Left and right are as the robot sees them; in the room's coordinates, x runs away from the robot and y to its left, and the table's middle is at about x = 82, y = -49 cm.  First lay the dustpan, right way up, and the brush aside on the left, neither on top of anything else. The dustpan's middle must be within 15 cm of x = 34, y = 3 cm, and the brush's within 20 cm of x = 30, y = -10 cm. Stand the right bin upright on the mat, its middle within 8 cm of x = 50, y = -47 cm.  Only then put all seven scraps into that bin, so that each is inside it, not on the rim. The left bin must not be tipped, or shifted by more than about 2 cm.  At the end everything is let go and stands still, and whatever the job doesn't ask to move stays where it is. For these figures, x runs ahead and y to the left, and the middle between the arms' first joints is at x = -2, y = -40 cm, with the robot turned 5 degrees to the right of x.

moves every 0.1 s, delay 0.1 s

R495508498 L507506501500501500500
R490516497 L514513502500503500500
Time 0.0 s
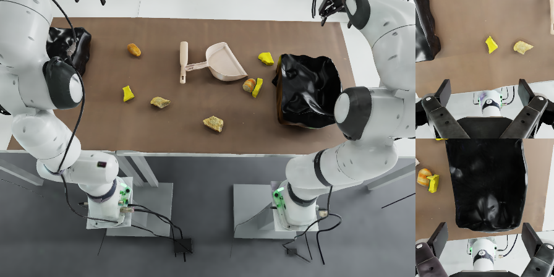C565 R615676440501600495599498488088e603629327 L403663449501599490599497485089e398633345

R482529494 L527524504501505500500
R475539492502500500500 L538534506501508500500
R467551487503501500500 L550545506502512500500
R461559481504501501500 L558552505502515499500
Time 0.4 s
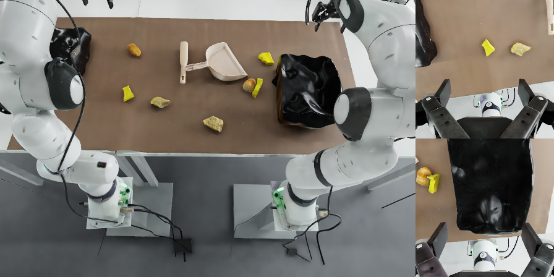C565 R611684441502600493599498489088e602629326 L410669451501599490598497480089e399633345

R456565475505501501500 L563557504503519499500
R454569472505501502500 L565560502503522499500
R456566472505501502500 L566561502503525499500
R458562473505501502500 L565561503504527499500
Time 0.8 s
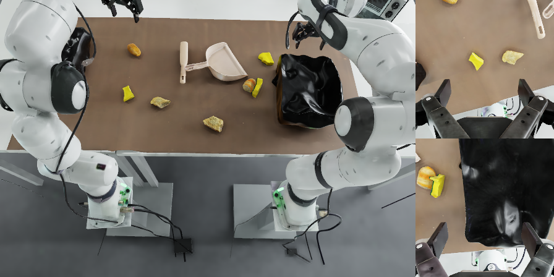C565 R599704438502600495600497490088e601629321 L429686454500600491593497463089e403633345

R464551477505501503500 L565562505504528499500
R469542480504502503500 L565562507504528499500
R477530484504502503500 L564563509504528500500
R482520487503502502500 L564562510504528500500
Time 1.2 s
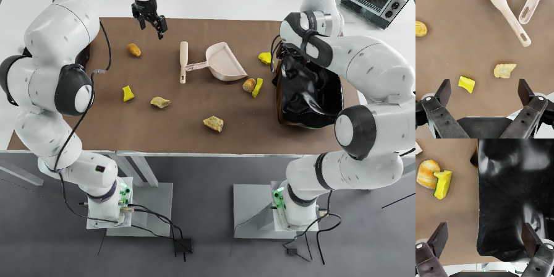C565 R589722433502600497600498492088e601629318 L450704455501600494579496439089e406634347

R488509490503502502500 L563562511504527501500
R491501492503503502500 L564561512504526501500
R494496494503503502500 L560557513504522501500
R495494495503503503500 L557553513504520501500
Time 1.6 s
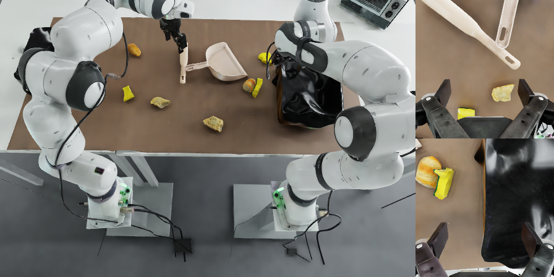C565 R586727431502600497600498492088e600629318 L470723457500600496561497421089e412638355

R495494495503502503500 L549544513503516500500
R495495495503502502500 L543535514503513500500
R496495495502502502500 L533524514503509500500
R496496495502502502500 L525517514503507501500
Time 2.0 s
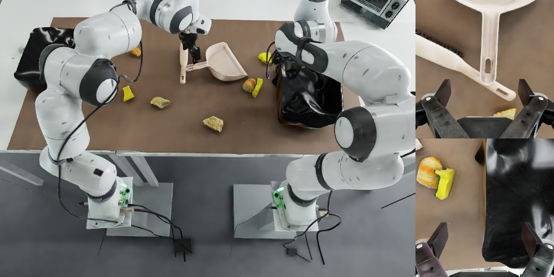C565 R586727431502600498600498491088e600629318 L485738457500600497549498413089e418644362

R496496495502502502500 L516508512503505501500
R496496495502502502500 L510502510503504501500
R496496495502502502500 L506498509502503500500
R496496495502502502500 L504497508502502500500
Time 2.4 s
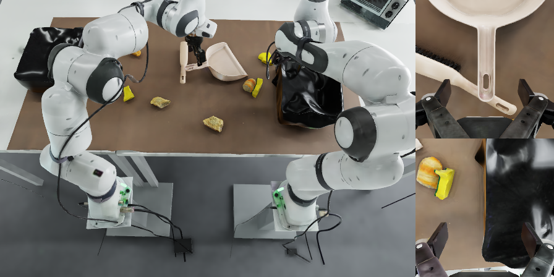C565 R586727431502600498600498491088e600629317 L489741459500600498546498411089e420646365

R496496495502502502500 L503497507
R497496496 L503499506
R498497497 L503499506
L503499505
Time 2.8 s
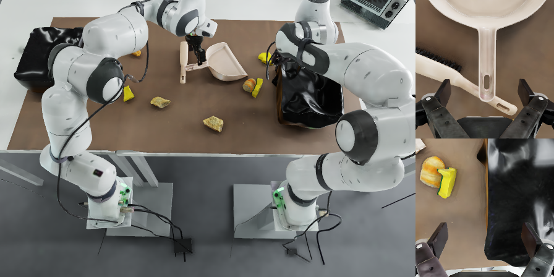C565 R585726430500600499599500490088e601629316 L489741459500600498546498411089e420647365

L503499505
L503499505
L503499505
L503499505
L502500505
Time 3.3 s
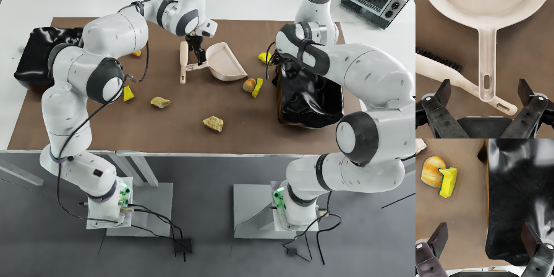C565 R585725430500600500599500490088e601629315 L489741459500600499545498411089e420647365

L502500504
L502501503
L502501502
L501500502
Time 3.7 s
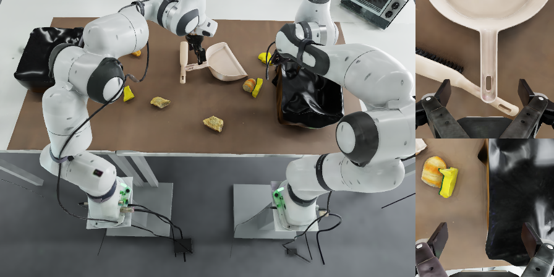C565 R585725430500600500599500490088e601629315 L490741460500600499545499411089e421647366

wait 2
L505507500
L510514500
L514522499
L517527499
L515527499
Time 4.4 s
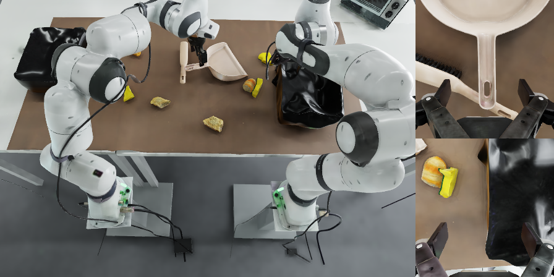C565 R585725430500600500599500490088e601629315 L492744460500600499543499410089e422648367

L513525500
L509521501
L506519501
L503516501501497501460
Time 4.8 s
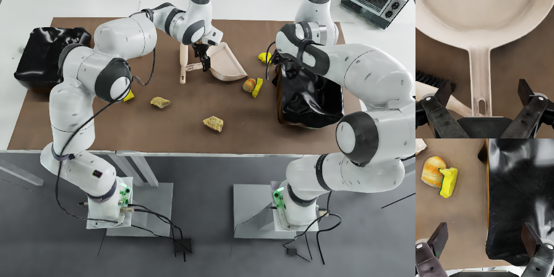C565 R585725430500600500599500490088e601629315 L496752459500600499542499409089e424651369

L502514501501497501460
L501509501501497501460
L500505501501497500460
L500501501501497500460
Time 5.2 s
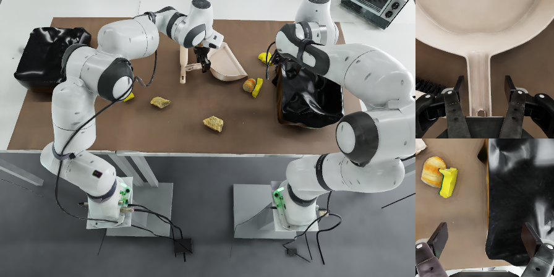C565 R585725430500600500599500489088e601629315 L496756460500600499542499409051e425653371

L499500500501497500460
L499499500501497500469
L499499500501497500470
L499500500501497500471
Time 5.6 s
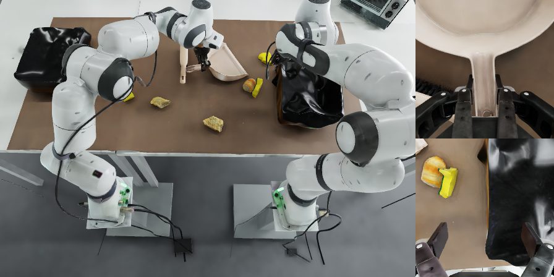C565 R585725430500600500599500489088e601629315 L496756460500600499542499409030e425653371

L499499500501497500471
L499495500
L499490499
L499481499
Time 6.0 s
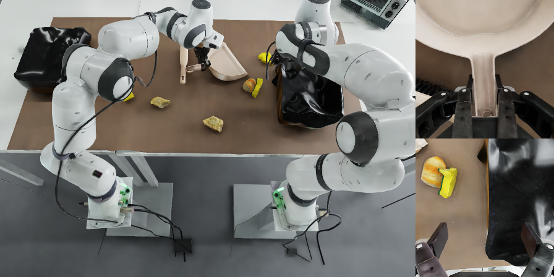C565 R585725430500600500599500489088e601629315 L497756460500600499543499410030e425653371

L498473499
L498463497
L496456495
L496455493
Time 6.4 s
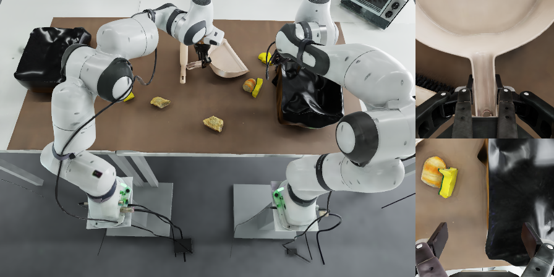C565 R585725430500600500599500489088e601629315 L497751461501600501543500410030e425652370

L497457492
L497464492
L498471492
L498480492
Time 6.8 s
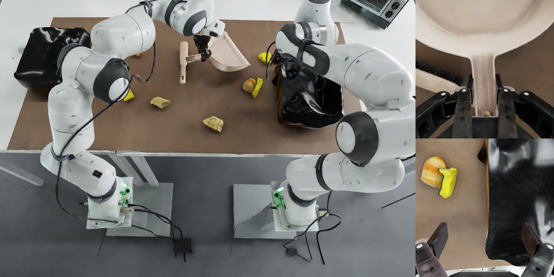C565 R585725430500600500599500489088e601629315 L497740462500600501543501410030e424650368

L498487492
L499492492
L499494491
L499494491
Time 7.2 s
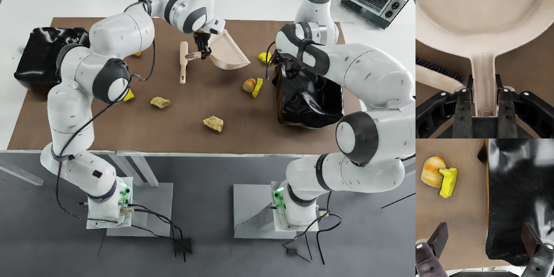C565 R585725430500600500599500489088e601629315 L497738462500600502544501410030e423649367

L499494491
L498494491
L498494492
L499494492
L499494493
L499494493
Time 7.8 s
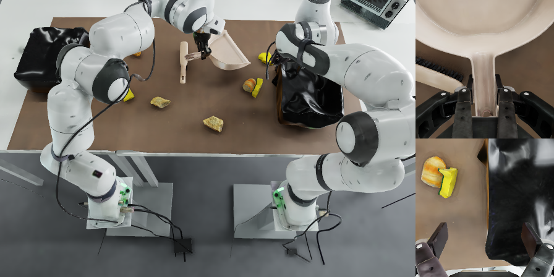C565 R585725430500600500599500489088e601629315 L496738461500600501543501410030e423649367

L499494493
L499494493
L500494494
L500496495
L500499496
L500501497
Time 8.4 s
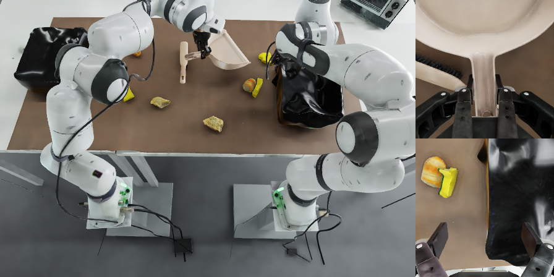C565 R585725430500600500599500489088e601629315 L496736460499600501544501410030e423649367

L500502497
L500502497
L500502497
L500502498
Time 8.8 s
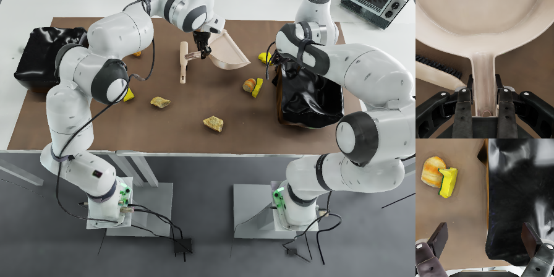C565 R585725430500600500599500489088e601629315 L496736460500600500544500410030e423649367

L499502498
L499502499
L499502499
L499502499
L491499495
L483496491
L470490484
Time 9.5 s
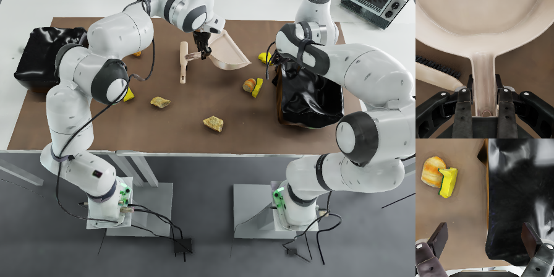C565 R585725430500600500599500489088e601629315 L496736459500600500545500411030e423648366

L459484479
L446478473
L437476468
L426475462502503500490
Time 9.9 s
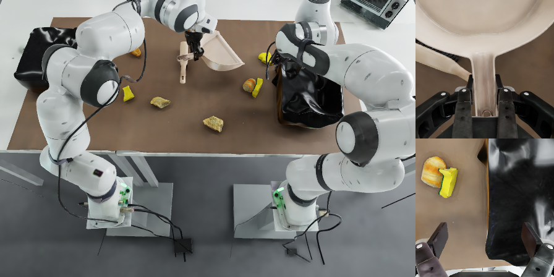C565 R585725430500600500599500489088e601629315 L486732454499600498546498411030e418642359

L420476458503503499490
L416479455503503499490
L415481453503502499490
L415485452503502499490
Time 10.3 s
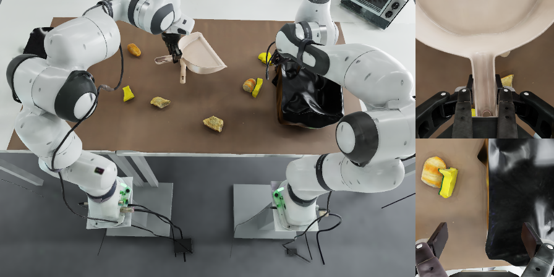C565 R585725430500600500599500489088e601629315 L464724444499600497546498411030e408633342

L417487452503502499490
L418491452503503499490
L419493453503503498490
L419496452503503498490
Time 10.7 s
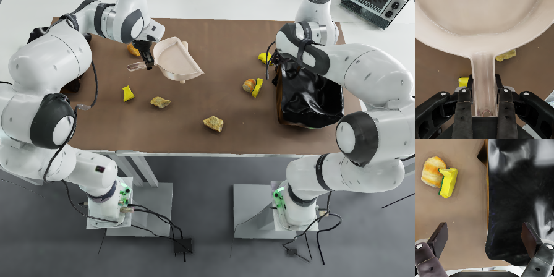C565 R585725430500600500599500489088e601629315 L439721431498600498546498411030e400630322

L419498452503503498490
L420502452503503499490
L419504452503503500490
L418509453503503502490
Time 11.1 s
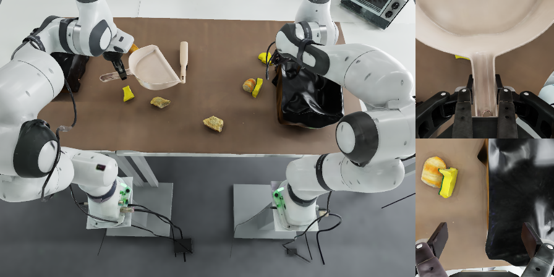C565 R585725430500600500599500489088e601629315 L415721418502600497547497412030e394632303

L416513455503503503490
L417519456503504503490
L419524457503504503490
L422530459503504503490
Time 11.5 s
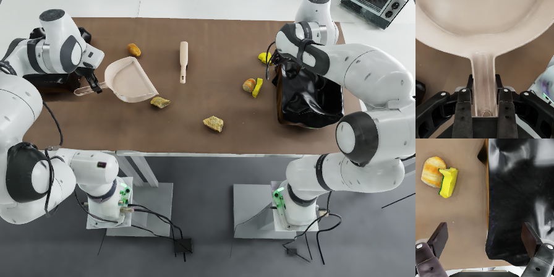C565 R585725430500600500599500489088e601629315 L391726405503600497547496412030e392636289

L425535463504504503490
L431537468505504503490
L437537472504504503490
L446533477504503504490
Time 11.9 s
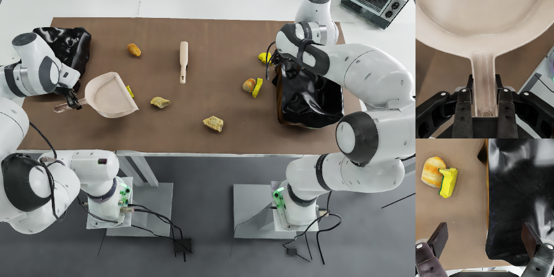C565 R585725430500600500599500489088e601629315 L370738393503600497547496412030e393640281

L452528481504503504490
L461522487503504504490
L466518491502504504490
L473516496502504505490
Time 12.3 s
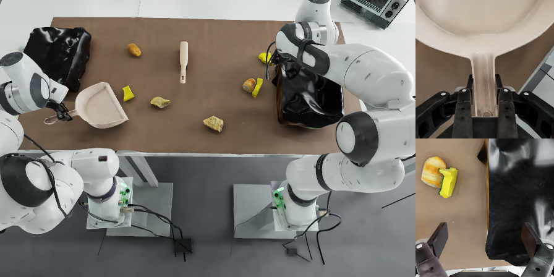C565 R585725430500600500599500489088e601629315 L359747386504600499547497412030e394641280

L476516499501503505490
L480515501500503505490
L482514502500504505490
L483510502500504505534
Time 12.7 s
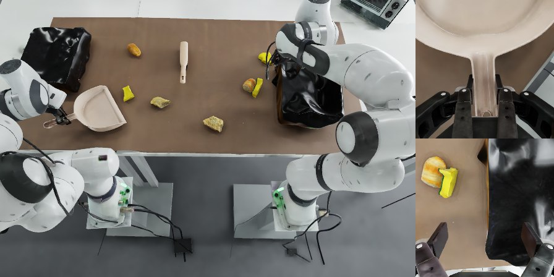C565 R585725430500600500599500489088e601629315 L356752385504600500547498412030e394640281

L484506502500504505534
L484503502500504505534
L484501502500504504524e495498505
L484501502500503504513e495498504
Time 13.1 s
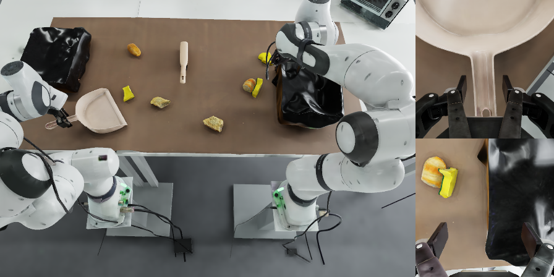C565 R585725430500600500599500489088e601629315 L356754385504600500547498412057e393639282

L485501503500503504500
L487490504500504504500
L488479505500504505500
L492463508500503505500
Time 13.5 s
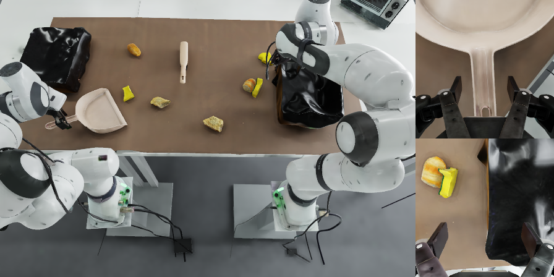C565 R585725430500600500599500489088e601629315 L355754384504600500548498412063e393640282

L497447511500501505500
L515436522501496504525
L532432533502492503525
L551443544502488502524
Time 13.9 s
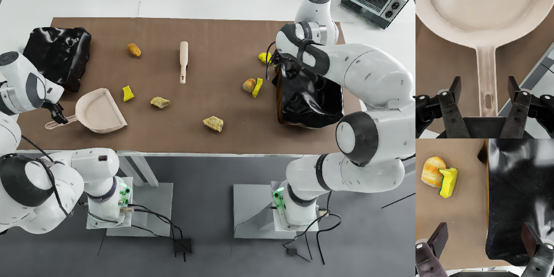C565 R585725430500600500599500490088e601629315 L357743387502600499549498413071e394641279

L562456551501486502511
L568470556500483502500
L569479559498481502500
L569486562497480501500
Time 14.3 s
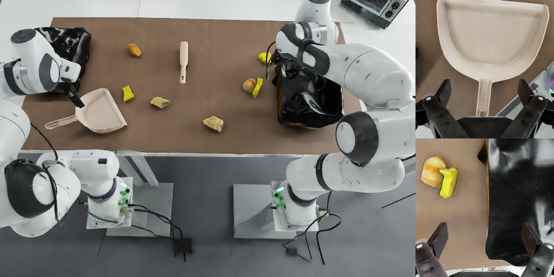C565 R585725430500600500599500490088e601629315 L376730399501600502563501422088e394640281

L569491567497479501500
L570495570498478501500
L572497572498477502500
L574499572498477501500
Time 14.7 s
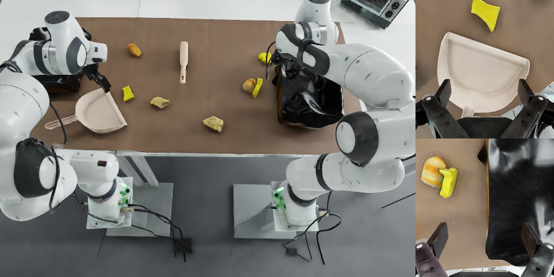C565 R585725430500600500599500490088e601629315 L398727413501600501579500439088e395634295

L576501573499477501500
L577505573499477500500
L578508573499477500500
L579514572499478499500
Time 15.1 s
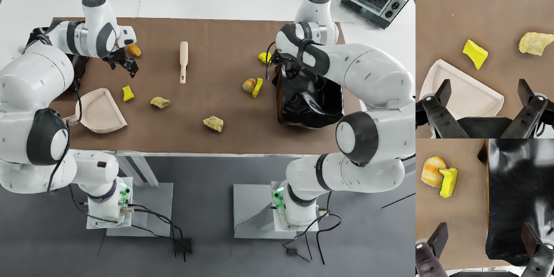C565 R585725430500600500599500490088e601629315 L419727429499600501592501461088e399630314

L579518572499479499500
L578523572499481499500
L577527572500482500500
R500509499503500500471 L571530570500484501500
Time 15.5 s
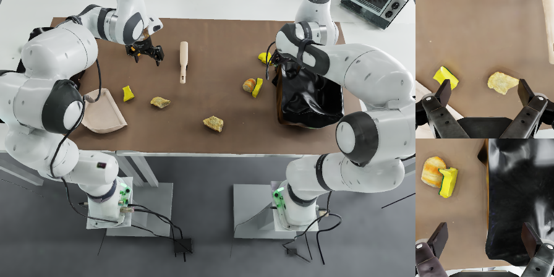C565 R585725430500600500599500490088e601629315 L442731444501600499599499484088e404631335

R500517497506500499471 L565531567501486502500
R500529495511499499472 L555529560501490502500
R501537491515499498489 L547526554501493503500
R502534488514500498500 L535520544502495503500
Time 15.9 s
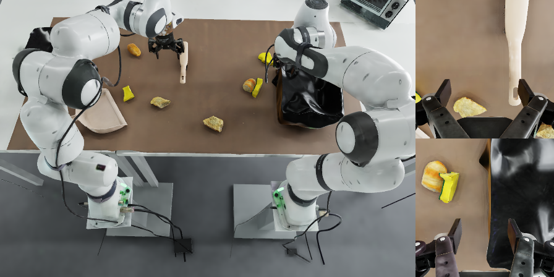C565 R584730432499600505599501490059e601629314 L461739458502600498600498499088e409638355

R505527485513500497500 L526516536502497503500
R506513486509501497500 L514510526501499503500
R506503489507501497500 L506505519501500503500
R505497492505502497500 L500502515501501504500
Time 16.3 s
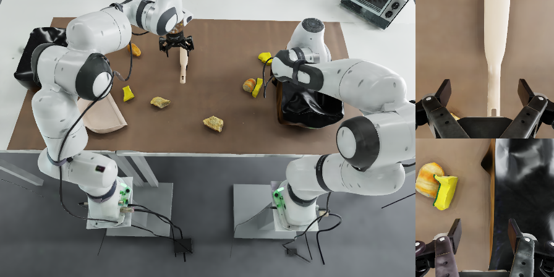C565 R584739430499599513600502492059e601629312 L470744465503600499600497504088e413643364

R505496494504502497500 L499502513502501504500
R505496495504502497500 L498502512502501504500
R505497495504502497500 L498504511502501504500
R505498495504502497500 L499504511502501504500
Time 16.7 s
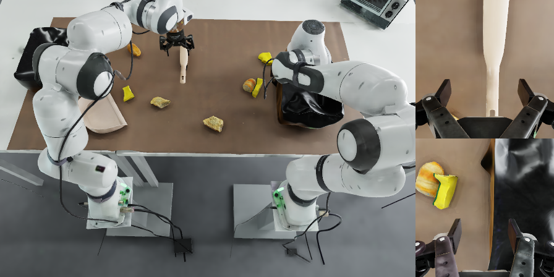C565 R584739429499599514600502492059e601629311 L470743466503600499600497504088e413644365

R505498495504502497500 L499504511502502504500
R505498494503502497500 L499504511502502504500
R505497494503502497500 L499504511502502504500
R505497495503502497500 L498504511501502504500
R505497495503502497500 L498504511501501504500
R505497495503502497500 L500504510501501503500
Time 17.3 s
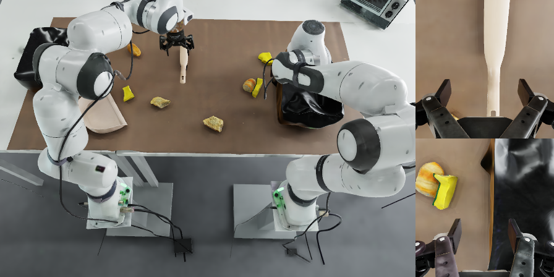C565 R584739429499599514600502492059e601629311 L470743466502600499600498503088e413644365

R505497495503502497500 L500504509
R504497495503502497500 L500504508
R503497495503502498500 L499503508
R502498495503501499500 L499503508
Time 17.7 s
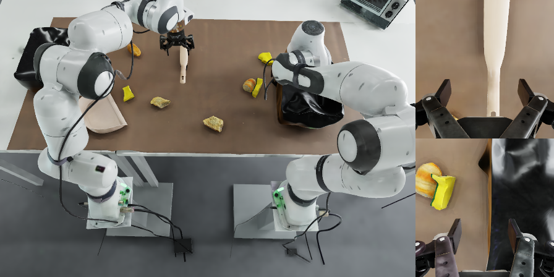C565 R585739429501599515600501491059e601629310 L470744466502600499600498503088e413644365

R502499496 L499503508
R502499497 L499503508
R502500498 L499503508
R502499499 L500503507
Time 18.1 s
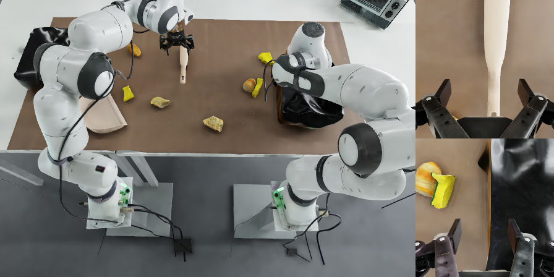C565 R585739428501599516600501491059e601629308 L469744467501600500600499503088e413645366

L500503505
L500502503
hold
hold
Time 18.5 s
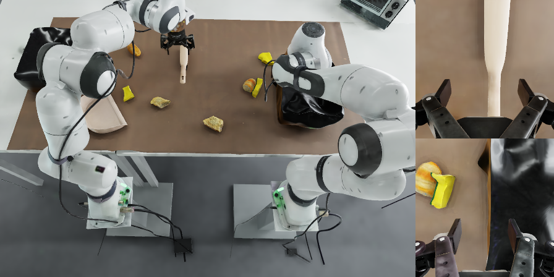C565 R585739428501599516600501491059e601629308 L470745468500600500600500503088e414646367

L499498499
L499498499
L499499498
L499499498
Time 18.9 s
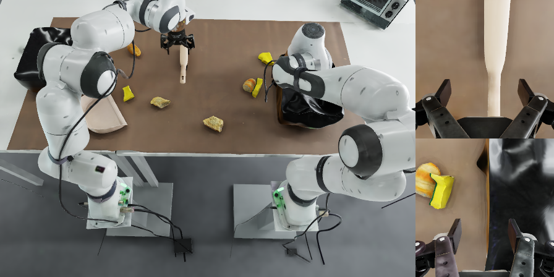C565 R585738428501598517600500491059e601629308 L470745469500600500600500503088e414646367

hold
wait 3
R499503501
R499506502
R499509503
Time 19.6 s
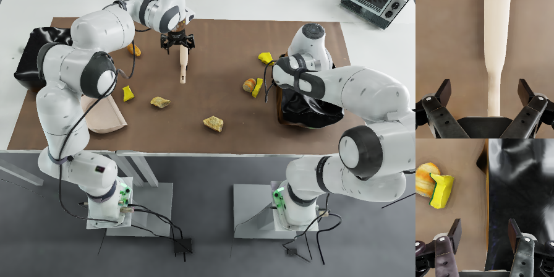C565 R585738428501598518600500490059e601629307 L470745469500600500600500503088e414646367

R499511504
R499513504
R499514505
R499514506
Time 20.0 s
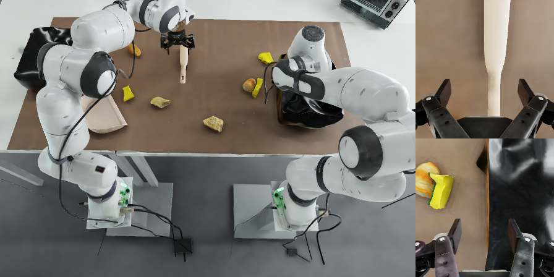C565 R585740428501598519600500491059e601629307 L470745469500600500600500503088e414646367

R499515507
R500516508
R500516508
R500516508
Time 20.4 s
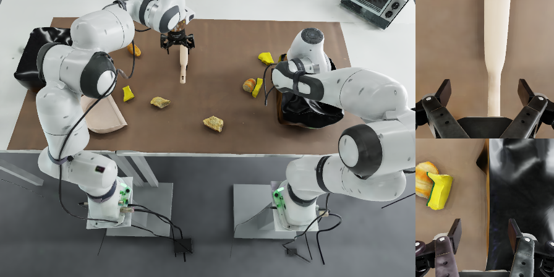C565 R585742428501598519600501491059e601629308 L470744469500600500600500503088e414646367

R500517508
R500516508
R500516508
R500517508
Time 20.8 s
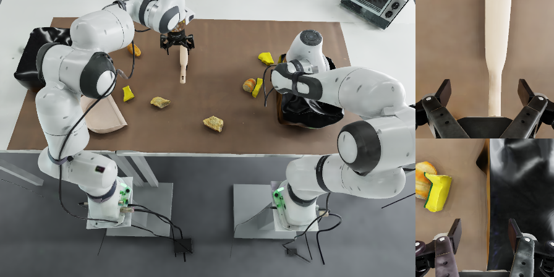C565 R585744428501598519600501491059e601629310 L469744468499600500600501503088e414646367

R500516508
R500517508
R500517508
R501516508
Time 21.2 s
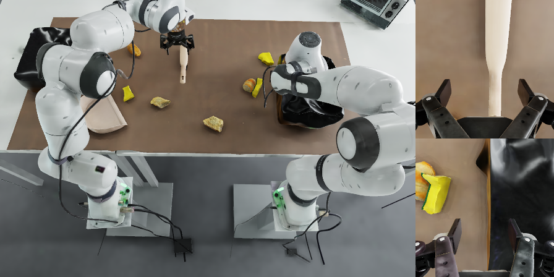C565 R585747428501598519600501491059e600629312 L469744468499600500600501503088e414646367

R501516508
R501517508
R500516507
R500513506498501499460
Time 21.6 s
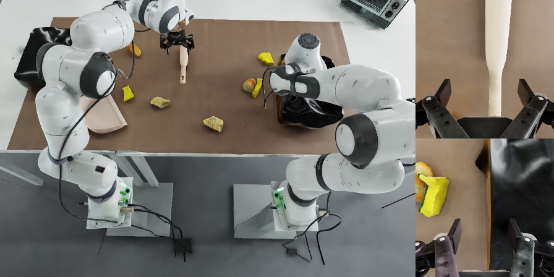C565 R585749429501598519600501491059e600629314 L469744468499600500600501503088e414646367

R500509506498501499460
R500507506498500500460
R500506506498500500460
R500506506498500500474
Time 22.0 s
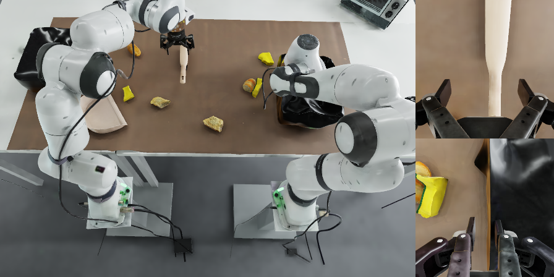C565 R585750429502598519600500490022e600629315 L469744468499600500600501503088e414646367

R499506506498500500481
R499506506498500500495
R499506506498500500495
R499506506498500500495
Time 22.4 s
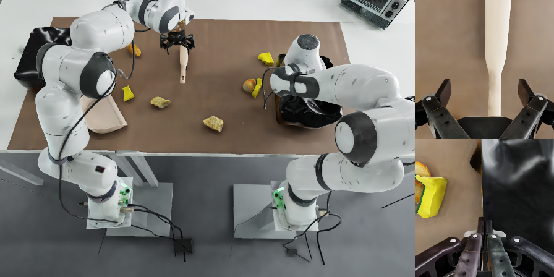C565 R586750429502598519599500490005e600629315 L469744468500600500600500503088e414646367

R499506506
R499506506
R499506506
R499506505
R500500500500500500495
R500500500
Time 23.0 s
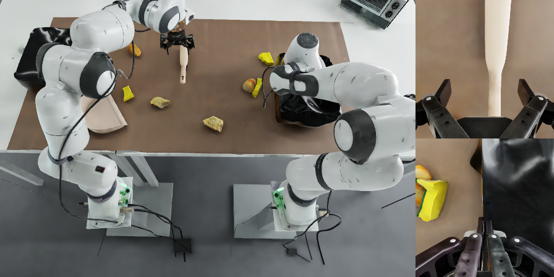C565 R585750430502598519599500490005e600629316 L469744468500600500600500503088e414646367

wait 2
R500495499 L504507503
R500489499 L507515506
R500479499 L511524510
R500468499 L514532513
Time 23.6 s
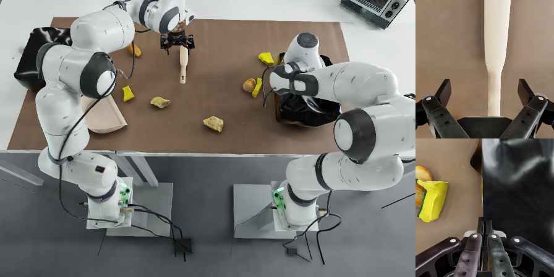C565 R585750431502598518599500490005e600629316 L470745468500600500600500503088e414646367

R500455498 L514534514
R500445497 L512532515
R500441494 L510527515
R499440492 L508523514
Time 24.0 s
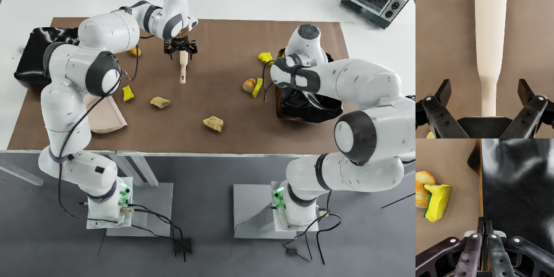C565 R586742433503599517599499489005e600629315 L473754469500600500600500503088e416649371

R498448490 L506519513500500501460
R498456489 L505517512500500501460
R497468489 L504511511501500501460
R496477489 L504507511501500501460
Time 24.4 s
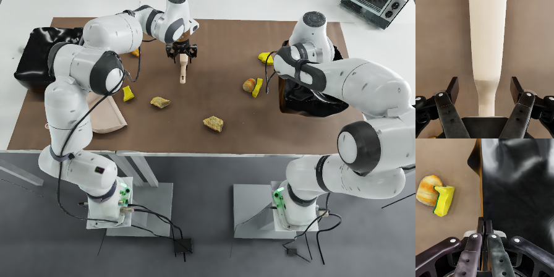C565 R586731433504598518599498488005e601629309 L473760470500600499600500503063e417651373

R496483490 L503504510501500501460
R496485490501498502495 L503502509500500501460
R495485490501498502495 L503502509500500501465
R495485490501498502495 L503502509500500501465
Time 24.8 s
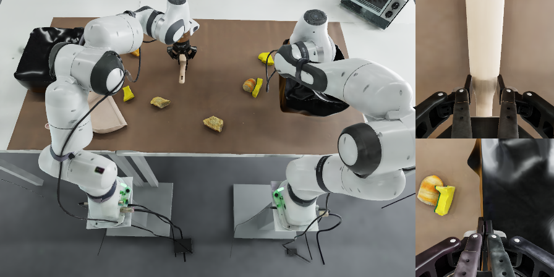C565 R587730433504598518599498488005e601629308 L474761470500600500600500503035e417652374

R495485490501498502495 L503502509500500501465
R496485490501498502495 L503502509
R496485490501498502495 L503498508
R496486491501498502495 L502493505
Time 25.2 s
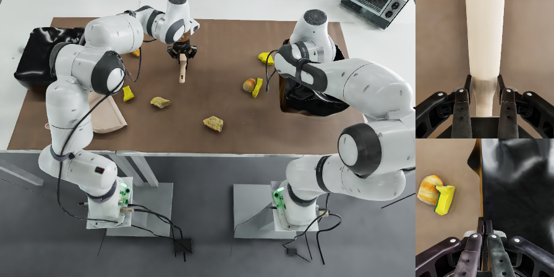C565 R587730433504598518599498488005e601629308 L474761471500600500600500503035e417652374

R495487491501498502495 L501484503
R495489492501498502495 L499476501
R495489492501498502495 L499467499
R495489492501498502495 L498460497
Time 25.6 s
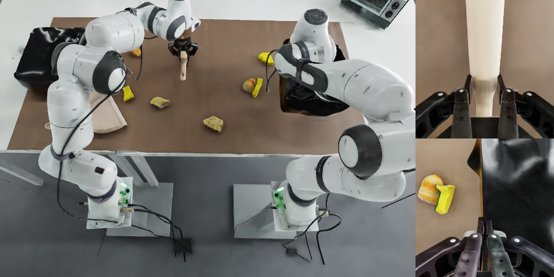C565 R587729432504598518599498488005e601629307 L475757473500600500600500503035e418653375

R496489492501498502495 L498458495
R496489492501498502495 L497458493
R496489492501498502495 L498464492
R496489492501498502495 L498470491
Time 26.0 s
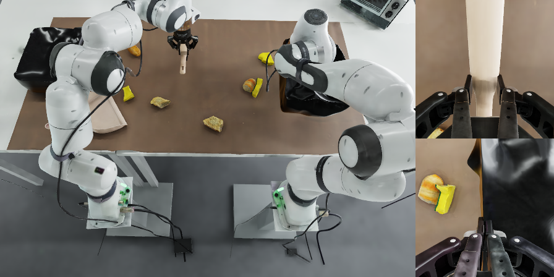C565 R586729432504598518599498488005e601629307 L475747475499600501600501503035e418652373

R496489492501498502495 L499480491
R496490493501498502495 L499487491
R496493494 L499492491
R497498495 L499494491
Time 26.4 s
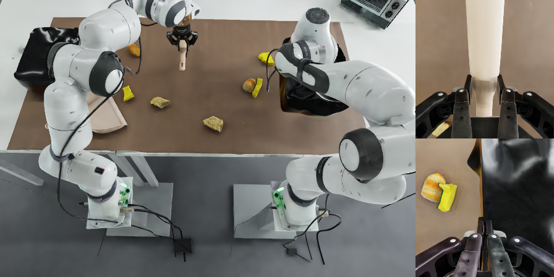C565 R586726431503598518599499489005e601630305 L475743475499600501600501503035e417650372

R498502497 L499494491
R499504497 L500494492
R499504498 L500495493
R499503499 L501497494
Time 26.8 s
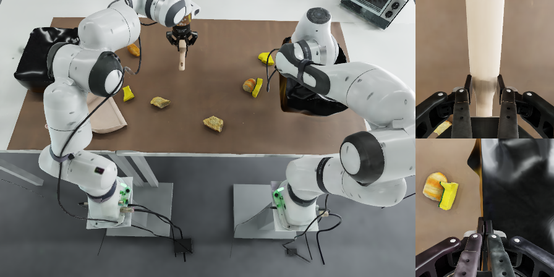C565 R586725431503598519599499490005e601630304 L474742474498600501600502503035e417650371

R499503499 L501500495
R499503499 L501501495
R499503499 L501501495
R499503499 L500501495
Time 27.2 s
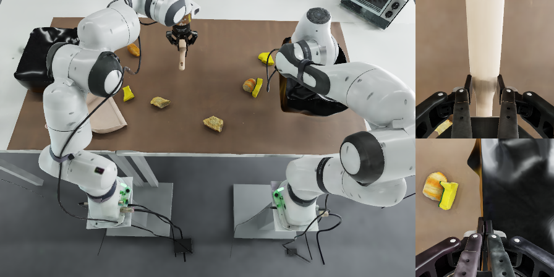C565 R586725431503598519599499490005e601630304 L474741474498600500600502503035e417650371

R499503499 L500501496
R499502499 L500501496
L500501496
L500501496
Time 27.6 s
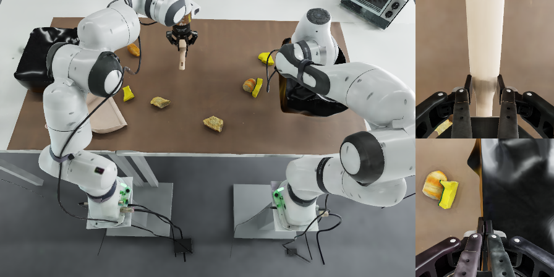C565 R586726430502598518599499490005e601630304 L474741474499600500600501504035e417650371

L500501496
L499501496
L499501497
L498500498
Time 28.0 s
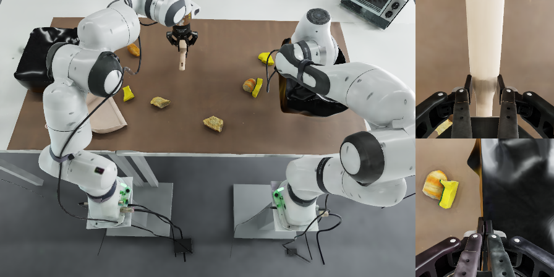C565 R585726430502598518600500490005e601630304 L475741473499600499600501503035e417650371

hold
hold
hold
hold
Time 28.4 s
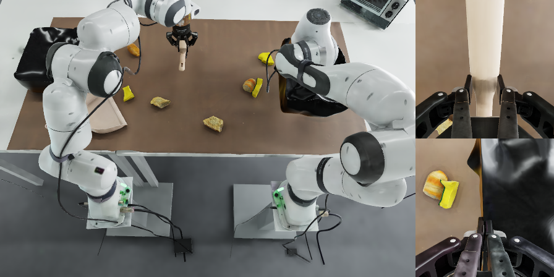C565 R585726430502598518600500490005e601630304 L475741472499600499600501503035e417649371

hold
hold
hold
hold
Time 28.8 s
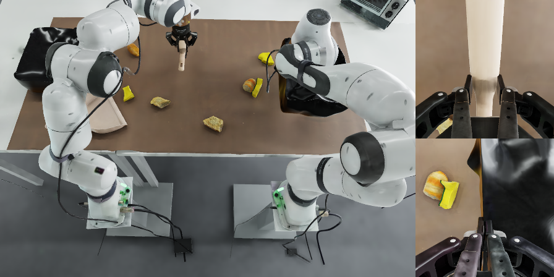C565 R585726430502598519600500490005e602630304 L474741472499600499600501503035e417649370

hold
L501501502
R492499502 L497500493501499499490
R483498503 L493498485501498499490
R470497506 L487496471500496500490
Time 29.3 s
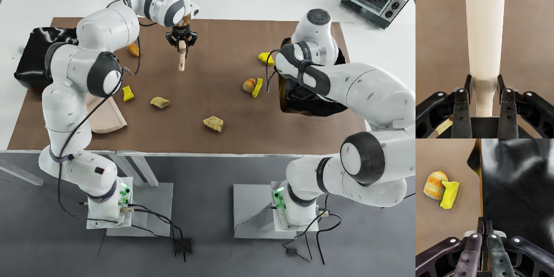C565 R585726430502598519600500491005e602630304 L474741472500600500600500503035e416648369

R461496508 L481494459500494500490
R449494512 L475492446500490500490
R440495515 L471491436501487501490
R430497519498502499495 L465492425501484501490
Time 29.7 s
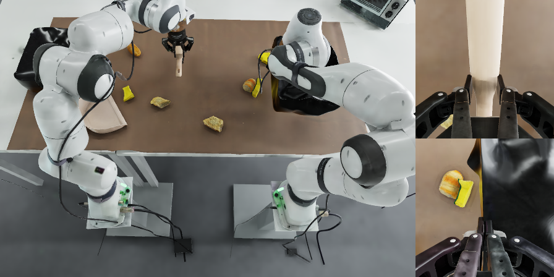C565 R575724430501598521600501493005e601630304 L470740462501600499600499507035e413642361

R423500522497502499495 L462493417502481501490
R417502524496502499495 L460496412502479501490
R415503525495502499495 L459498410502478501490
R415505526495502499495 L460502411502477501490
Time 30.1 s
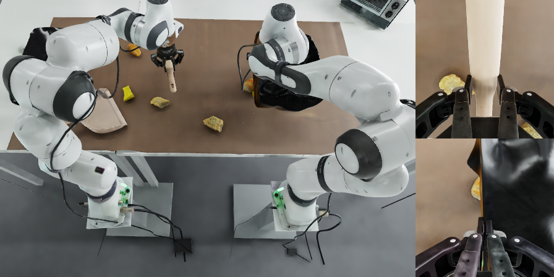C565 R553721434500597523600502494005e598629311 L460739440500600498597500524035e407633341

R415506526495502498495 L461504413502477501490
R416507527496502497495 L462509416503478501490
R417508528497502496495 L464512418503479501490
R417509528497502496495 L469516425504481501490
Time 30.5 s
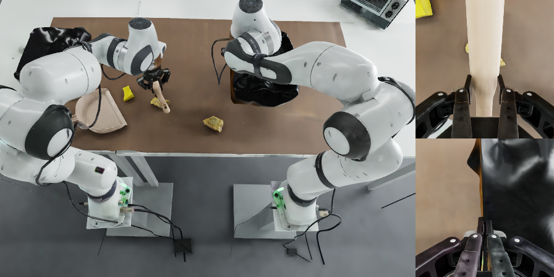C565 R528720437498598521600503496005e592630325 L447743414500600497590501545035e400630317

R417510528498502497495 L473517431504484501490
R416512529498502497495 L480519443504487501490
R416513529498502497495 L485520453504490500490
R416516530498502497495 L492519468504492500490
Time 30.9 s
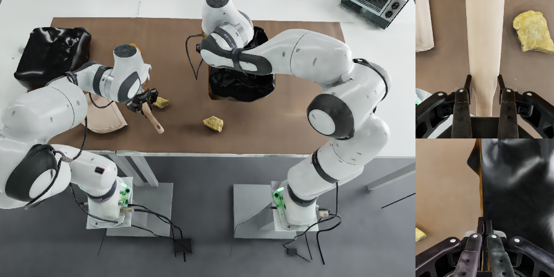C565 R504720442497598520600503498005e584634340 L437750394500600497581502558035e394633297

R416519530498503497495 L497518479503494501490
R426531532498503497495 L502515489503496501490
R435543532498504497495 L507513496503498501490
R453554532499504497495 L509509500
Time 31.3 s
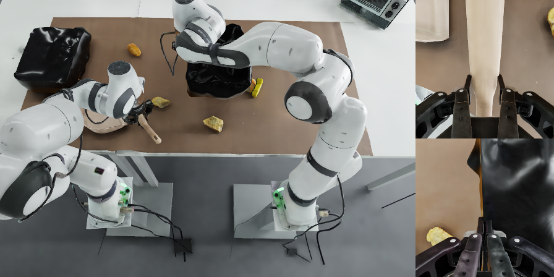C565 R481722446497598520600503500005e573643354 L433757387501600498578500563035e392636290

R468559531499504497495 L511507501
R483556527500505496495 L511504502501500501534
R491549524501505497495 L511503502500500501534
R494539521501505498495 L511502502500500501534
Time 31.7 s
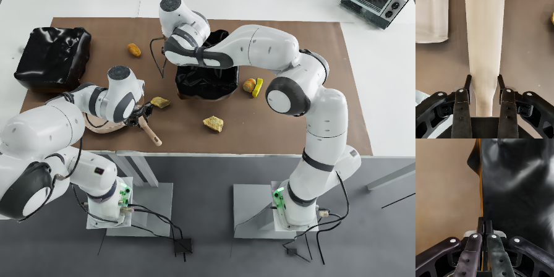C565 R471736451498598517600502501005e565653364 L433760386501600500578499563039e392636290

R496533517502504498495 L511501502499500501526
R498529516502504498495 L512500503499500501514
R499529515502504498495 L512500503
R499528514502504498495 L512490504
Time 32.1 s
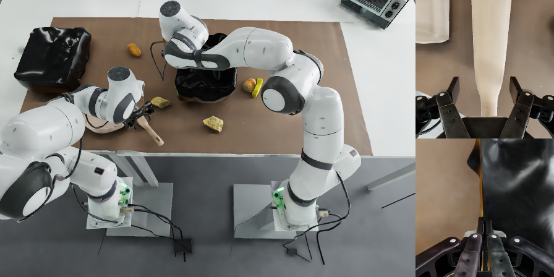C565 R470742453498599517600502501005e563656367 L432760386501600500578499563069e392636290

R499527513502504498495 L512480505e503502495
R499524512502504497530 L509470517e507500500
R500521510502504497530 L505461530
R500518510502505498530 L497462552500500501520
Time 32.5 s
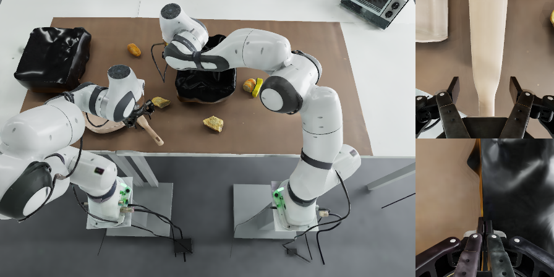C565 R470745454498598517600502501011e562658368 L433758387501600500577499564069e393635291

R500518509501505498518 L489467569500500502520
R501519509501505498505 L483479584499500503519
R501520509501505498500 L480491594496500504506
R502512506501505498500 L481501601495500504500
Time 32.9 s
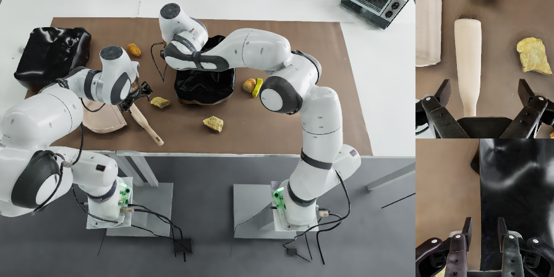C565 R470745455498598518600502501035e562658368 L430748403503600504576495565089e397634297

R504503504501504498500 L482509607495500503500
R516493501500502497500 L483513609496500503500
R530485497500499497500 L482514610496500503500
R552479492498493496540 L482513610497501503500
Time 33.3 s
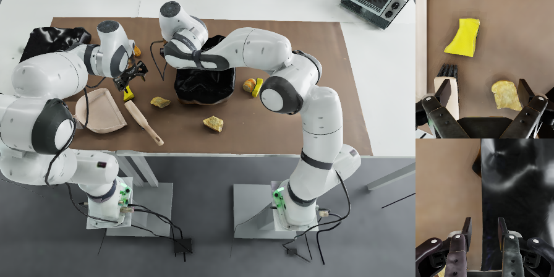C565 R470742455497598519600503501035e564656367 L423748428503600502574496568088e400630322

R570478487496487495540 L481511609497501503500
R585478481494481495540 L480511608497501504500
R592480477493477495539 L479511606497500504500
R595486475492474495526 L480511601497500504500
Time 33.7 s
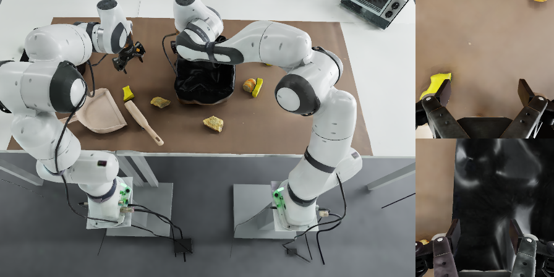C565 R486730455497598518599500516069e573646360 L418750456503600502572496569088e400634347

R596493473492471495513 L481511595497501504500
R595503473493470495500 L483511583497501504500
R595511473493469495500 L485511573497501504500
R593522474493470496500 L488510558497501504500
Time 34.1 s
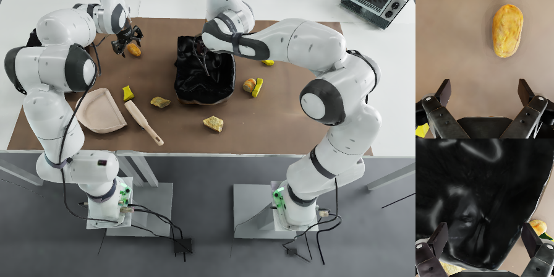C565 R513723450497599512589498546088e585636347 L413752479503600502571496570088e400643366

R591529475493470496500 L490508547498502504500
R587540478494472497500 L493507532498502504500
R582549479494474497500 L495505521498502504500
R567558482495478498500 L496505513498502504500
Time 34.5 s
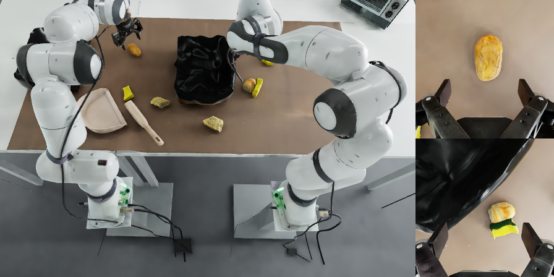C565 R540728445498600505569497572088e591631337 L411753490503600502571497570088e399650375

R554564484495481498500 L496504510498502504500
R535564487496487499500 L496504509498501504500
R522561490496492499500 L496505508498501504500
R511551494497496499500 L496505508498501504500
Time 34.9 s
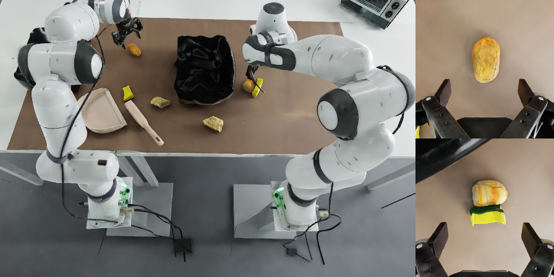C565 R556743441500600502554498584088e593631335 L411753491503600502572497570088e399651376

R505544498497498499500 L496505508498501504500
R503533502 L496505508498501504500
R502524503 L496505508498501504500
R503519504 L497504509499501503500
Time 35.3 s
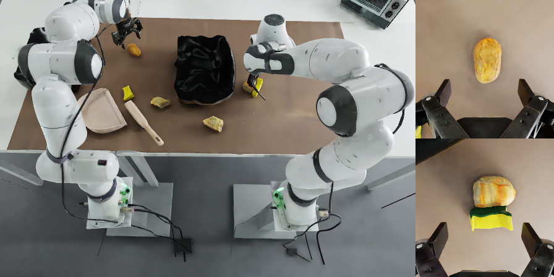C565 R558752439499600502552499585088e593631337 L410753491502600501572498569088e399651376

R503516504 L500502510
R503515504 L502500508
R503515504 L502497505
R503515504 L502496503
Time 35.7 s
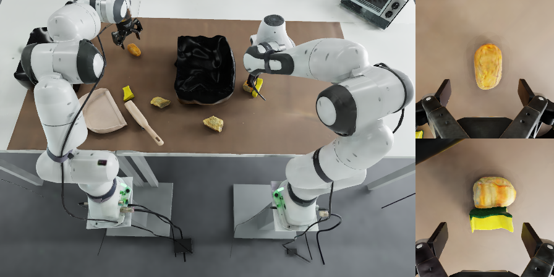C565 R558752439499600502552499585088e593631337 L409755493500600500573500568088e399653378

R503515504 L502495503
R503515504 L502495503
R503514504 L502495503
R502511504 L502495502
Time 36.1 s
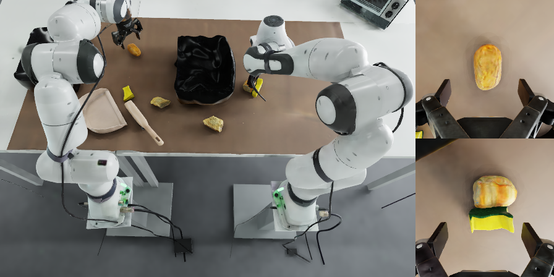C565 R558754439500600501552499586088e593632338 L409755493500600500573500568088e399653379

R499506504 L502496502
R498501503 L502496502
R497498502 L502497501
R497496501 L502497501
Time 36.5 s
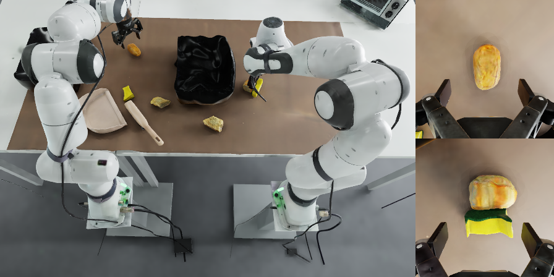C565 R559757439500600499551501586088e593632342 L409755493500600500573500568088e399653379

R498496500 L502497501
R498497500 L502497501
R498497499 L501497501
R498497499 L501497501
R498497499 L500498501
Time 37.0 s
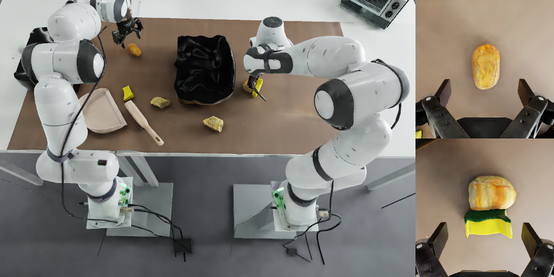C565 R559757440500600500551500586088e593632342 L410755493500600500573500568088e400653379

R498497499
R498497499
R498497499
R499497500
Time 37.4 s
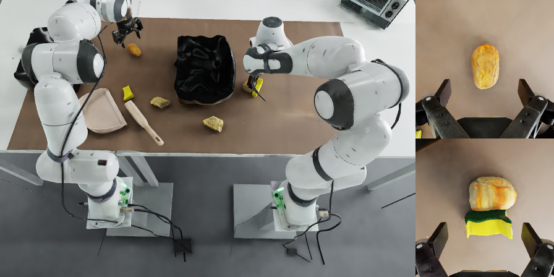C565 R558757440500600500551500586088e593632342 L410754493500600500573500569088e400653379

R500497499
R501498499
R501499499
R501499498
R497504504500503500500
R494508510500505500500
R491518514500507500500
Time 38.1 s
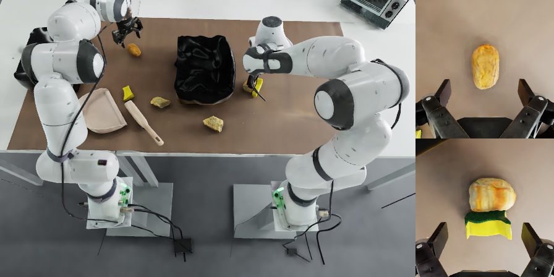C565 R558756440500600500551500586088e593633342 L410754493500600500572500569088e399653379

R489527517500508500500
R490531514499508501500
R491531511499506501500
R493528507499504500500
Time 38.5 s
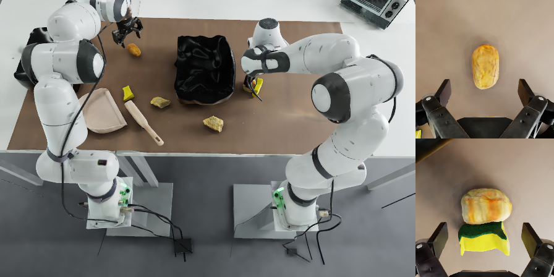C565 R556762444500600500557500582088e593635348 L410754493500600500572500569088e399653379

R496525505500503500500
R497520503500503500460
R498517502500502500460
R499511501500502499460
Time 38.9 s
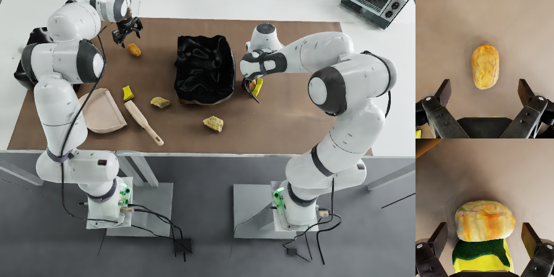C565 R555769445499600499558501581079e593637354 L410754493500600500572500569088e399653379

R499506501500502499460
R499504501500502499460
R499504501500501499460
R499497501500501500460
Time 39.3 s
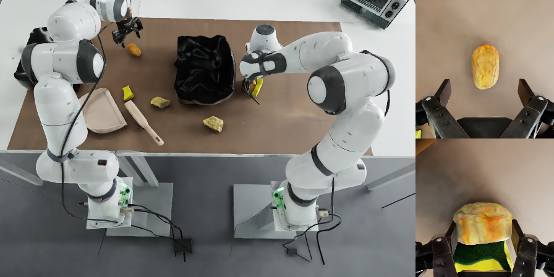C565 R555770445500600499558501581063e593638355 L410754493500600500572500569088e399653379

R499489501
R499474500
R500460498
R501442495
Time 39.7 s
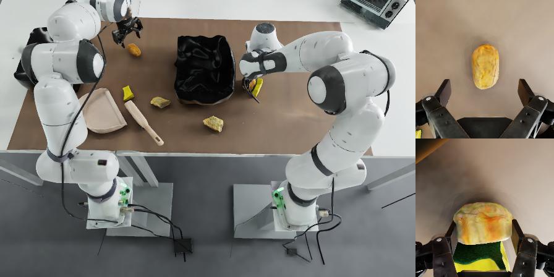C565 R555768447500600500558500581063e593637354 L410754493500600500572500569088e399653379

R500429492
R499428489
R497434487
R497450486
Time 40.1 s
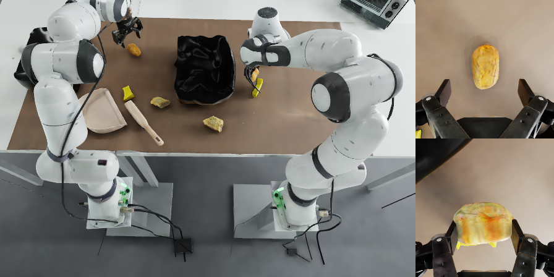C565 R556751449502600501560498580063e593634347 L410754493500600500572500569088e399653379

R496463487498499502490
R496479487498499503490
R495488488497499503490
R495494488497499503490
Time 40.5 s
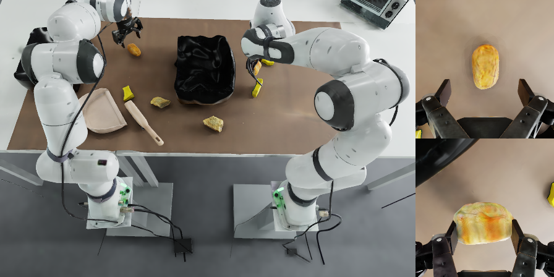C565 R556741448503600502560497580063e593632341 L410754493500600500572500569088e399653379

R495495488497499503490
R494494489497499503490
R494494489497499503490
R494494489497499503490
R494494489498499503490
R494495489498499503490
R495494491498499503490
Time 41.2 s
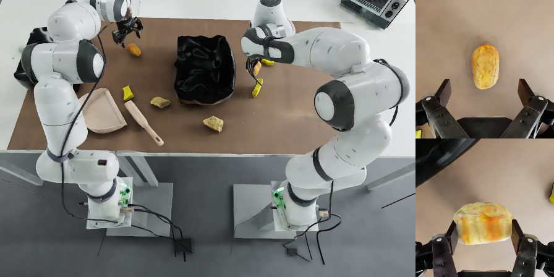C565 R556741448502600501560498580063e593632341 L410754493500600500572500569088e399653379

R496495491498499503490
R496494491498499502490
R497495491
R497494492
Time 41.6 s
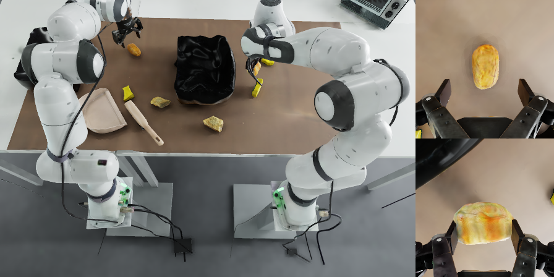C565 R556741447502600501559498580063e593632341 L410754493500600500572500569088e399653379

R497495492
R497495492
R497495492
R497495492
R497495492
R497495493
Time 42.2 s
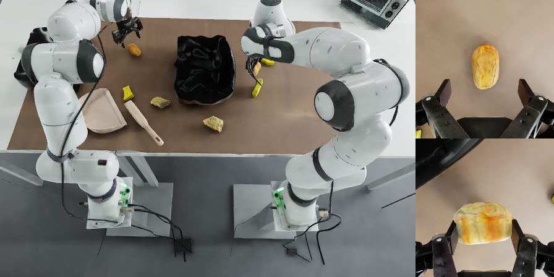C565 R556741447501600500559499581063e593632341 L410754493500600500572500569088e399653379

R499496495
R500498497
R502500498
R503502499
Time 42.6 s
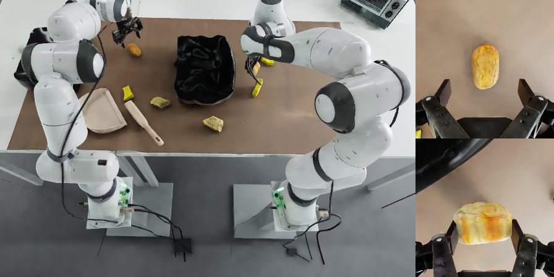C565 R554739446500600500559500581063e593632339 L410754493500600500572500569088e399653379

R503502499
R503503499
R495497499 L500510500
R487492500 L500520500
R473484502 L500528501
R462477504 L500534502
R445477506 L500534503
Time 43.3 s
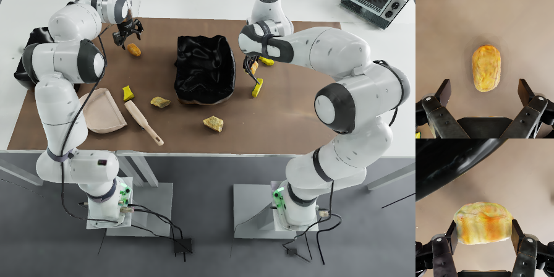C565 R550736445500600499557500582063e592632339 L410758493500600499573501569088e399655380

R432480509500504500490 L500532503
R420497512500504500490 L500527502501500500460
R414514517499504500490 L500522502501500500460
R425540520499503499490 L500514501502500500460
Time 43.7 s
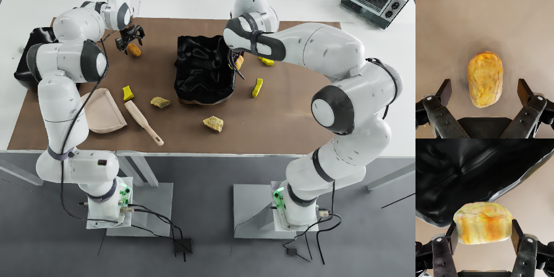C565 R531727444498600501557500582063e589633341 L410767493500600498573501569079e399658383

R437558523499503498490 L499508502502500500460
R458567523500503498490 L499504502502500500460
R472567523501503498490 L499502501502500500460
R485557520502503498490 L499502501502500500463
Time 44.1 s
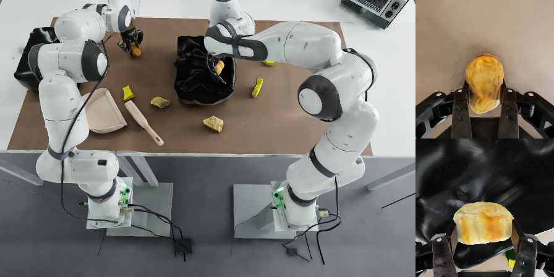C565 R513739445499600498557503582063e584639353 L410769494500600498573501569038e399659384

R492545518503503498490 L499502501502500500463
R495532516503503499490 L499502501502500500463
R497524514504503499490 L499502501
R498518513504503499521 L499497500
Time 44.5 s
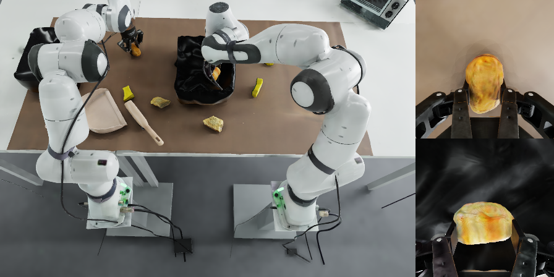C565 R511751446499600497557504582063e582643360 L410769494500600499573501569038e399659384

R499516512504503498521 L499490499
R499514512503503498521 L504479496
R499514511503503498516 L509469494
R500505510503503498500 L517457490
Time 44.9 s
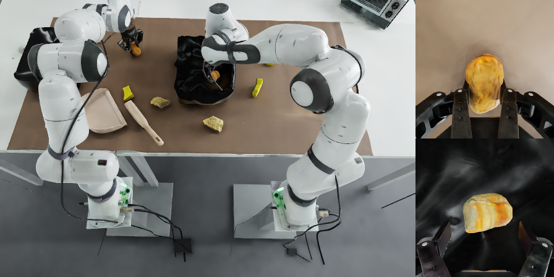C565 R511752447498600497557504582083e581643360 L410768495500600500573500569038e400658383

R500495509503503498500 L525449484
R502482499503502498500 L530445480
R506470488503502498500 L532446479
R511457468503501498500 L528453479
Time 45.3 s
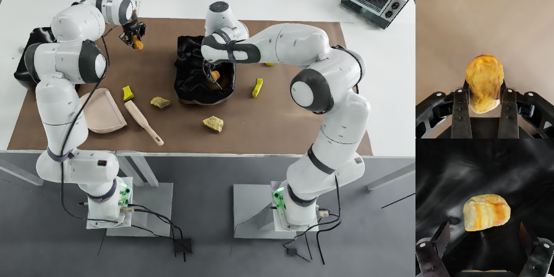C565 R510749447498600498557503582084e582642359 L417755493501600501573499568038e401654379

R514449452 L524461481
R520448434501500499500 L518472483
R525450424501499498500 L513479486
R530464417502497498500 L508487488
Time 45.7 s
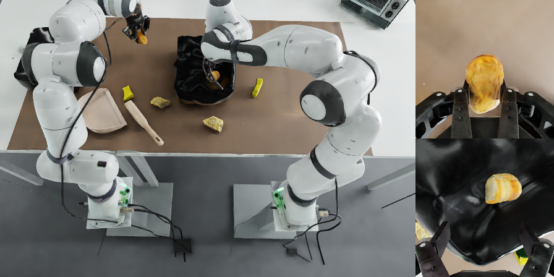C565 R511733435499600498557502582084e585635345 L424744490500600502573499568038e403649374

R533477413502497499500 L505492490
R534501413502497499500 L503494491
R534520414503498499500 L503495491
R530542430503498499500 L503495491
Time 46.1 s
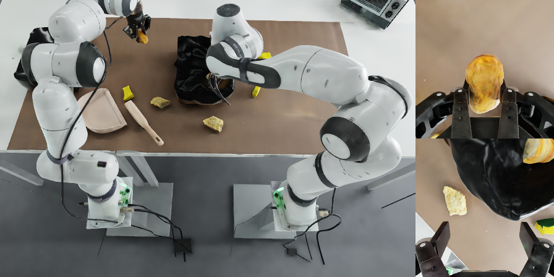C565 R517725409499600497554503584084e590629321 L424743490500600502573499568038e403649373

R524556447504499500500 L503495491
R517560469504499500500 L503495491
R511558484 L503495491
R506546495 L503495492
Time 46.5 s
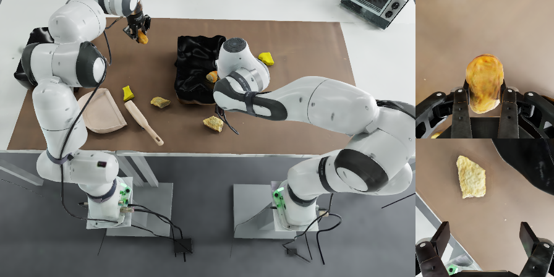C565 R523738392501600498552501586084e595630307 L425743489500600501573499568037e403649373

R501535501 L503496494
R496523504 L501497496
R494515505
R493511505
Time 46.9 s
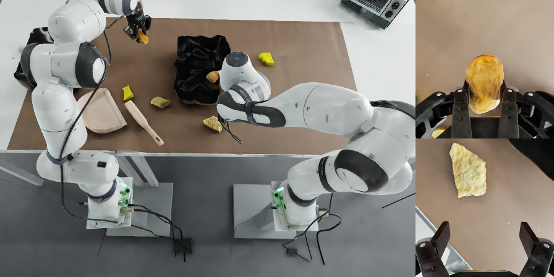C565 R525747390501600500551500586084e594630307 L425741487500600500573500569037e403648372

R493508505
R493508505 L500502501
R493508505 L500501502
R493508505 L500501502
R493508505 L500501502
R493508505 L500501502
R495508504 L500501502
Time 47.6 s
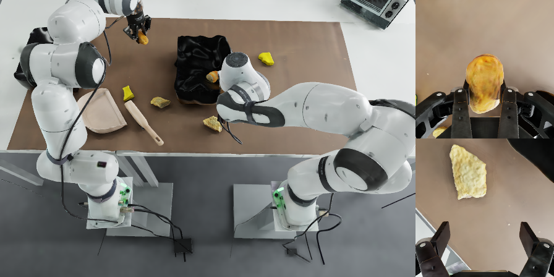C565 R525748390501600500551500586084e594630308 L425741487500600500573500569037e403648372

R497506503 L500501502
R499503503 L500501502
R500500503 L500501502
R500499503 L500501502
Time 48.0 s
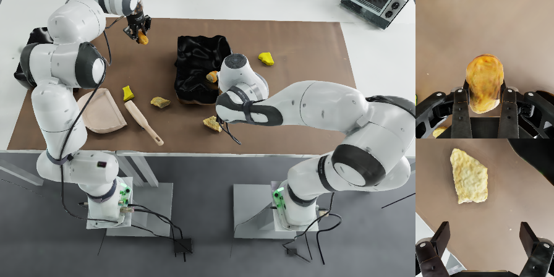C565 R524750391500600500551500586084e593629310 L425741487500600500573500569037e403648372

R500498503 L500501502
R500498503 L501501502
R500498503 L501501502
R500498503 L501501502
R500498503 L501501502
R500498502 L501501502
R501498502 L502501502
R501499502 L502501502
R501499502 L501501502
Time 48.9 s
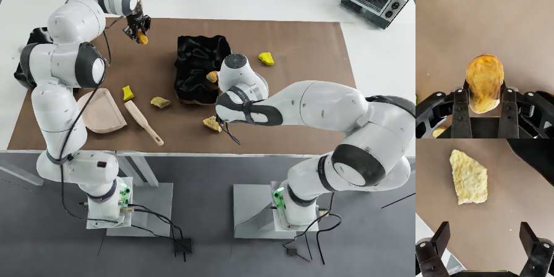C565 R523750391500600500552500586084e593629310 L425741487500600500572500569037e404648372

R501499502 L501501502
R501499502 L501501502
R497491501 L510499499
R493484501 L519498497500502500490
R481492500 L535496493500505500490
R472503497 L547494489500507500490
R471523495 L561492484500510500490
R473539497 L570490480500513501490
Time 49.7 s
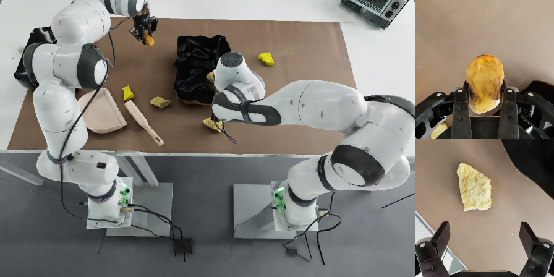C565 R518748391498600501552500585084e592629312 L435741485501600499576500565037e406648372

R481547502 L576489477501516501490
R488547504 L579489475501519502490
R493540505 L579491475501521503490
R496533505 L577494476501523504490
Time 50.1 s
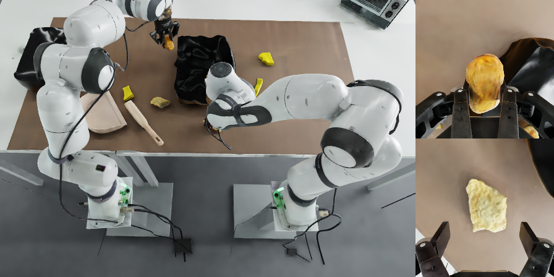C565 R512759390499600500553500585084e587630322 L460740478503600499585498553037e412648370

R498527504 L575500478501524504490
R499523503 L575506482501524504490
R500519503501499499460 L568513486501521504490
R501515502501499499460 L563518490501518504490
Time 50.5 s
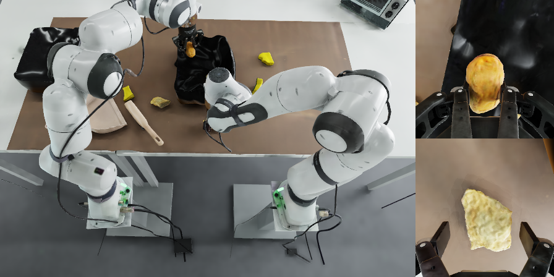C565 R511767390499600499553501585084e585631330 L485740468503600499594497533037e419649370

R502511502501499499460 L549522495501514503490
R503507502501499498460 L538523498501512503490
R503504502501499498460 L523522503501508503490
R503503502501499498460 L513520507502506503490
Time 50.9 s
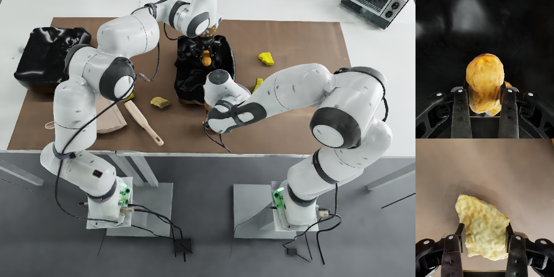C565 R510770390498600499553502585046e584632333 L502747463502600498598498521037e426655373

R503503502501498498460 L505515509503504502490
R503503502501498498460 L501511510503504502490
R503496502 L499505509503503502522
R503488502 L498502508503503502522
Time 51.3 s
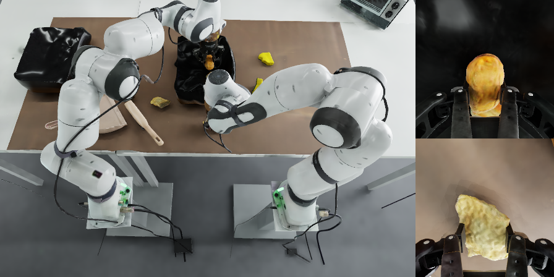C565 R510770390499600499553502585046e584632333 L504753462502600497598499519037e428658375

R503473501 L498499508503503502522
R505459500 L498498508503503502515
R507441499 L498489508503503502500
R508428497 L498479508503503502500
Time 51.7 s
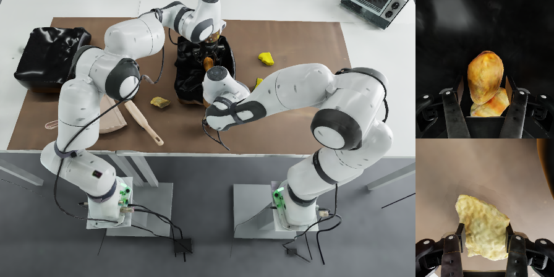C565 R509765392499600499554502584046e585631330 L504754463502600497598499519059e428658375

R509427495501497499490 L497463507503502502500
R510432494501497499490 L495450504502501503500
R511448493 L488435497502497503530
R510461494 L482424492501493503530
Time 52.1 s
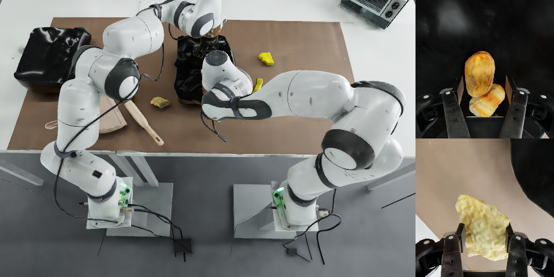C565 R509746392500600500554500584046e588630319 L505746464502600499598498519060e428657374

R509477494 L465429478501486503528
R507486493499497500490 L449438466500482502516
R507492493498497500490 L433459454500477502500
R507493492498497500490 L419477444499475502500
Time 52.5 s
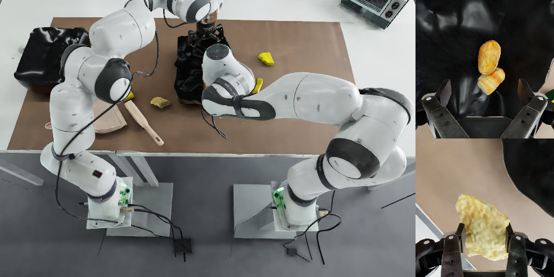C565 R510740393500600501554499584046e590629315 L499727461502600500595498531088e423649367

R507493492498497500490 L412492437500473502500
R506493493498497500490 L411500434501472502500
R506493493499497500490 L415517435502472502500
R506493493499497500490 L420530436502472501500
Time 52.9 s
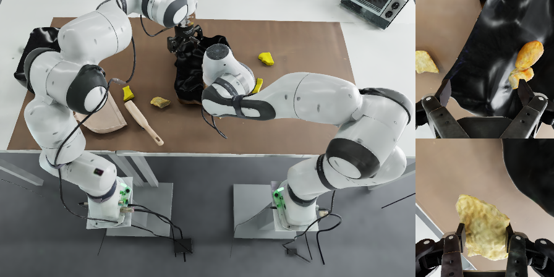C565 R510740393500600501554499584046e590629315 L477723449501600498584500554088e413637351

R506493493499497500490 L428546441502473501500
R506493493499497500490 L435556446502475501500
R506493493499497500490 L445558453502478501500
R506493493 L453556460502481501500
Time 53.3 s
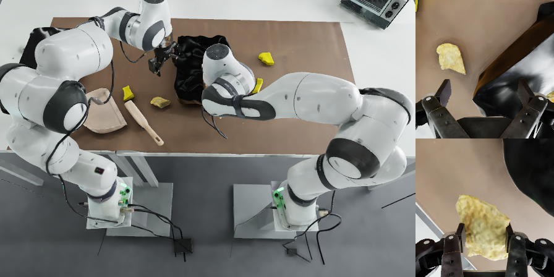C565 R510740392500600501553499585046e590629314 L458736435500600499567501574088e406631335

R505494495 L462547467502486500500
R504496496 L469539473502489500500
R503499497 L477527479502492500500
R503501498 L482519483502494501500
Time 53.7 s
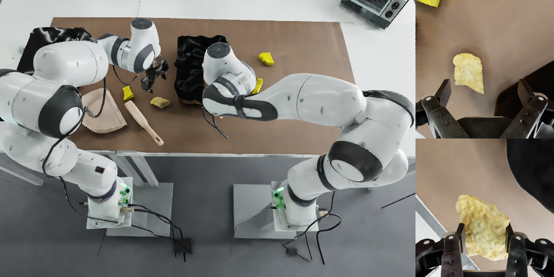C565 R510738391500600500552500585046e591629313 L447752427501600499555501583088e404630332

R504502498 L488508487502497501500
R504502498 L492501491
R504502498 L494497493
R503502498 L495495494
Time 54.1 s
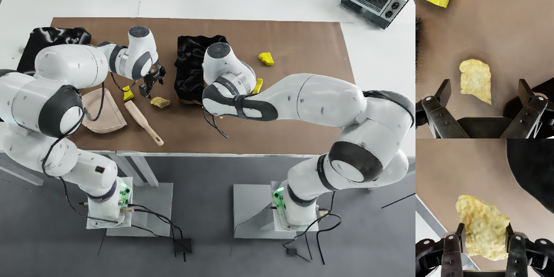C565 R510738391500600500552500585046e591629313 L445756425500600498553501585088e403630331

R503502498 L495495494
R503502498 L495495494
R503501498 L495495494
R503501499 L495495494
R503501499 L496496496
R502501499 L498498497
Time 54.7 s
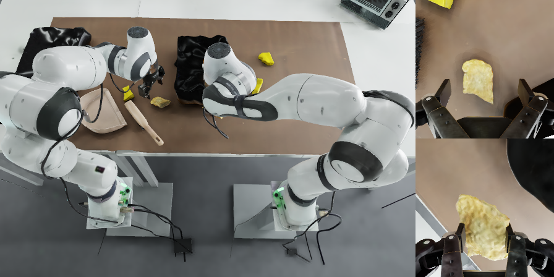C565 R511738391500600500552500586046e591629313 L443755424500600500552500585088e403630330

R502501499
R502501498
R502501498 L501501501
R502501499 L501501501
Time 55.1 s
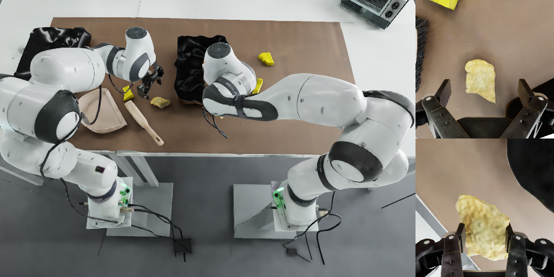C565 R511738391500600500552500586046e591629313 L443755423500600500552500585088e403630328

R502501499
R502501499
R502501499
R502501499
R502501499
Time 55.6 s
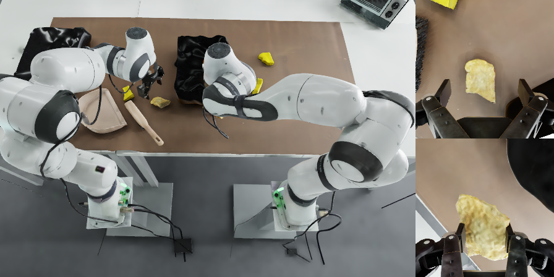C565 R511739391500600500552500586046e591629313 L443755423500600500552500585088e403630328

R502500499
hold
hold
hold
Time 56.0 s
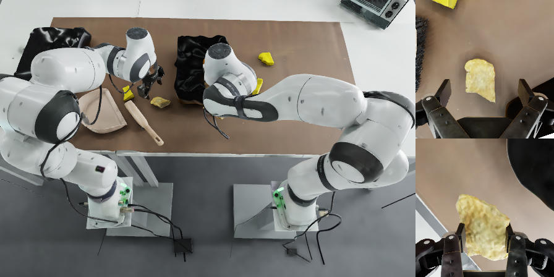C565 R511739391501600500552500586046e591629312 L443755423500600500552500585088e403630328

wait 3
R499491501 L503508498
R499482502 L505514494
R499468509500502501490 L508523490
R498456515500503501490 L509529487
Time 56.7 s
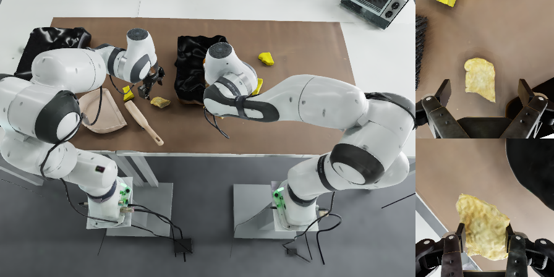C565 R512737391500600500552500585045e592629311 L444756422500600501552499585088e403630328

R496449532500506502490 L508530488
R494448547501508502490 L507528490
R493455565501511502490 L505526493
R492465580501513502490 L504525496
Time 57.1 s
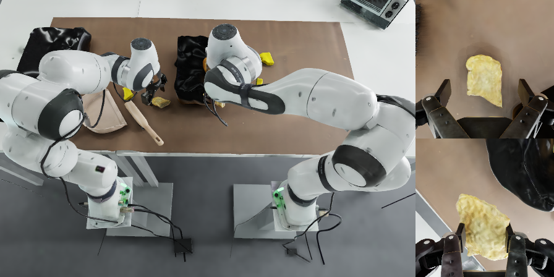C565 R511722398497600503556500583045e593629311 L446763419500600501552499585088e404630331

R491480593501516501490 L503522498499500500460
R489492601500518501490 L503520499499500500460
R487503605500519501490 L502514499499500500460
R486509606500520502490 L502509499499500501460
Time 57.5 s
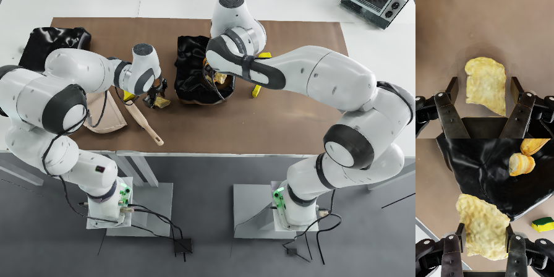C565 R511711419492599507566500575045e590630321 L446769418501600500552499586064e405631334

R485517607501520502490 L501505499500501501460
R485522607502520503490 L501503500500501501460
R485532605502520503490 L502503500500501500460
R485541602502520503490 L502503500500500500460
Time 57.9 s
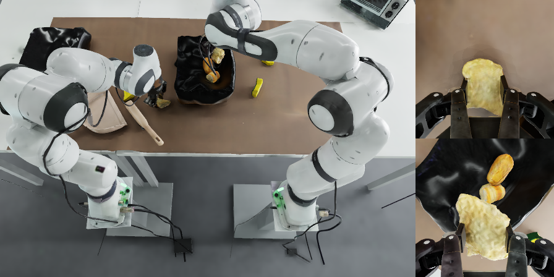C565 R509713445490599509578502563045e586634342 L446770418500600500552500586042e406631336

R485555593502518503490 L502495499500500500460
R485566585503517502490 L502488499500500501460
R484572569503515501490 L502473499
R484573555503513501490 L502457499
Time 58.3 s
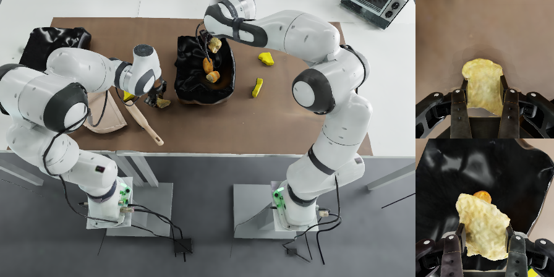C565 R508725468487598513586505551045e582643360 L446769419500600501552499586042e405631335

R485565541502510500490 L501439498
R488557532502508500490 L501427496
R491546526502506499490 L502428495
R494539522502505499490 L502434493
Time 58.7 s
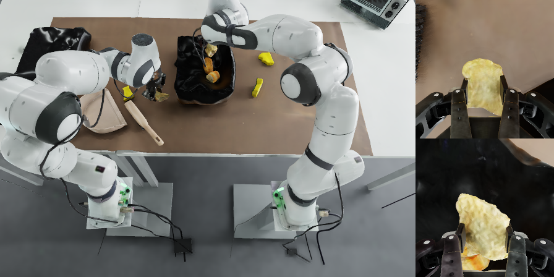C565 R504742477486598514589506545045e579651370 L446755420498600501552500586042e403630327

R495531519502504498490 L503450493
R496527517502504498490 L504463493497501497490
R497523516502504498522 L505478493497501497490
R497520515502504498522 L506488494496501497490
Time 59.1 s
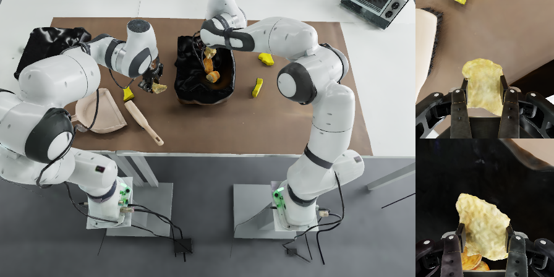C565 R503747478486598514589506545045e577654373 L445741420497600503551499586042e401630317

R498519515502504498522 L506494494496501496490
R498518514502504498517 L506495494496501496490
R499508513502504499500 L506495494497501496490
R501499511502504499500 L506495495497502497490
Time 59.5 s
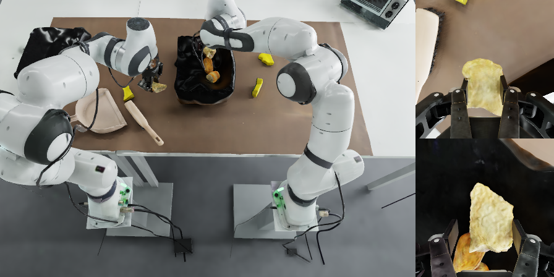C565 R503748479487598514589506545067e577654373 L445740420497600503551499586042e401630317

R511486504501507498500 L506495494497502497490
R521476496500510498500 L506495494497502497490
R540467482497517497521 L506495494497502497490
R555462471495523497521 L506495494497502497490
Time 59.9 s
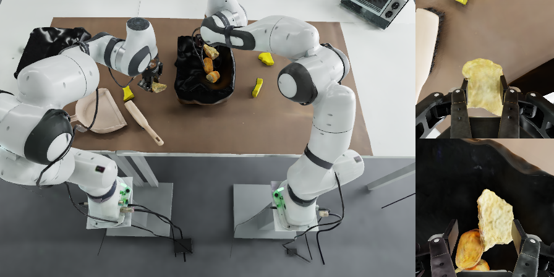C565 R505742479487598516591506541067e578652370 L445740420497600503551499586042e401630317

R571469459493529497520 L506495494497502497490
R580477451492533497507 L505495495497501497490
R586493446491536497500 L504495497498501498490
R587506443491538498500 L502497498
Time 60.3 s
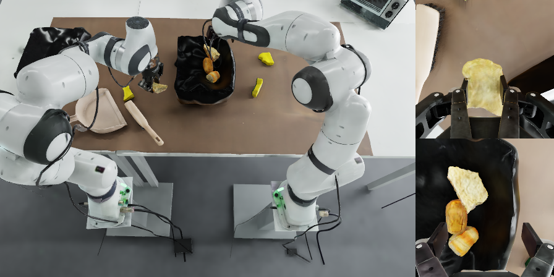C565 R522729470492599513598505518088e585642359 L446739419499600501552500586042e401630317

R584524444491538498500 L501498499
R580537445491538498500
R569550452492534498500
R558557461494530498500
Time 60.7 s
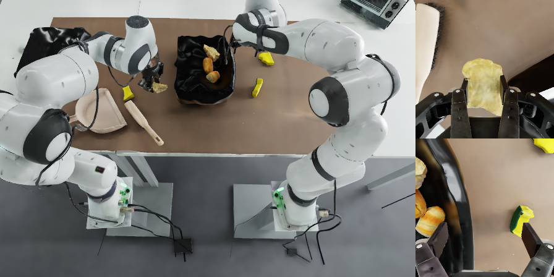C565 R547732454498600505598503482088e591634345 L447739419499600500552500586042e400630317

R543558472496524499500
R532555480497519499500
R520545488499513499500
R511537495500510499500
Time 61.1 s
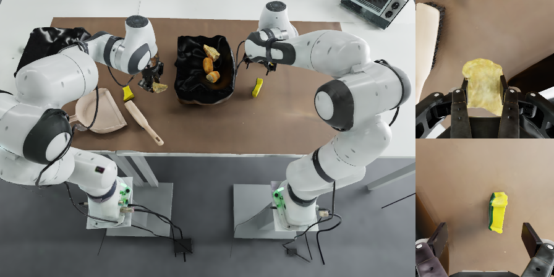C565 R560747445499600500593500462088e593632341 L447739418499600500552500585041e400630317

R504525500501507499500
R501517504501505499500
R500512506500504499500
R500510507500503499500
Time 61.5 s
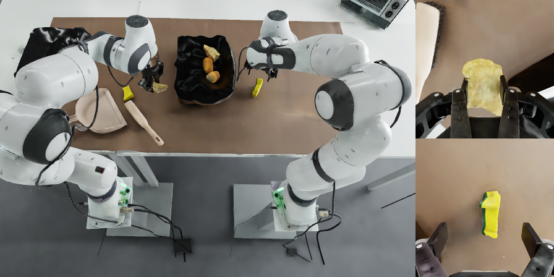C565 R562752442499600500591500458088e594632341 L447739418500600500552500585041e400630317

R500510507500503499500
R500510507500503499500
R500510507500503499500
R500510507500503499500
R500510507500503499500
R500509507
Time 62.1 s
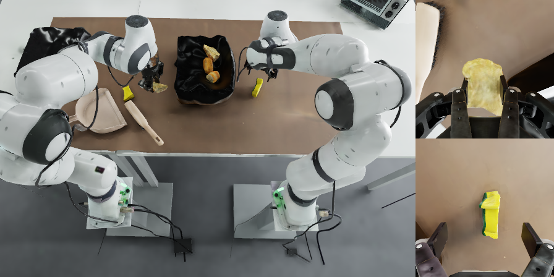C565 R562753442499600500590500457088e594632341 L447738418500600500552500585041e400630317

R500506506
R499502506
R499500505
R499500505
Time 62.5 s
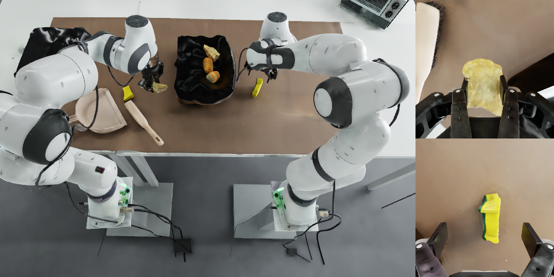C565 R562755443499600499589501455088e594633343 L447738418500600500552500585041e400630317

R500500504
R500500504
R500500504
R500501504
R500501503
R500501503
R500501503
R500501503
R500501503
R501501503
R501500503
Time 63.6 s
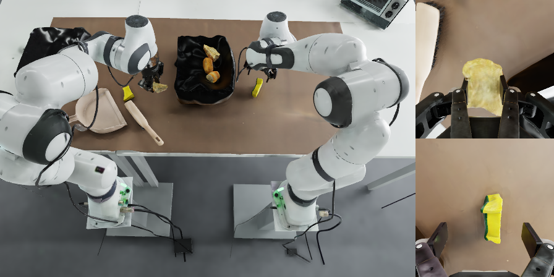C565 R562755443499600500589500455088e593633343 L447738418500600500552500585041e400630317

R501500502
hold
hold
hold
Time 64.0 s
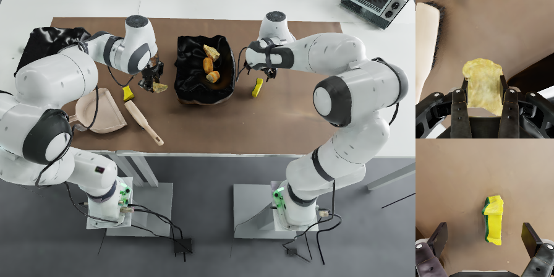C565 R562755444500600500590500455088e593633344 L447738418500600500552500585041e400630317

hold
R501506495 L506498507500502500490
R502513491 L511495514500503500490
R502521486 L522491527500507500490
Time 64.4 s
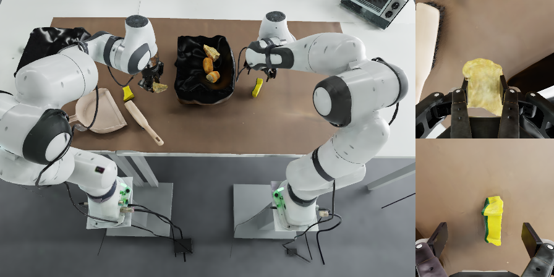C565 R562755444500600500590500456088e593633344 L447738418500600500553500585041e400630317

R502528482 L532489538500511500490
R502528483 L544491554499517500490
R502526484 L552496566498522501490
R502523488 L558506577498527502490
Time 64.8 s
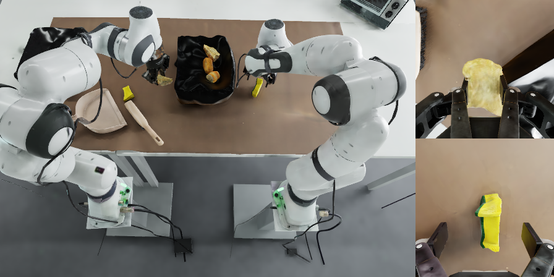C565 R562762440500600499590499456088e593634345 L454733426502600502562497579041e402630323

R502521491 L561515584498530504490
R501518494501500500460 L558528582498529504490
R501516495501500500460 L554537578498527504490
R501511496501500500460 L545540568499521503490
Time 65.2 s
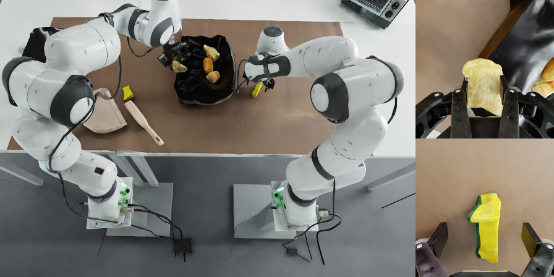C565 R562768439500600499590499456079e593634347 L471734444503600501581497558041e409634344

R501507497501500500460 L537538559499516503490
R501503497501500500460 L528532546500511503490
R501501497501500500460 L521526538500508503490
R501501497501500500467 L513521527501505503490
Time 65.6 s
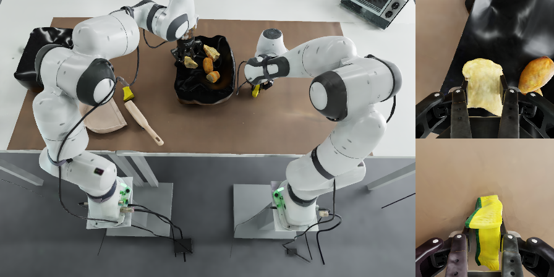C565 R562770439500600499590499456027e593635349 L482743457503600499590498544041e416643361

R501501497501500500478 L506518520501503503490
R501501497501500500479 L502514515501502503526
R501501497501500500479 L500512513501501503526
R501493497501500500479 L500509512502501503526
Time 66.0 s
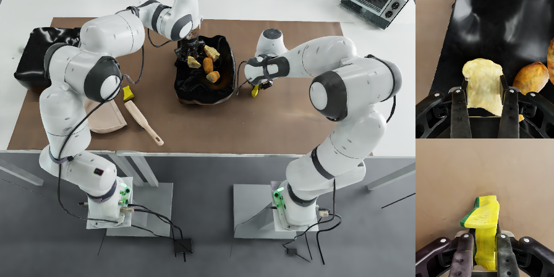C565 R562770439500600499590499456020e593635349 L484747460502600498591499542045e418646366

R501486497 L499509512502501503519
R501470496 L499499512502501503507
R501455496 L499489512502501503500
R502436495 L494473510501501503500
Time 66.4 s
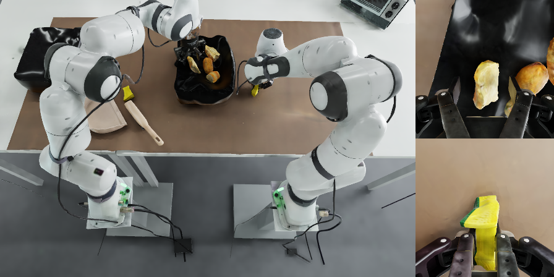C565 R562768439500600500590500456020e593634347 L484746460502600499591499542067e418646365

R501424493 L489460507501501503500
R500425492 L468458498501501503522
R499431490 L448461490501502502522
R497448489499500503490 L426482482501502502521
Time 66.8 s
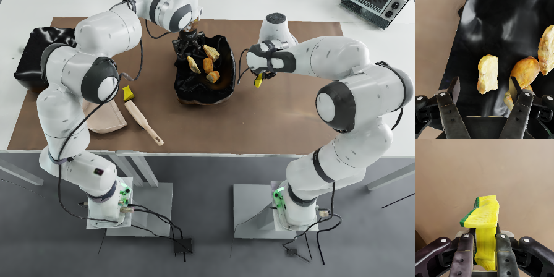C565 R564750441503600501589498455020e594632338 L482735461501600499592500540074e416644362

R495461489498500504490 L413503474501502501508
R494477489498499504490 L408525467500503500500
R494486490497499504490 L410538465501503499500
R494491490497499504490 L414544464501503499500
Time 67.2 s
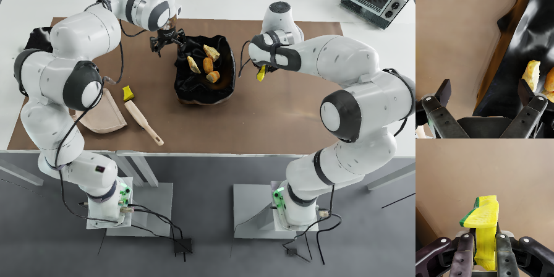C565 R564740440503600502589498455020e595630332 L458733456499600499593501537088e409636352

R494492490497499504490 L417545465502503500500
R494492490497499504490 L423541467502503500500
R494492490497499504490 L429537470502502500500
R494492490497499504490 L440530475
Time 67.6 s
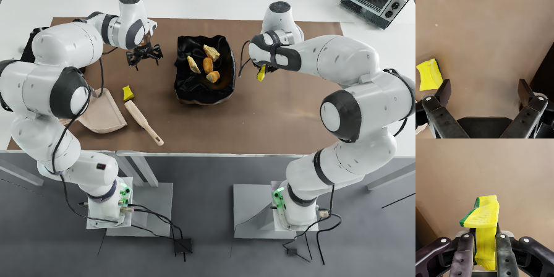C565 R564740440503600502589498455020e595630332 L433745447499600498594501534088e403632342

R494492491497499504490 L450525479502502499500
R494492491497499504490 L463518485
R495492492498498504490 L473514490
R495492493499498503490 L484508495
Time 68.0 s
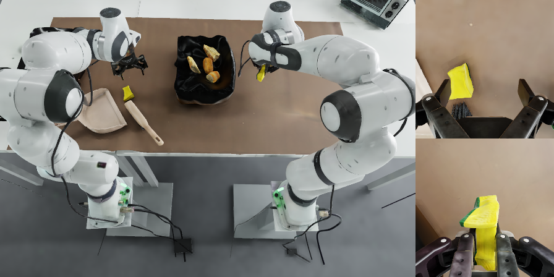C565 R564740440503600501589498454020e595630332 L418752440500600498595501532088e400631337

R496493493499498503490 L492505499
R496493493499498503490 L497502501
R496493493499498503490 L498502502
R496493493499498503490 L498502502
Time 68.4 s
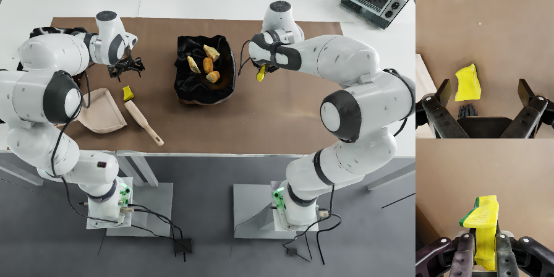C565 R564740440502600501589498454020e595630332 L415754439500600498595501532088e400631336

R496493493499498503490 L498502502
R496493493499498503490 L498502502
R497493493499498502490 L499501502
R498495494 L499501502
R499498496
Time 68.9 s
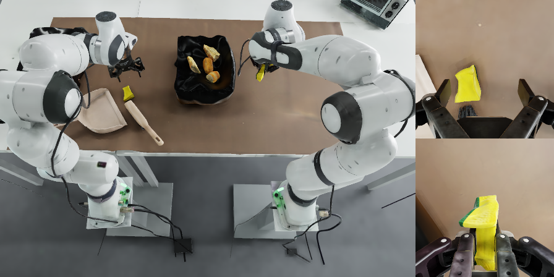C565 R563739439501600500589500455020e595630331 L415754439500600499595500532088e400631336

R500501497
R500502498
R500502498
R500502498
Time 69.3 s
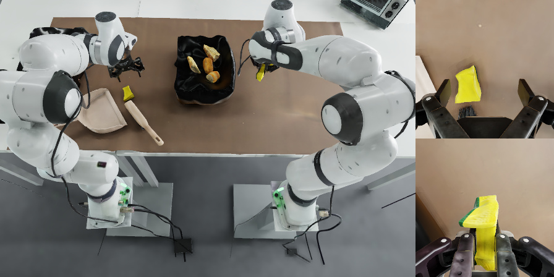C565 R562738438501600500590500456020e595630330 L415754440500600499595500532088e400631336

R500502498
R500502498
R501502498
R501502499
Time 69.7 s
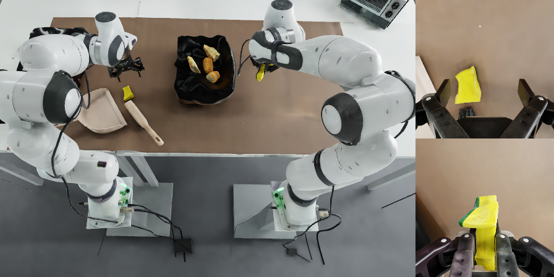C565 R562738438500600500590500456019e595630330 L415754440500600500595500532088e400631336

R501502499
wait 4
R493497503 L496506493500500500480
R485492507 L493511486500500500480
R470485514 L489519478500500500481
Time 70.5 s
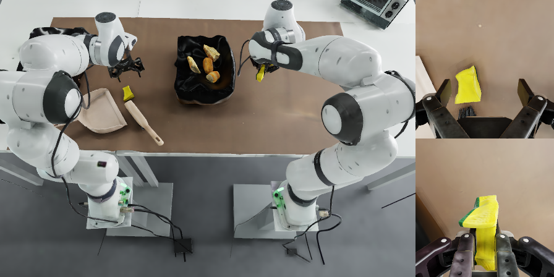C565 R562738438500600500590500456019e595630330 L415755439500600500595500532080e400631336

R458479520 L486524472
R441479529 L487524473
R427483536 L489522476
R416496543498503499490 L492520483
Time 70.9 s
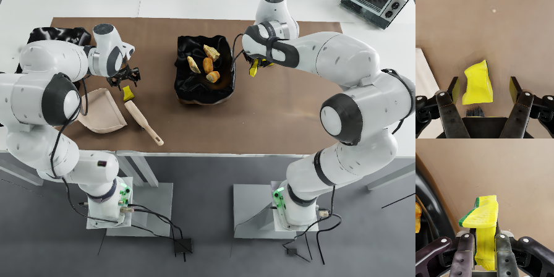C565 R551730440499600502591501458019e593630333 L411762432500600500595500532069e400631334

R411508549498503499490 L494519489
R417523551498503498490 L496517495500500500460
R424534551499503497490 L497516498500500500460
R442543545499503496490 L498512502500500500460
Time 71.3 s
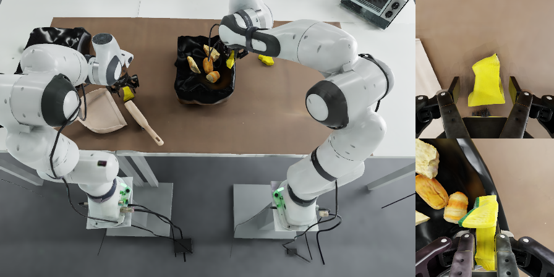C565 R526729449497600500591503458019e587635347 L410767428500600500595500532059e399631334

R456547538500503496490 L499509503500500500460
R473543529500503497490 L499507505499500500464
R485537523501503497490 L499506505499500500468
R492527519502503498490 L499506505499500500468
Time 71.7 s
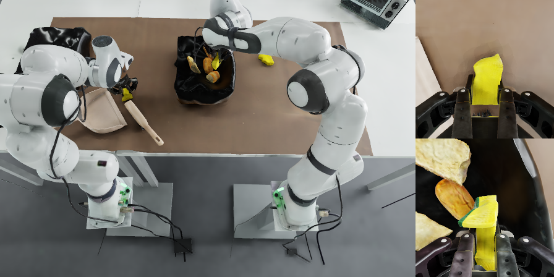C565 R514741455498600497591501459019e580643360 L409768427500600501595500532032e399631334

R496520517503503498490 L499506505499500500468
R497514515504503498522 L500500505
R497511514504503498522 L500493505
R497510514504503498522 L506483507
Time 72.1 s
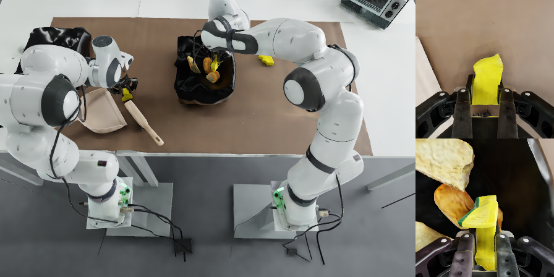C565 R513746456498600497591501459023e579646363 L409768427500600501595500532032e399631334

R498510513503503498514 L512472509
R498501513503503498500 L524458512
R498491513503503498500 L534449513
R502475513503501498500 L542445514
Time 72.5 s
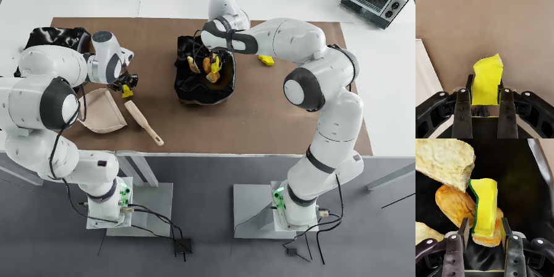C565 R513745457498600497591501459041e579646363 L412762429500600502595499531032e400630331

R506461512503498497500 L544446514
R521448513502491497540 L539455512
R535440514502484497540 L534463511498498500490
R556445519502477498540 L526473509497498500490
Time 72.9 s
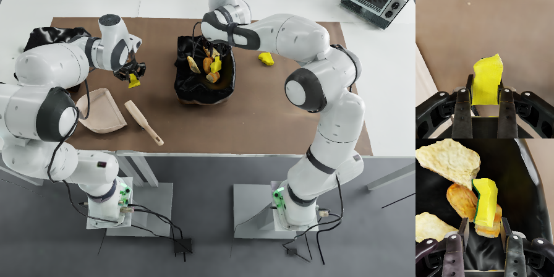C565 R514734459498600498593501463048e580644361 L423747432500600502595499530032e401630325

R571452522502472498533 L520480508497498500490
R582477524501468499520 L514488505497498501490
R586498523500465499507 L510493504497497501490
R582526520500464499500 L507497503498497501490
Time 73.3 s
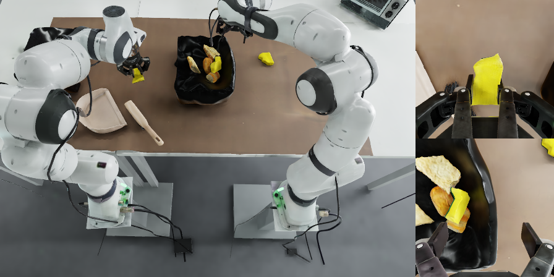C565 R534719465500600500600500493088e586640357 L427741434501600502595499530032e401630325

R577545517499463500500 L506498503498498501490
R568559516500464501500 L505498503498498501490
R562565514501465501500 L505498503498498501490
R553565514501470501500 L505498503498498501490
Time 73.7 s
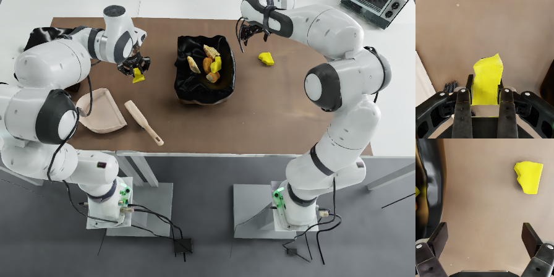C565 R558729470500600499595500532088e592639358 L428741434501600502595499530032e401630325

R546564514501474501500 L505498503498498501490
R537557514501480501500 L505498503498498501490
R531551515501484500500 L505499503
R523540514501489500500 L502500504
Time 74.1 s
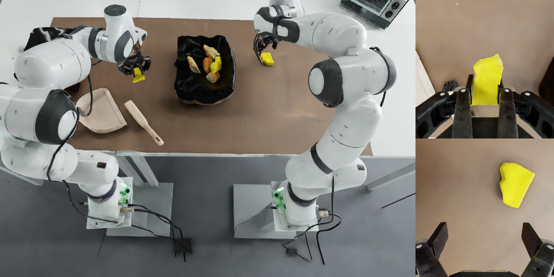C565 R572746471500600499583501556088e596641360 L429740434500600501595499531032e401630325

R518532513501492500500 L500502504
R511521511501495499500 L498504504
R507514510502498499500 L497504504
R504510509 L497504504
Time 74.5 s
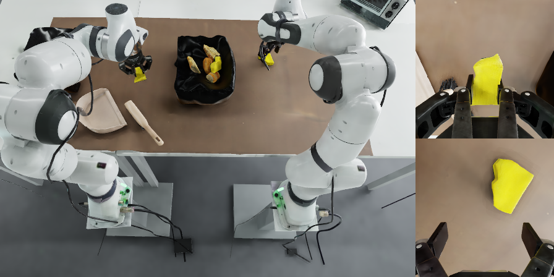C565 R577753472499600498579502562088e598643363 L430740434500600501595499532032e401630325

R504509509 L497504504
R504509508 L498503504
R504509508 L498503504
R504509508 L498503504
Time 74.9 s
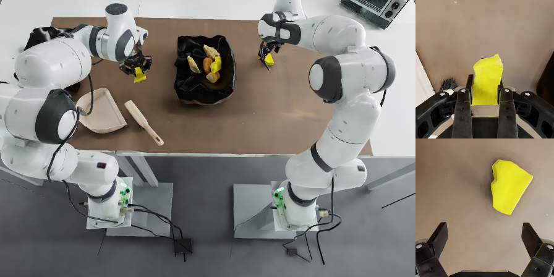C565 R577753473499600499578502562088e598643364 L430740434500600501595499532031e401630325

R504508507 L498503503
R504508507 L498502502
R504507507 L498502502
R504507507 L498501502
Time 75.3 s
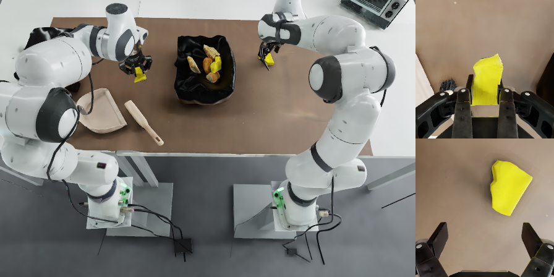C565 R577754473499600499579501562088e598643364 L430740434501600500595499532031e401630326

R504507506 L498501502
R504507507 L497501502
R504507506 L497501501
R504507506 L497501501
R504507507 L498501501
R504507507 L498501501
R504507507 L498501501
R504507507 L498501501
R504507507 L497501501
R503507506 L497501501
R501505504 L497501502
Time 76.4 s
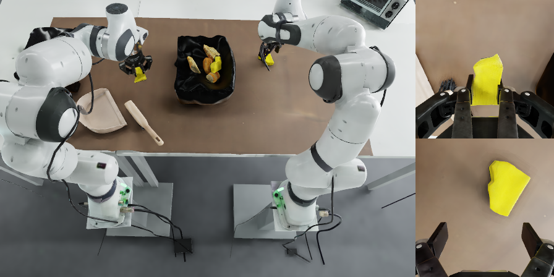C565 R578755474500600500578500562088e598643364 L430740434501600500595499532031e401630326

R499502503 L498500502
R498499502 L498500501
R498497502 L498500501
R498497502 L498500501
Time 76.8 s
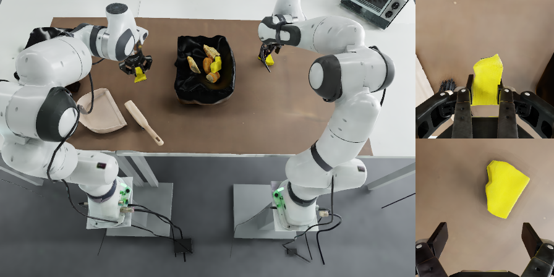C565 R579756474500600500578500563088e598644365 L430740434501600500595499532031e401630327

R499497502 L498500501
R499498501 L498500501
L498500501
hold
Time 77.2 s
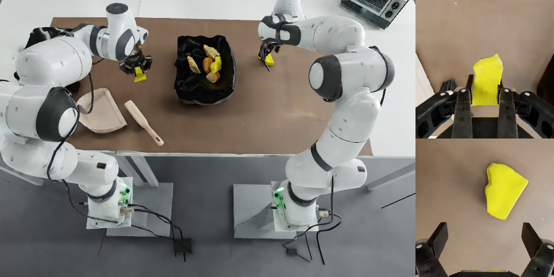C565 R578755475500600501578500563088e598644365 L429740434500600500595500532031e401630327

hold
hold
hold
hold
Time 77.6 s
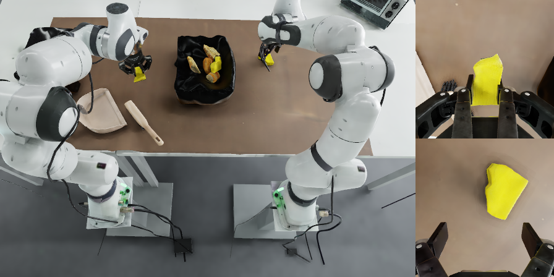C565 R578755475500600501578500563088e598644365 L429740435500600500595500532031e401630327

R500506507 L507498506
R499511514 L513495511
R498520524 L524491522
R497526531 L532489530
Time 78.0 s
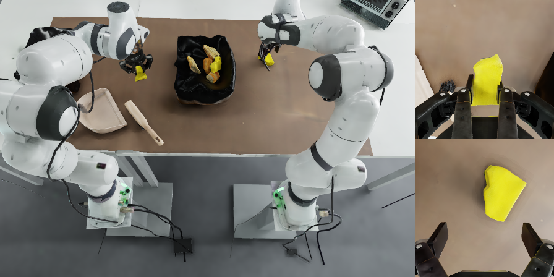C565 R578757477500600501578499562088e598645367 L431739436500600501595500532031e401630328

R497528530 L544488541
R497527528 L553488549
R497524521 L561492557
R497522516 L567495562
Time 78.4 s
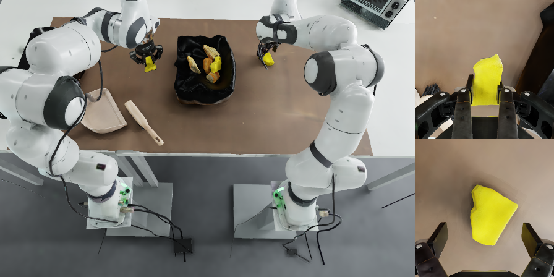C565 R578764484499600500578500562088e599652375 L442735446499600501595500532031e404632338

R497518510500499499460 L569504565
R497515506500499499460 L569511567
R497509504501499499460 L563519562
R497504503501499499460 L557524558
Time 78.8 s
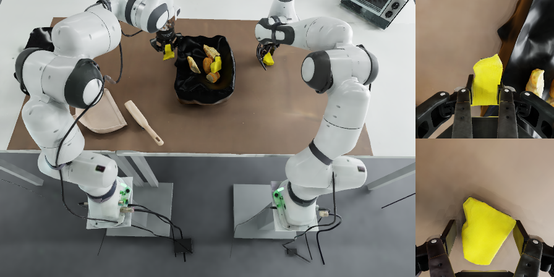C565 R578770486499600499578502562062e599656379 L462735462498600501595501532031e410639357

R497501503502499499460 L548523548
R497500503502499499460 L540520541
R497501503502499499460 L531514532
R497501503501499499460 L523510526
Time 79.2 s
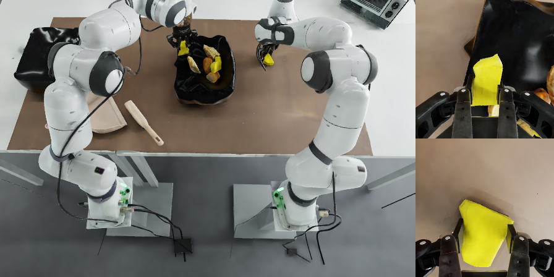C565 R578771487499600499578502562051e599657379 L475744475498600500595502532031e418651373

R497493502 L514506517
R497486502 L508504511
R494471500 L503501507500500498522
R491458497 L501499504500500498522
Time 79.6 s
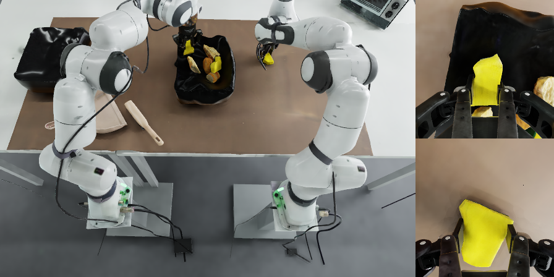C565 R578770488499600499578501562051e599656379 L480748479498600500595502532031e421658378

R487441492 L501497503500500498522
R484429488 L501496503500500498515
R483429485 L501487503
R483435484 L501478503
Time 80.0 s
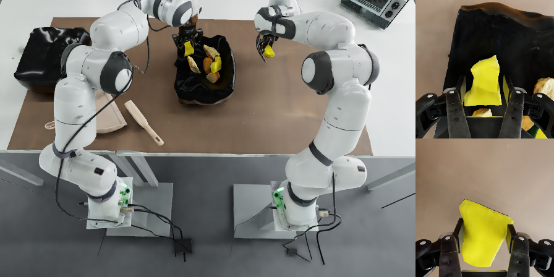C565 R576756489500600500578500563051e598653376 L480748480498600500595502532053e421658378

R485451485 L499463501
R486465486 L498452499
R489481488 L491440491
R491490490 L484431483
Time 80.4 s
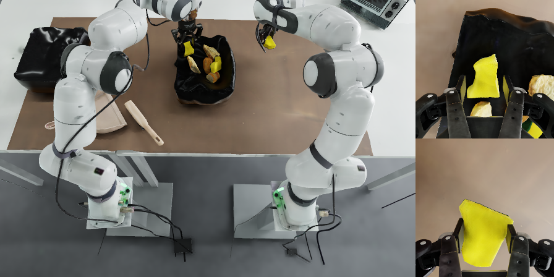C565 R573741487502600501578498563051e597649372 L479741481498600500594502533053e421657377

R492495491 L469432470
R492495491 L455436459499502497500
R492495491 L442455447499502496500
R492495491 L434472437498502496500
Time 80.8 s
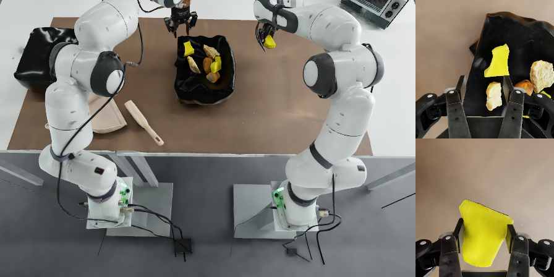C565 R573740487502600501578498563050e597648371 L472722477496600502594503534053e417649370

R492495491 L436490434498502496500
R493495492 L441501436499502495500
R496495493 L452508444500502495500
R500496495 L460511451501502495500
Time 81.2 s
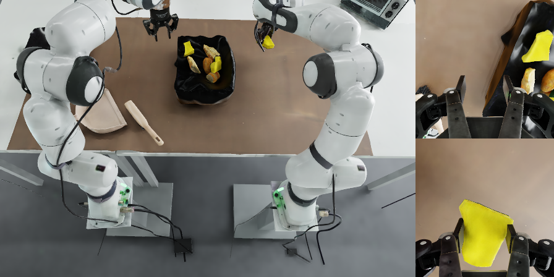C565 R571740486500600500578500563050e596648371 L453717464495600499594505534053e409638355

R502498496 L472510461501502495500
R502499496 L480508468501502494500
R502500496 L490505477501503494500
R502500496 L496502484501503494500
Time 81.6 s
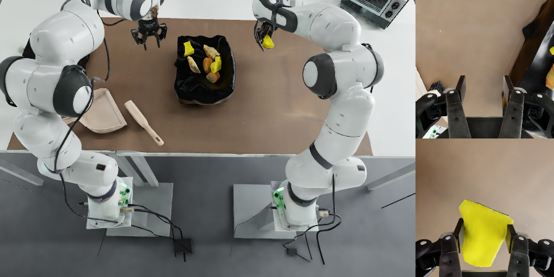C565 R570739486500600499578500562050e596648371 L443720455495600499594505534053e405634345

R502500497 L500500489502502494500
R502500497 L502499491502502494500
R502500497 L502499492502502494500
R502500496 L502499491501502495500
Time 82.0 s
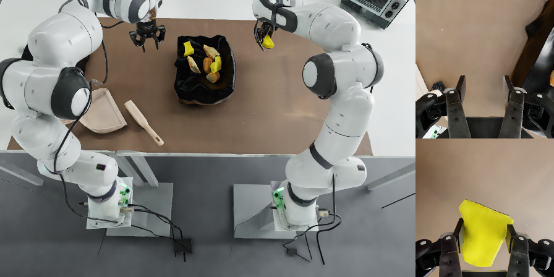C565 R570739486500600499578500562050e596648371 L442720454495600499594505533053e405633343

R502500496 L502498491501502495500
R501500497 L502498491501502495500
R501500497 L502498491501502495500
R501500497 L502498491501502495500
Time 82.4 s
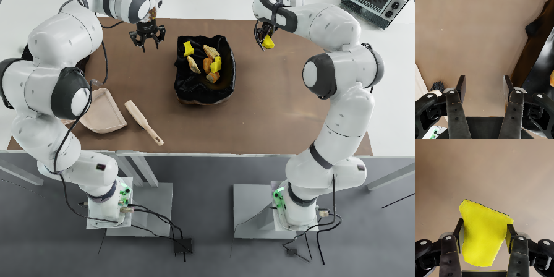C565 R571739485500600499578500562050e596648370 L443720454496600499594505533053e405633343

R501500497 L501498492501502495500
R501500497 L499499493501501497500
R501500498 L500500495
R501500498 L502501497
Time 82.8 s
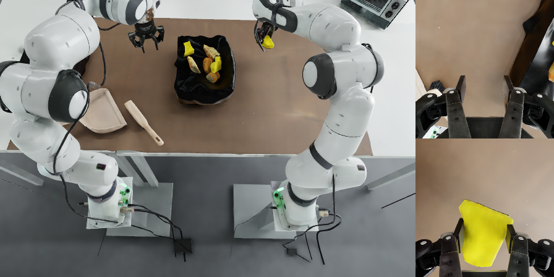C565 R570739485500600499578500562050e596648370 L442720452499600500595501532053e404632341

R501500498 L503501499
R501500498 L503501500
L503501501
L503501501
L503501501
L503501501
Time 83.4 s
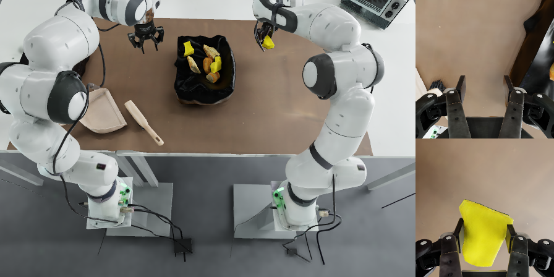C565 R571739485500600499579500562050e596648370 L442720451499600500595501532053e404632340

L503501501
L502501501
hold
hold
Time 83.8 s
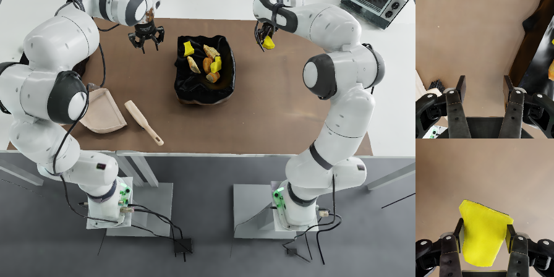C565 R571739484500600499578501562050e596647370 L443720451500600500595500532053e404632340

hold
hold
hold
R493498497501501500490
R486496491
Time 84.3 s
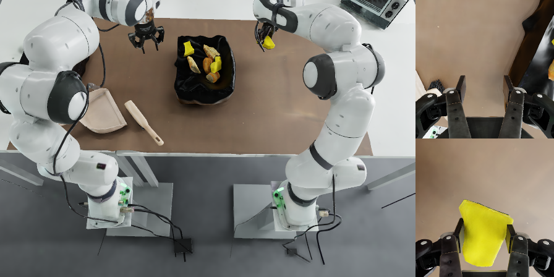C565 R571739484500600499578500563049e596647369 L443720451500600500595500532053e404632340

R474492481501503500490
R465488473500506500490
R453485463500509500490
R445484457500511500490
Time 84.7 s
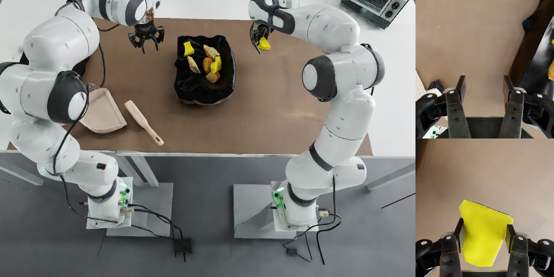C565 R563737480499600499578501562049e594645366 L443720451500600500595500532053e404632340

R437485450500513499490
R433487445500515499490
R431492444501516499490
R432497444501516499490
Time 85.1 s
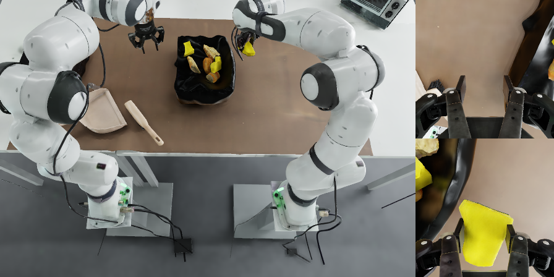C565 R544733467499600499584501554049e589640359 L443720451500600500595500532053e404632340

R438506449501515500490
R443512454500514500490
R455519464500511500490
R464524472500509500490
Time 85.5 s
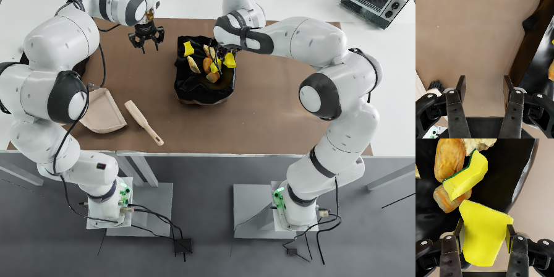C565 R524735451500600499590501543049e585638352 L443720452500600500595500532053e404632340

R477525483501507500490
R485525492501506499490
R492520498501505499490
R494516503501504499490
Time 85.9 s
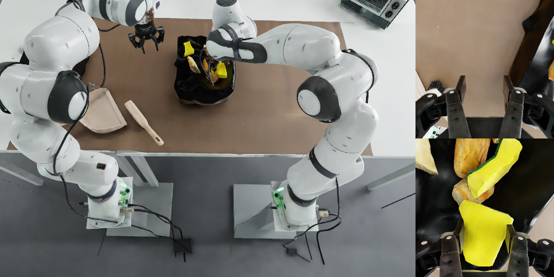C565 R517741444499600499592501539049e584638351 L443720452500600500595500532053e404632340

R495512505501503499522
R495509507501502499522
R494507507501502499522
R494506507501502499516
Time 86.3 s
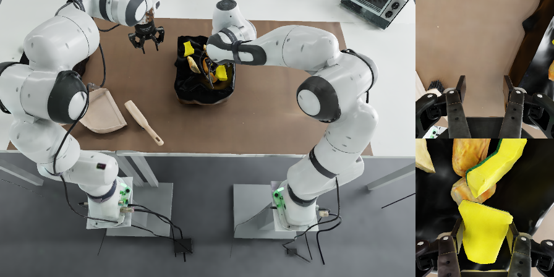C565 R517744443499600499592501538061e583638351 L443720452500600500595500532053e404632340

R495496507
R495487507
R502472508
R510459507
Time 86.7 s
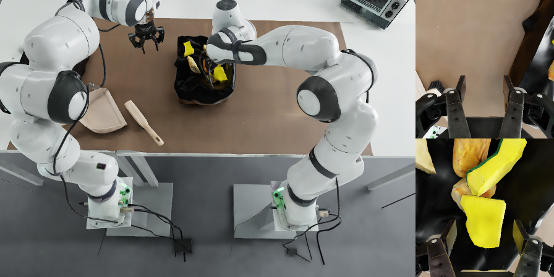C565 R517743444499600499592501538070e584637351 L443720452500600500595500532053e404632340

R531451506
R550448506
R569455506
R581464506
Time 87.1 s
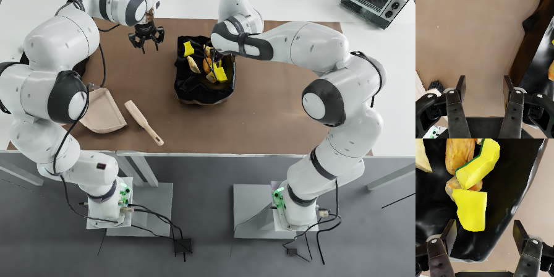C565 R525731446499600501593500537070e587635346 L443720452500600500595500532053e404632340

R588477503
R590486501
R589491500
R588492499
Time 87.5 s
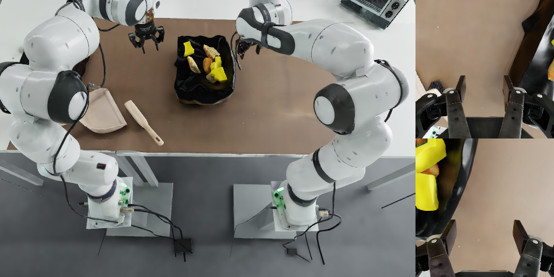C565 R551723449499600501593500537070e593632338 L443720452500600500595500532053e404632340

R580493499
R574492499
R561493499
R552493499
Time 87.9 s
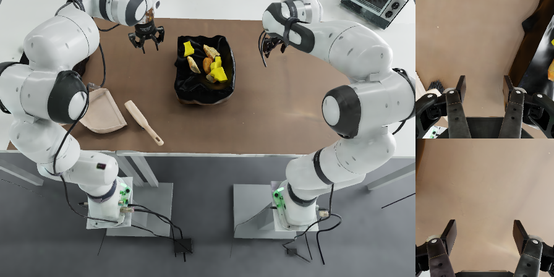C565 R576722450499600501593500537070e597630333 L443720452500600500595500532053e404632340

R538494499
R528495498
R516496498
R507496497
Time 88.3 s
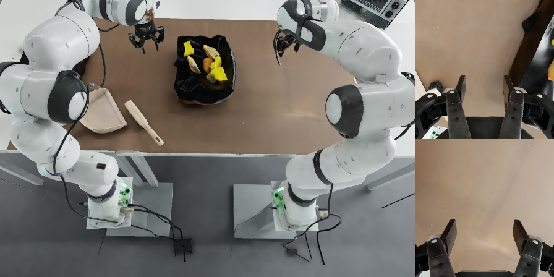C565 R588721451499600501593500537070e599630332 L443720452500600500595500532053e404632340

R503496497
R501496497
R501496497
R501496497
R501496497
R501496497
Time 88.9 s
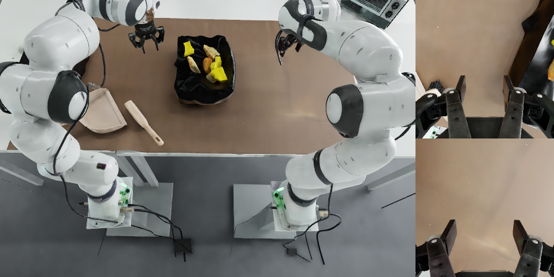C565 R589721451499600501593500537070e599630332 L443720452500600500595500532053e404632340

R501496498
R501497499
R501498501
R500499502
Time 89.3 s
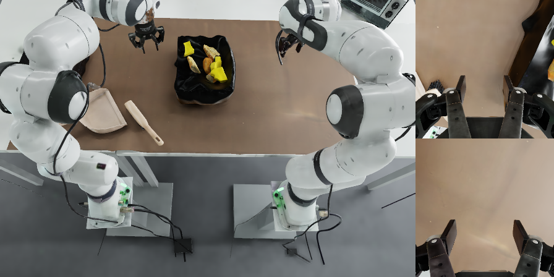C565 R590720449499600500593501537070e599630331 L443720452500600500595500532053e404632340

R500499502
R500499502
R500499502
R500499502
R500499502
R500499502
R501500502
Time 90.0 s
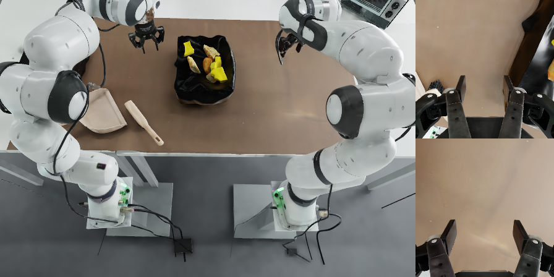C565 R589720449500600500593500537070e599630331 L443720452500600500595500532053e404632340

R501501502
R501501502
R501501502
R500501502
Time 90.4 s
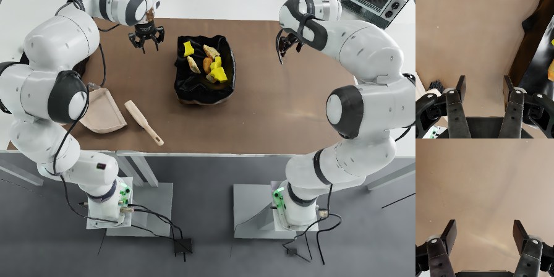C565 R590720449500600500593500537070e599630331 L443720452500600500595500532053e404632340

R500502502
R500502502
R501502502
R501502502
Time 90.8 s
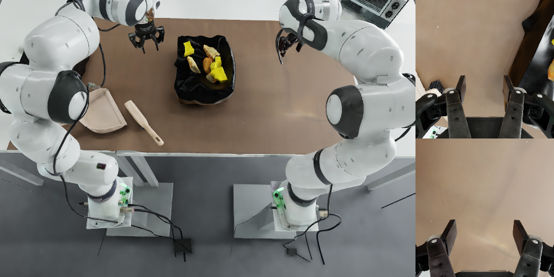C565 R590720449500600500593500537070e599630331 L443720452500600500595500532053e404632340

R501502502
R500502502
R500502502
R500502502
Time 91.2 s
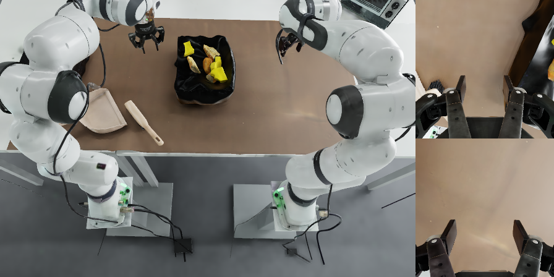C565 R590720449500600500593500537070e599630331 L443720452500600500595500532053e404632340

R500502502
R500502502
R500502502
R500502502
done
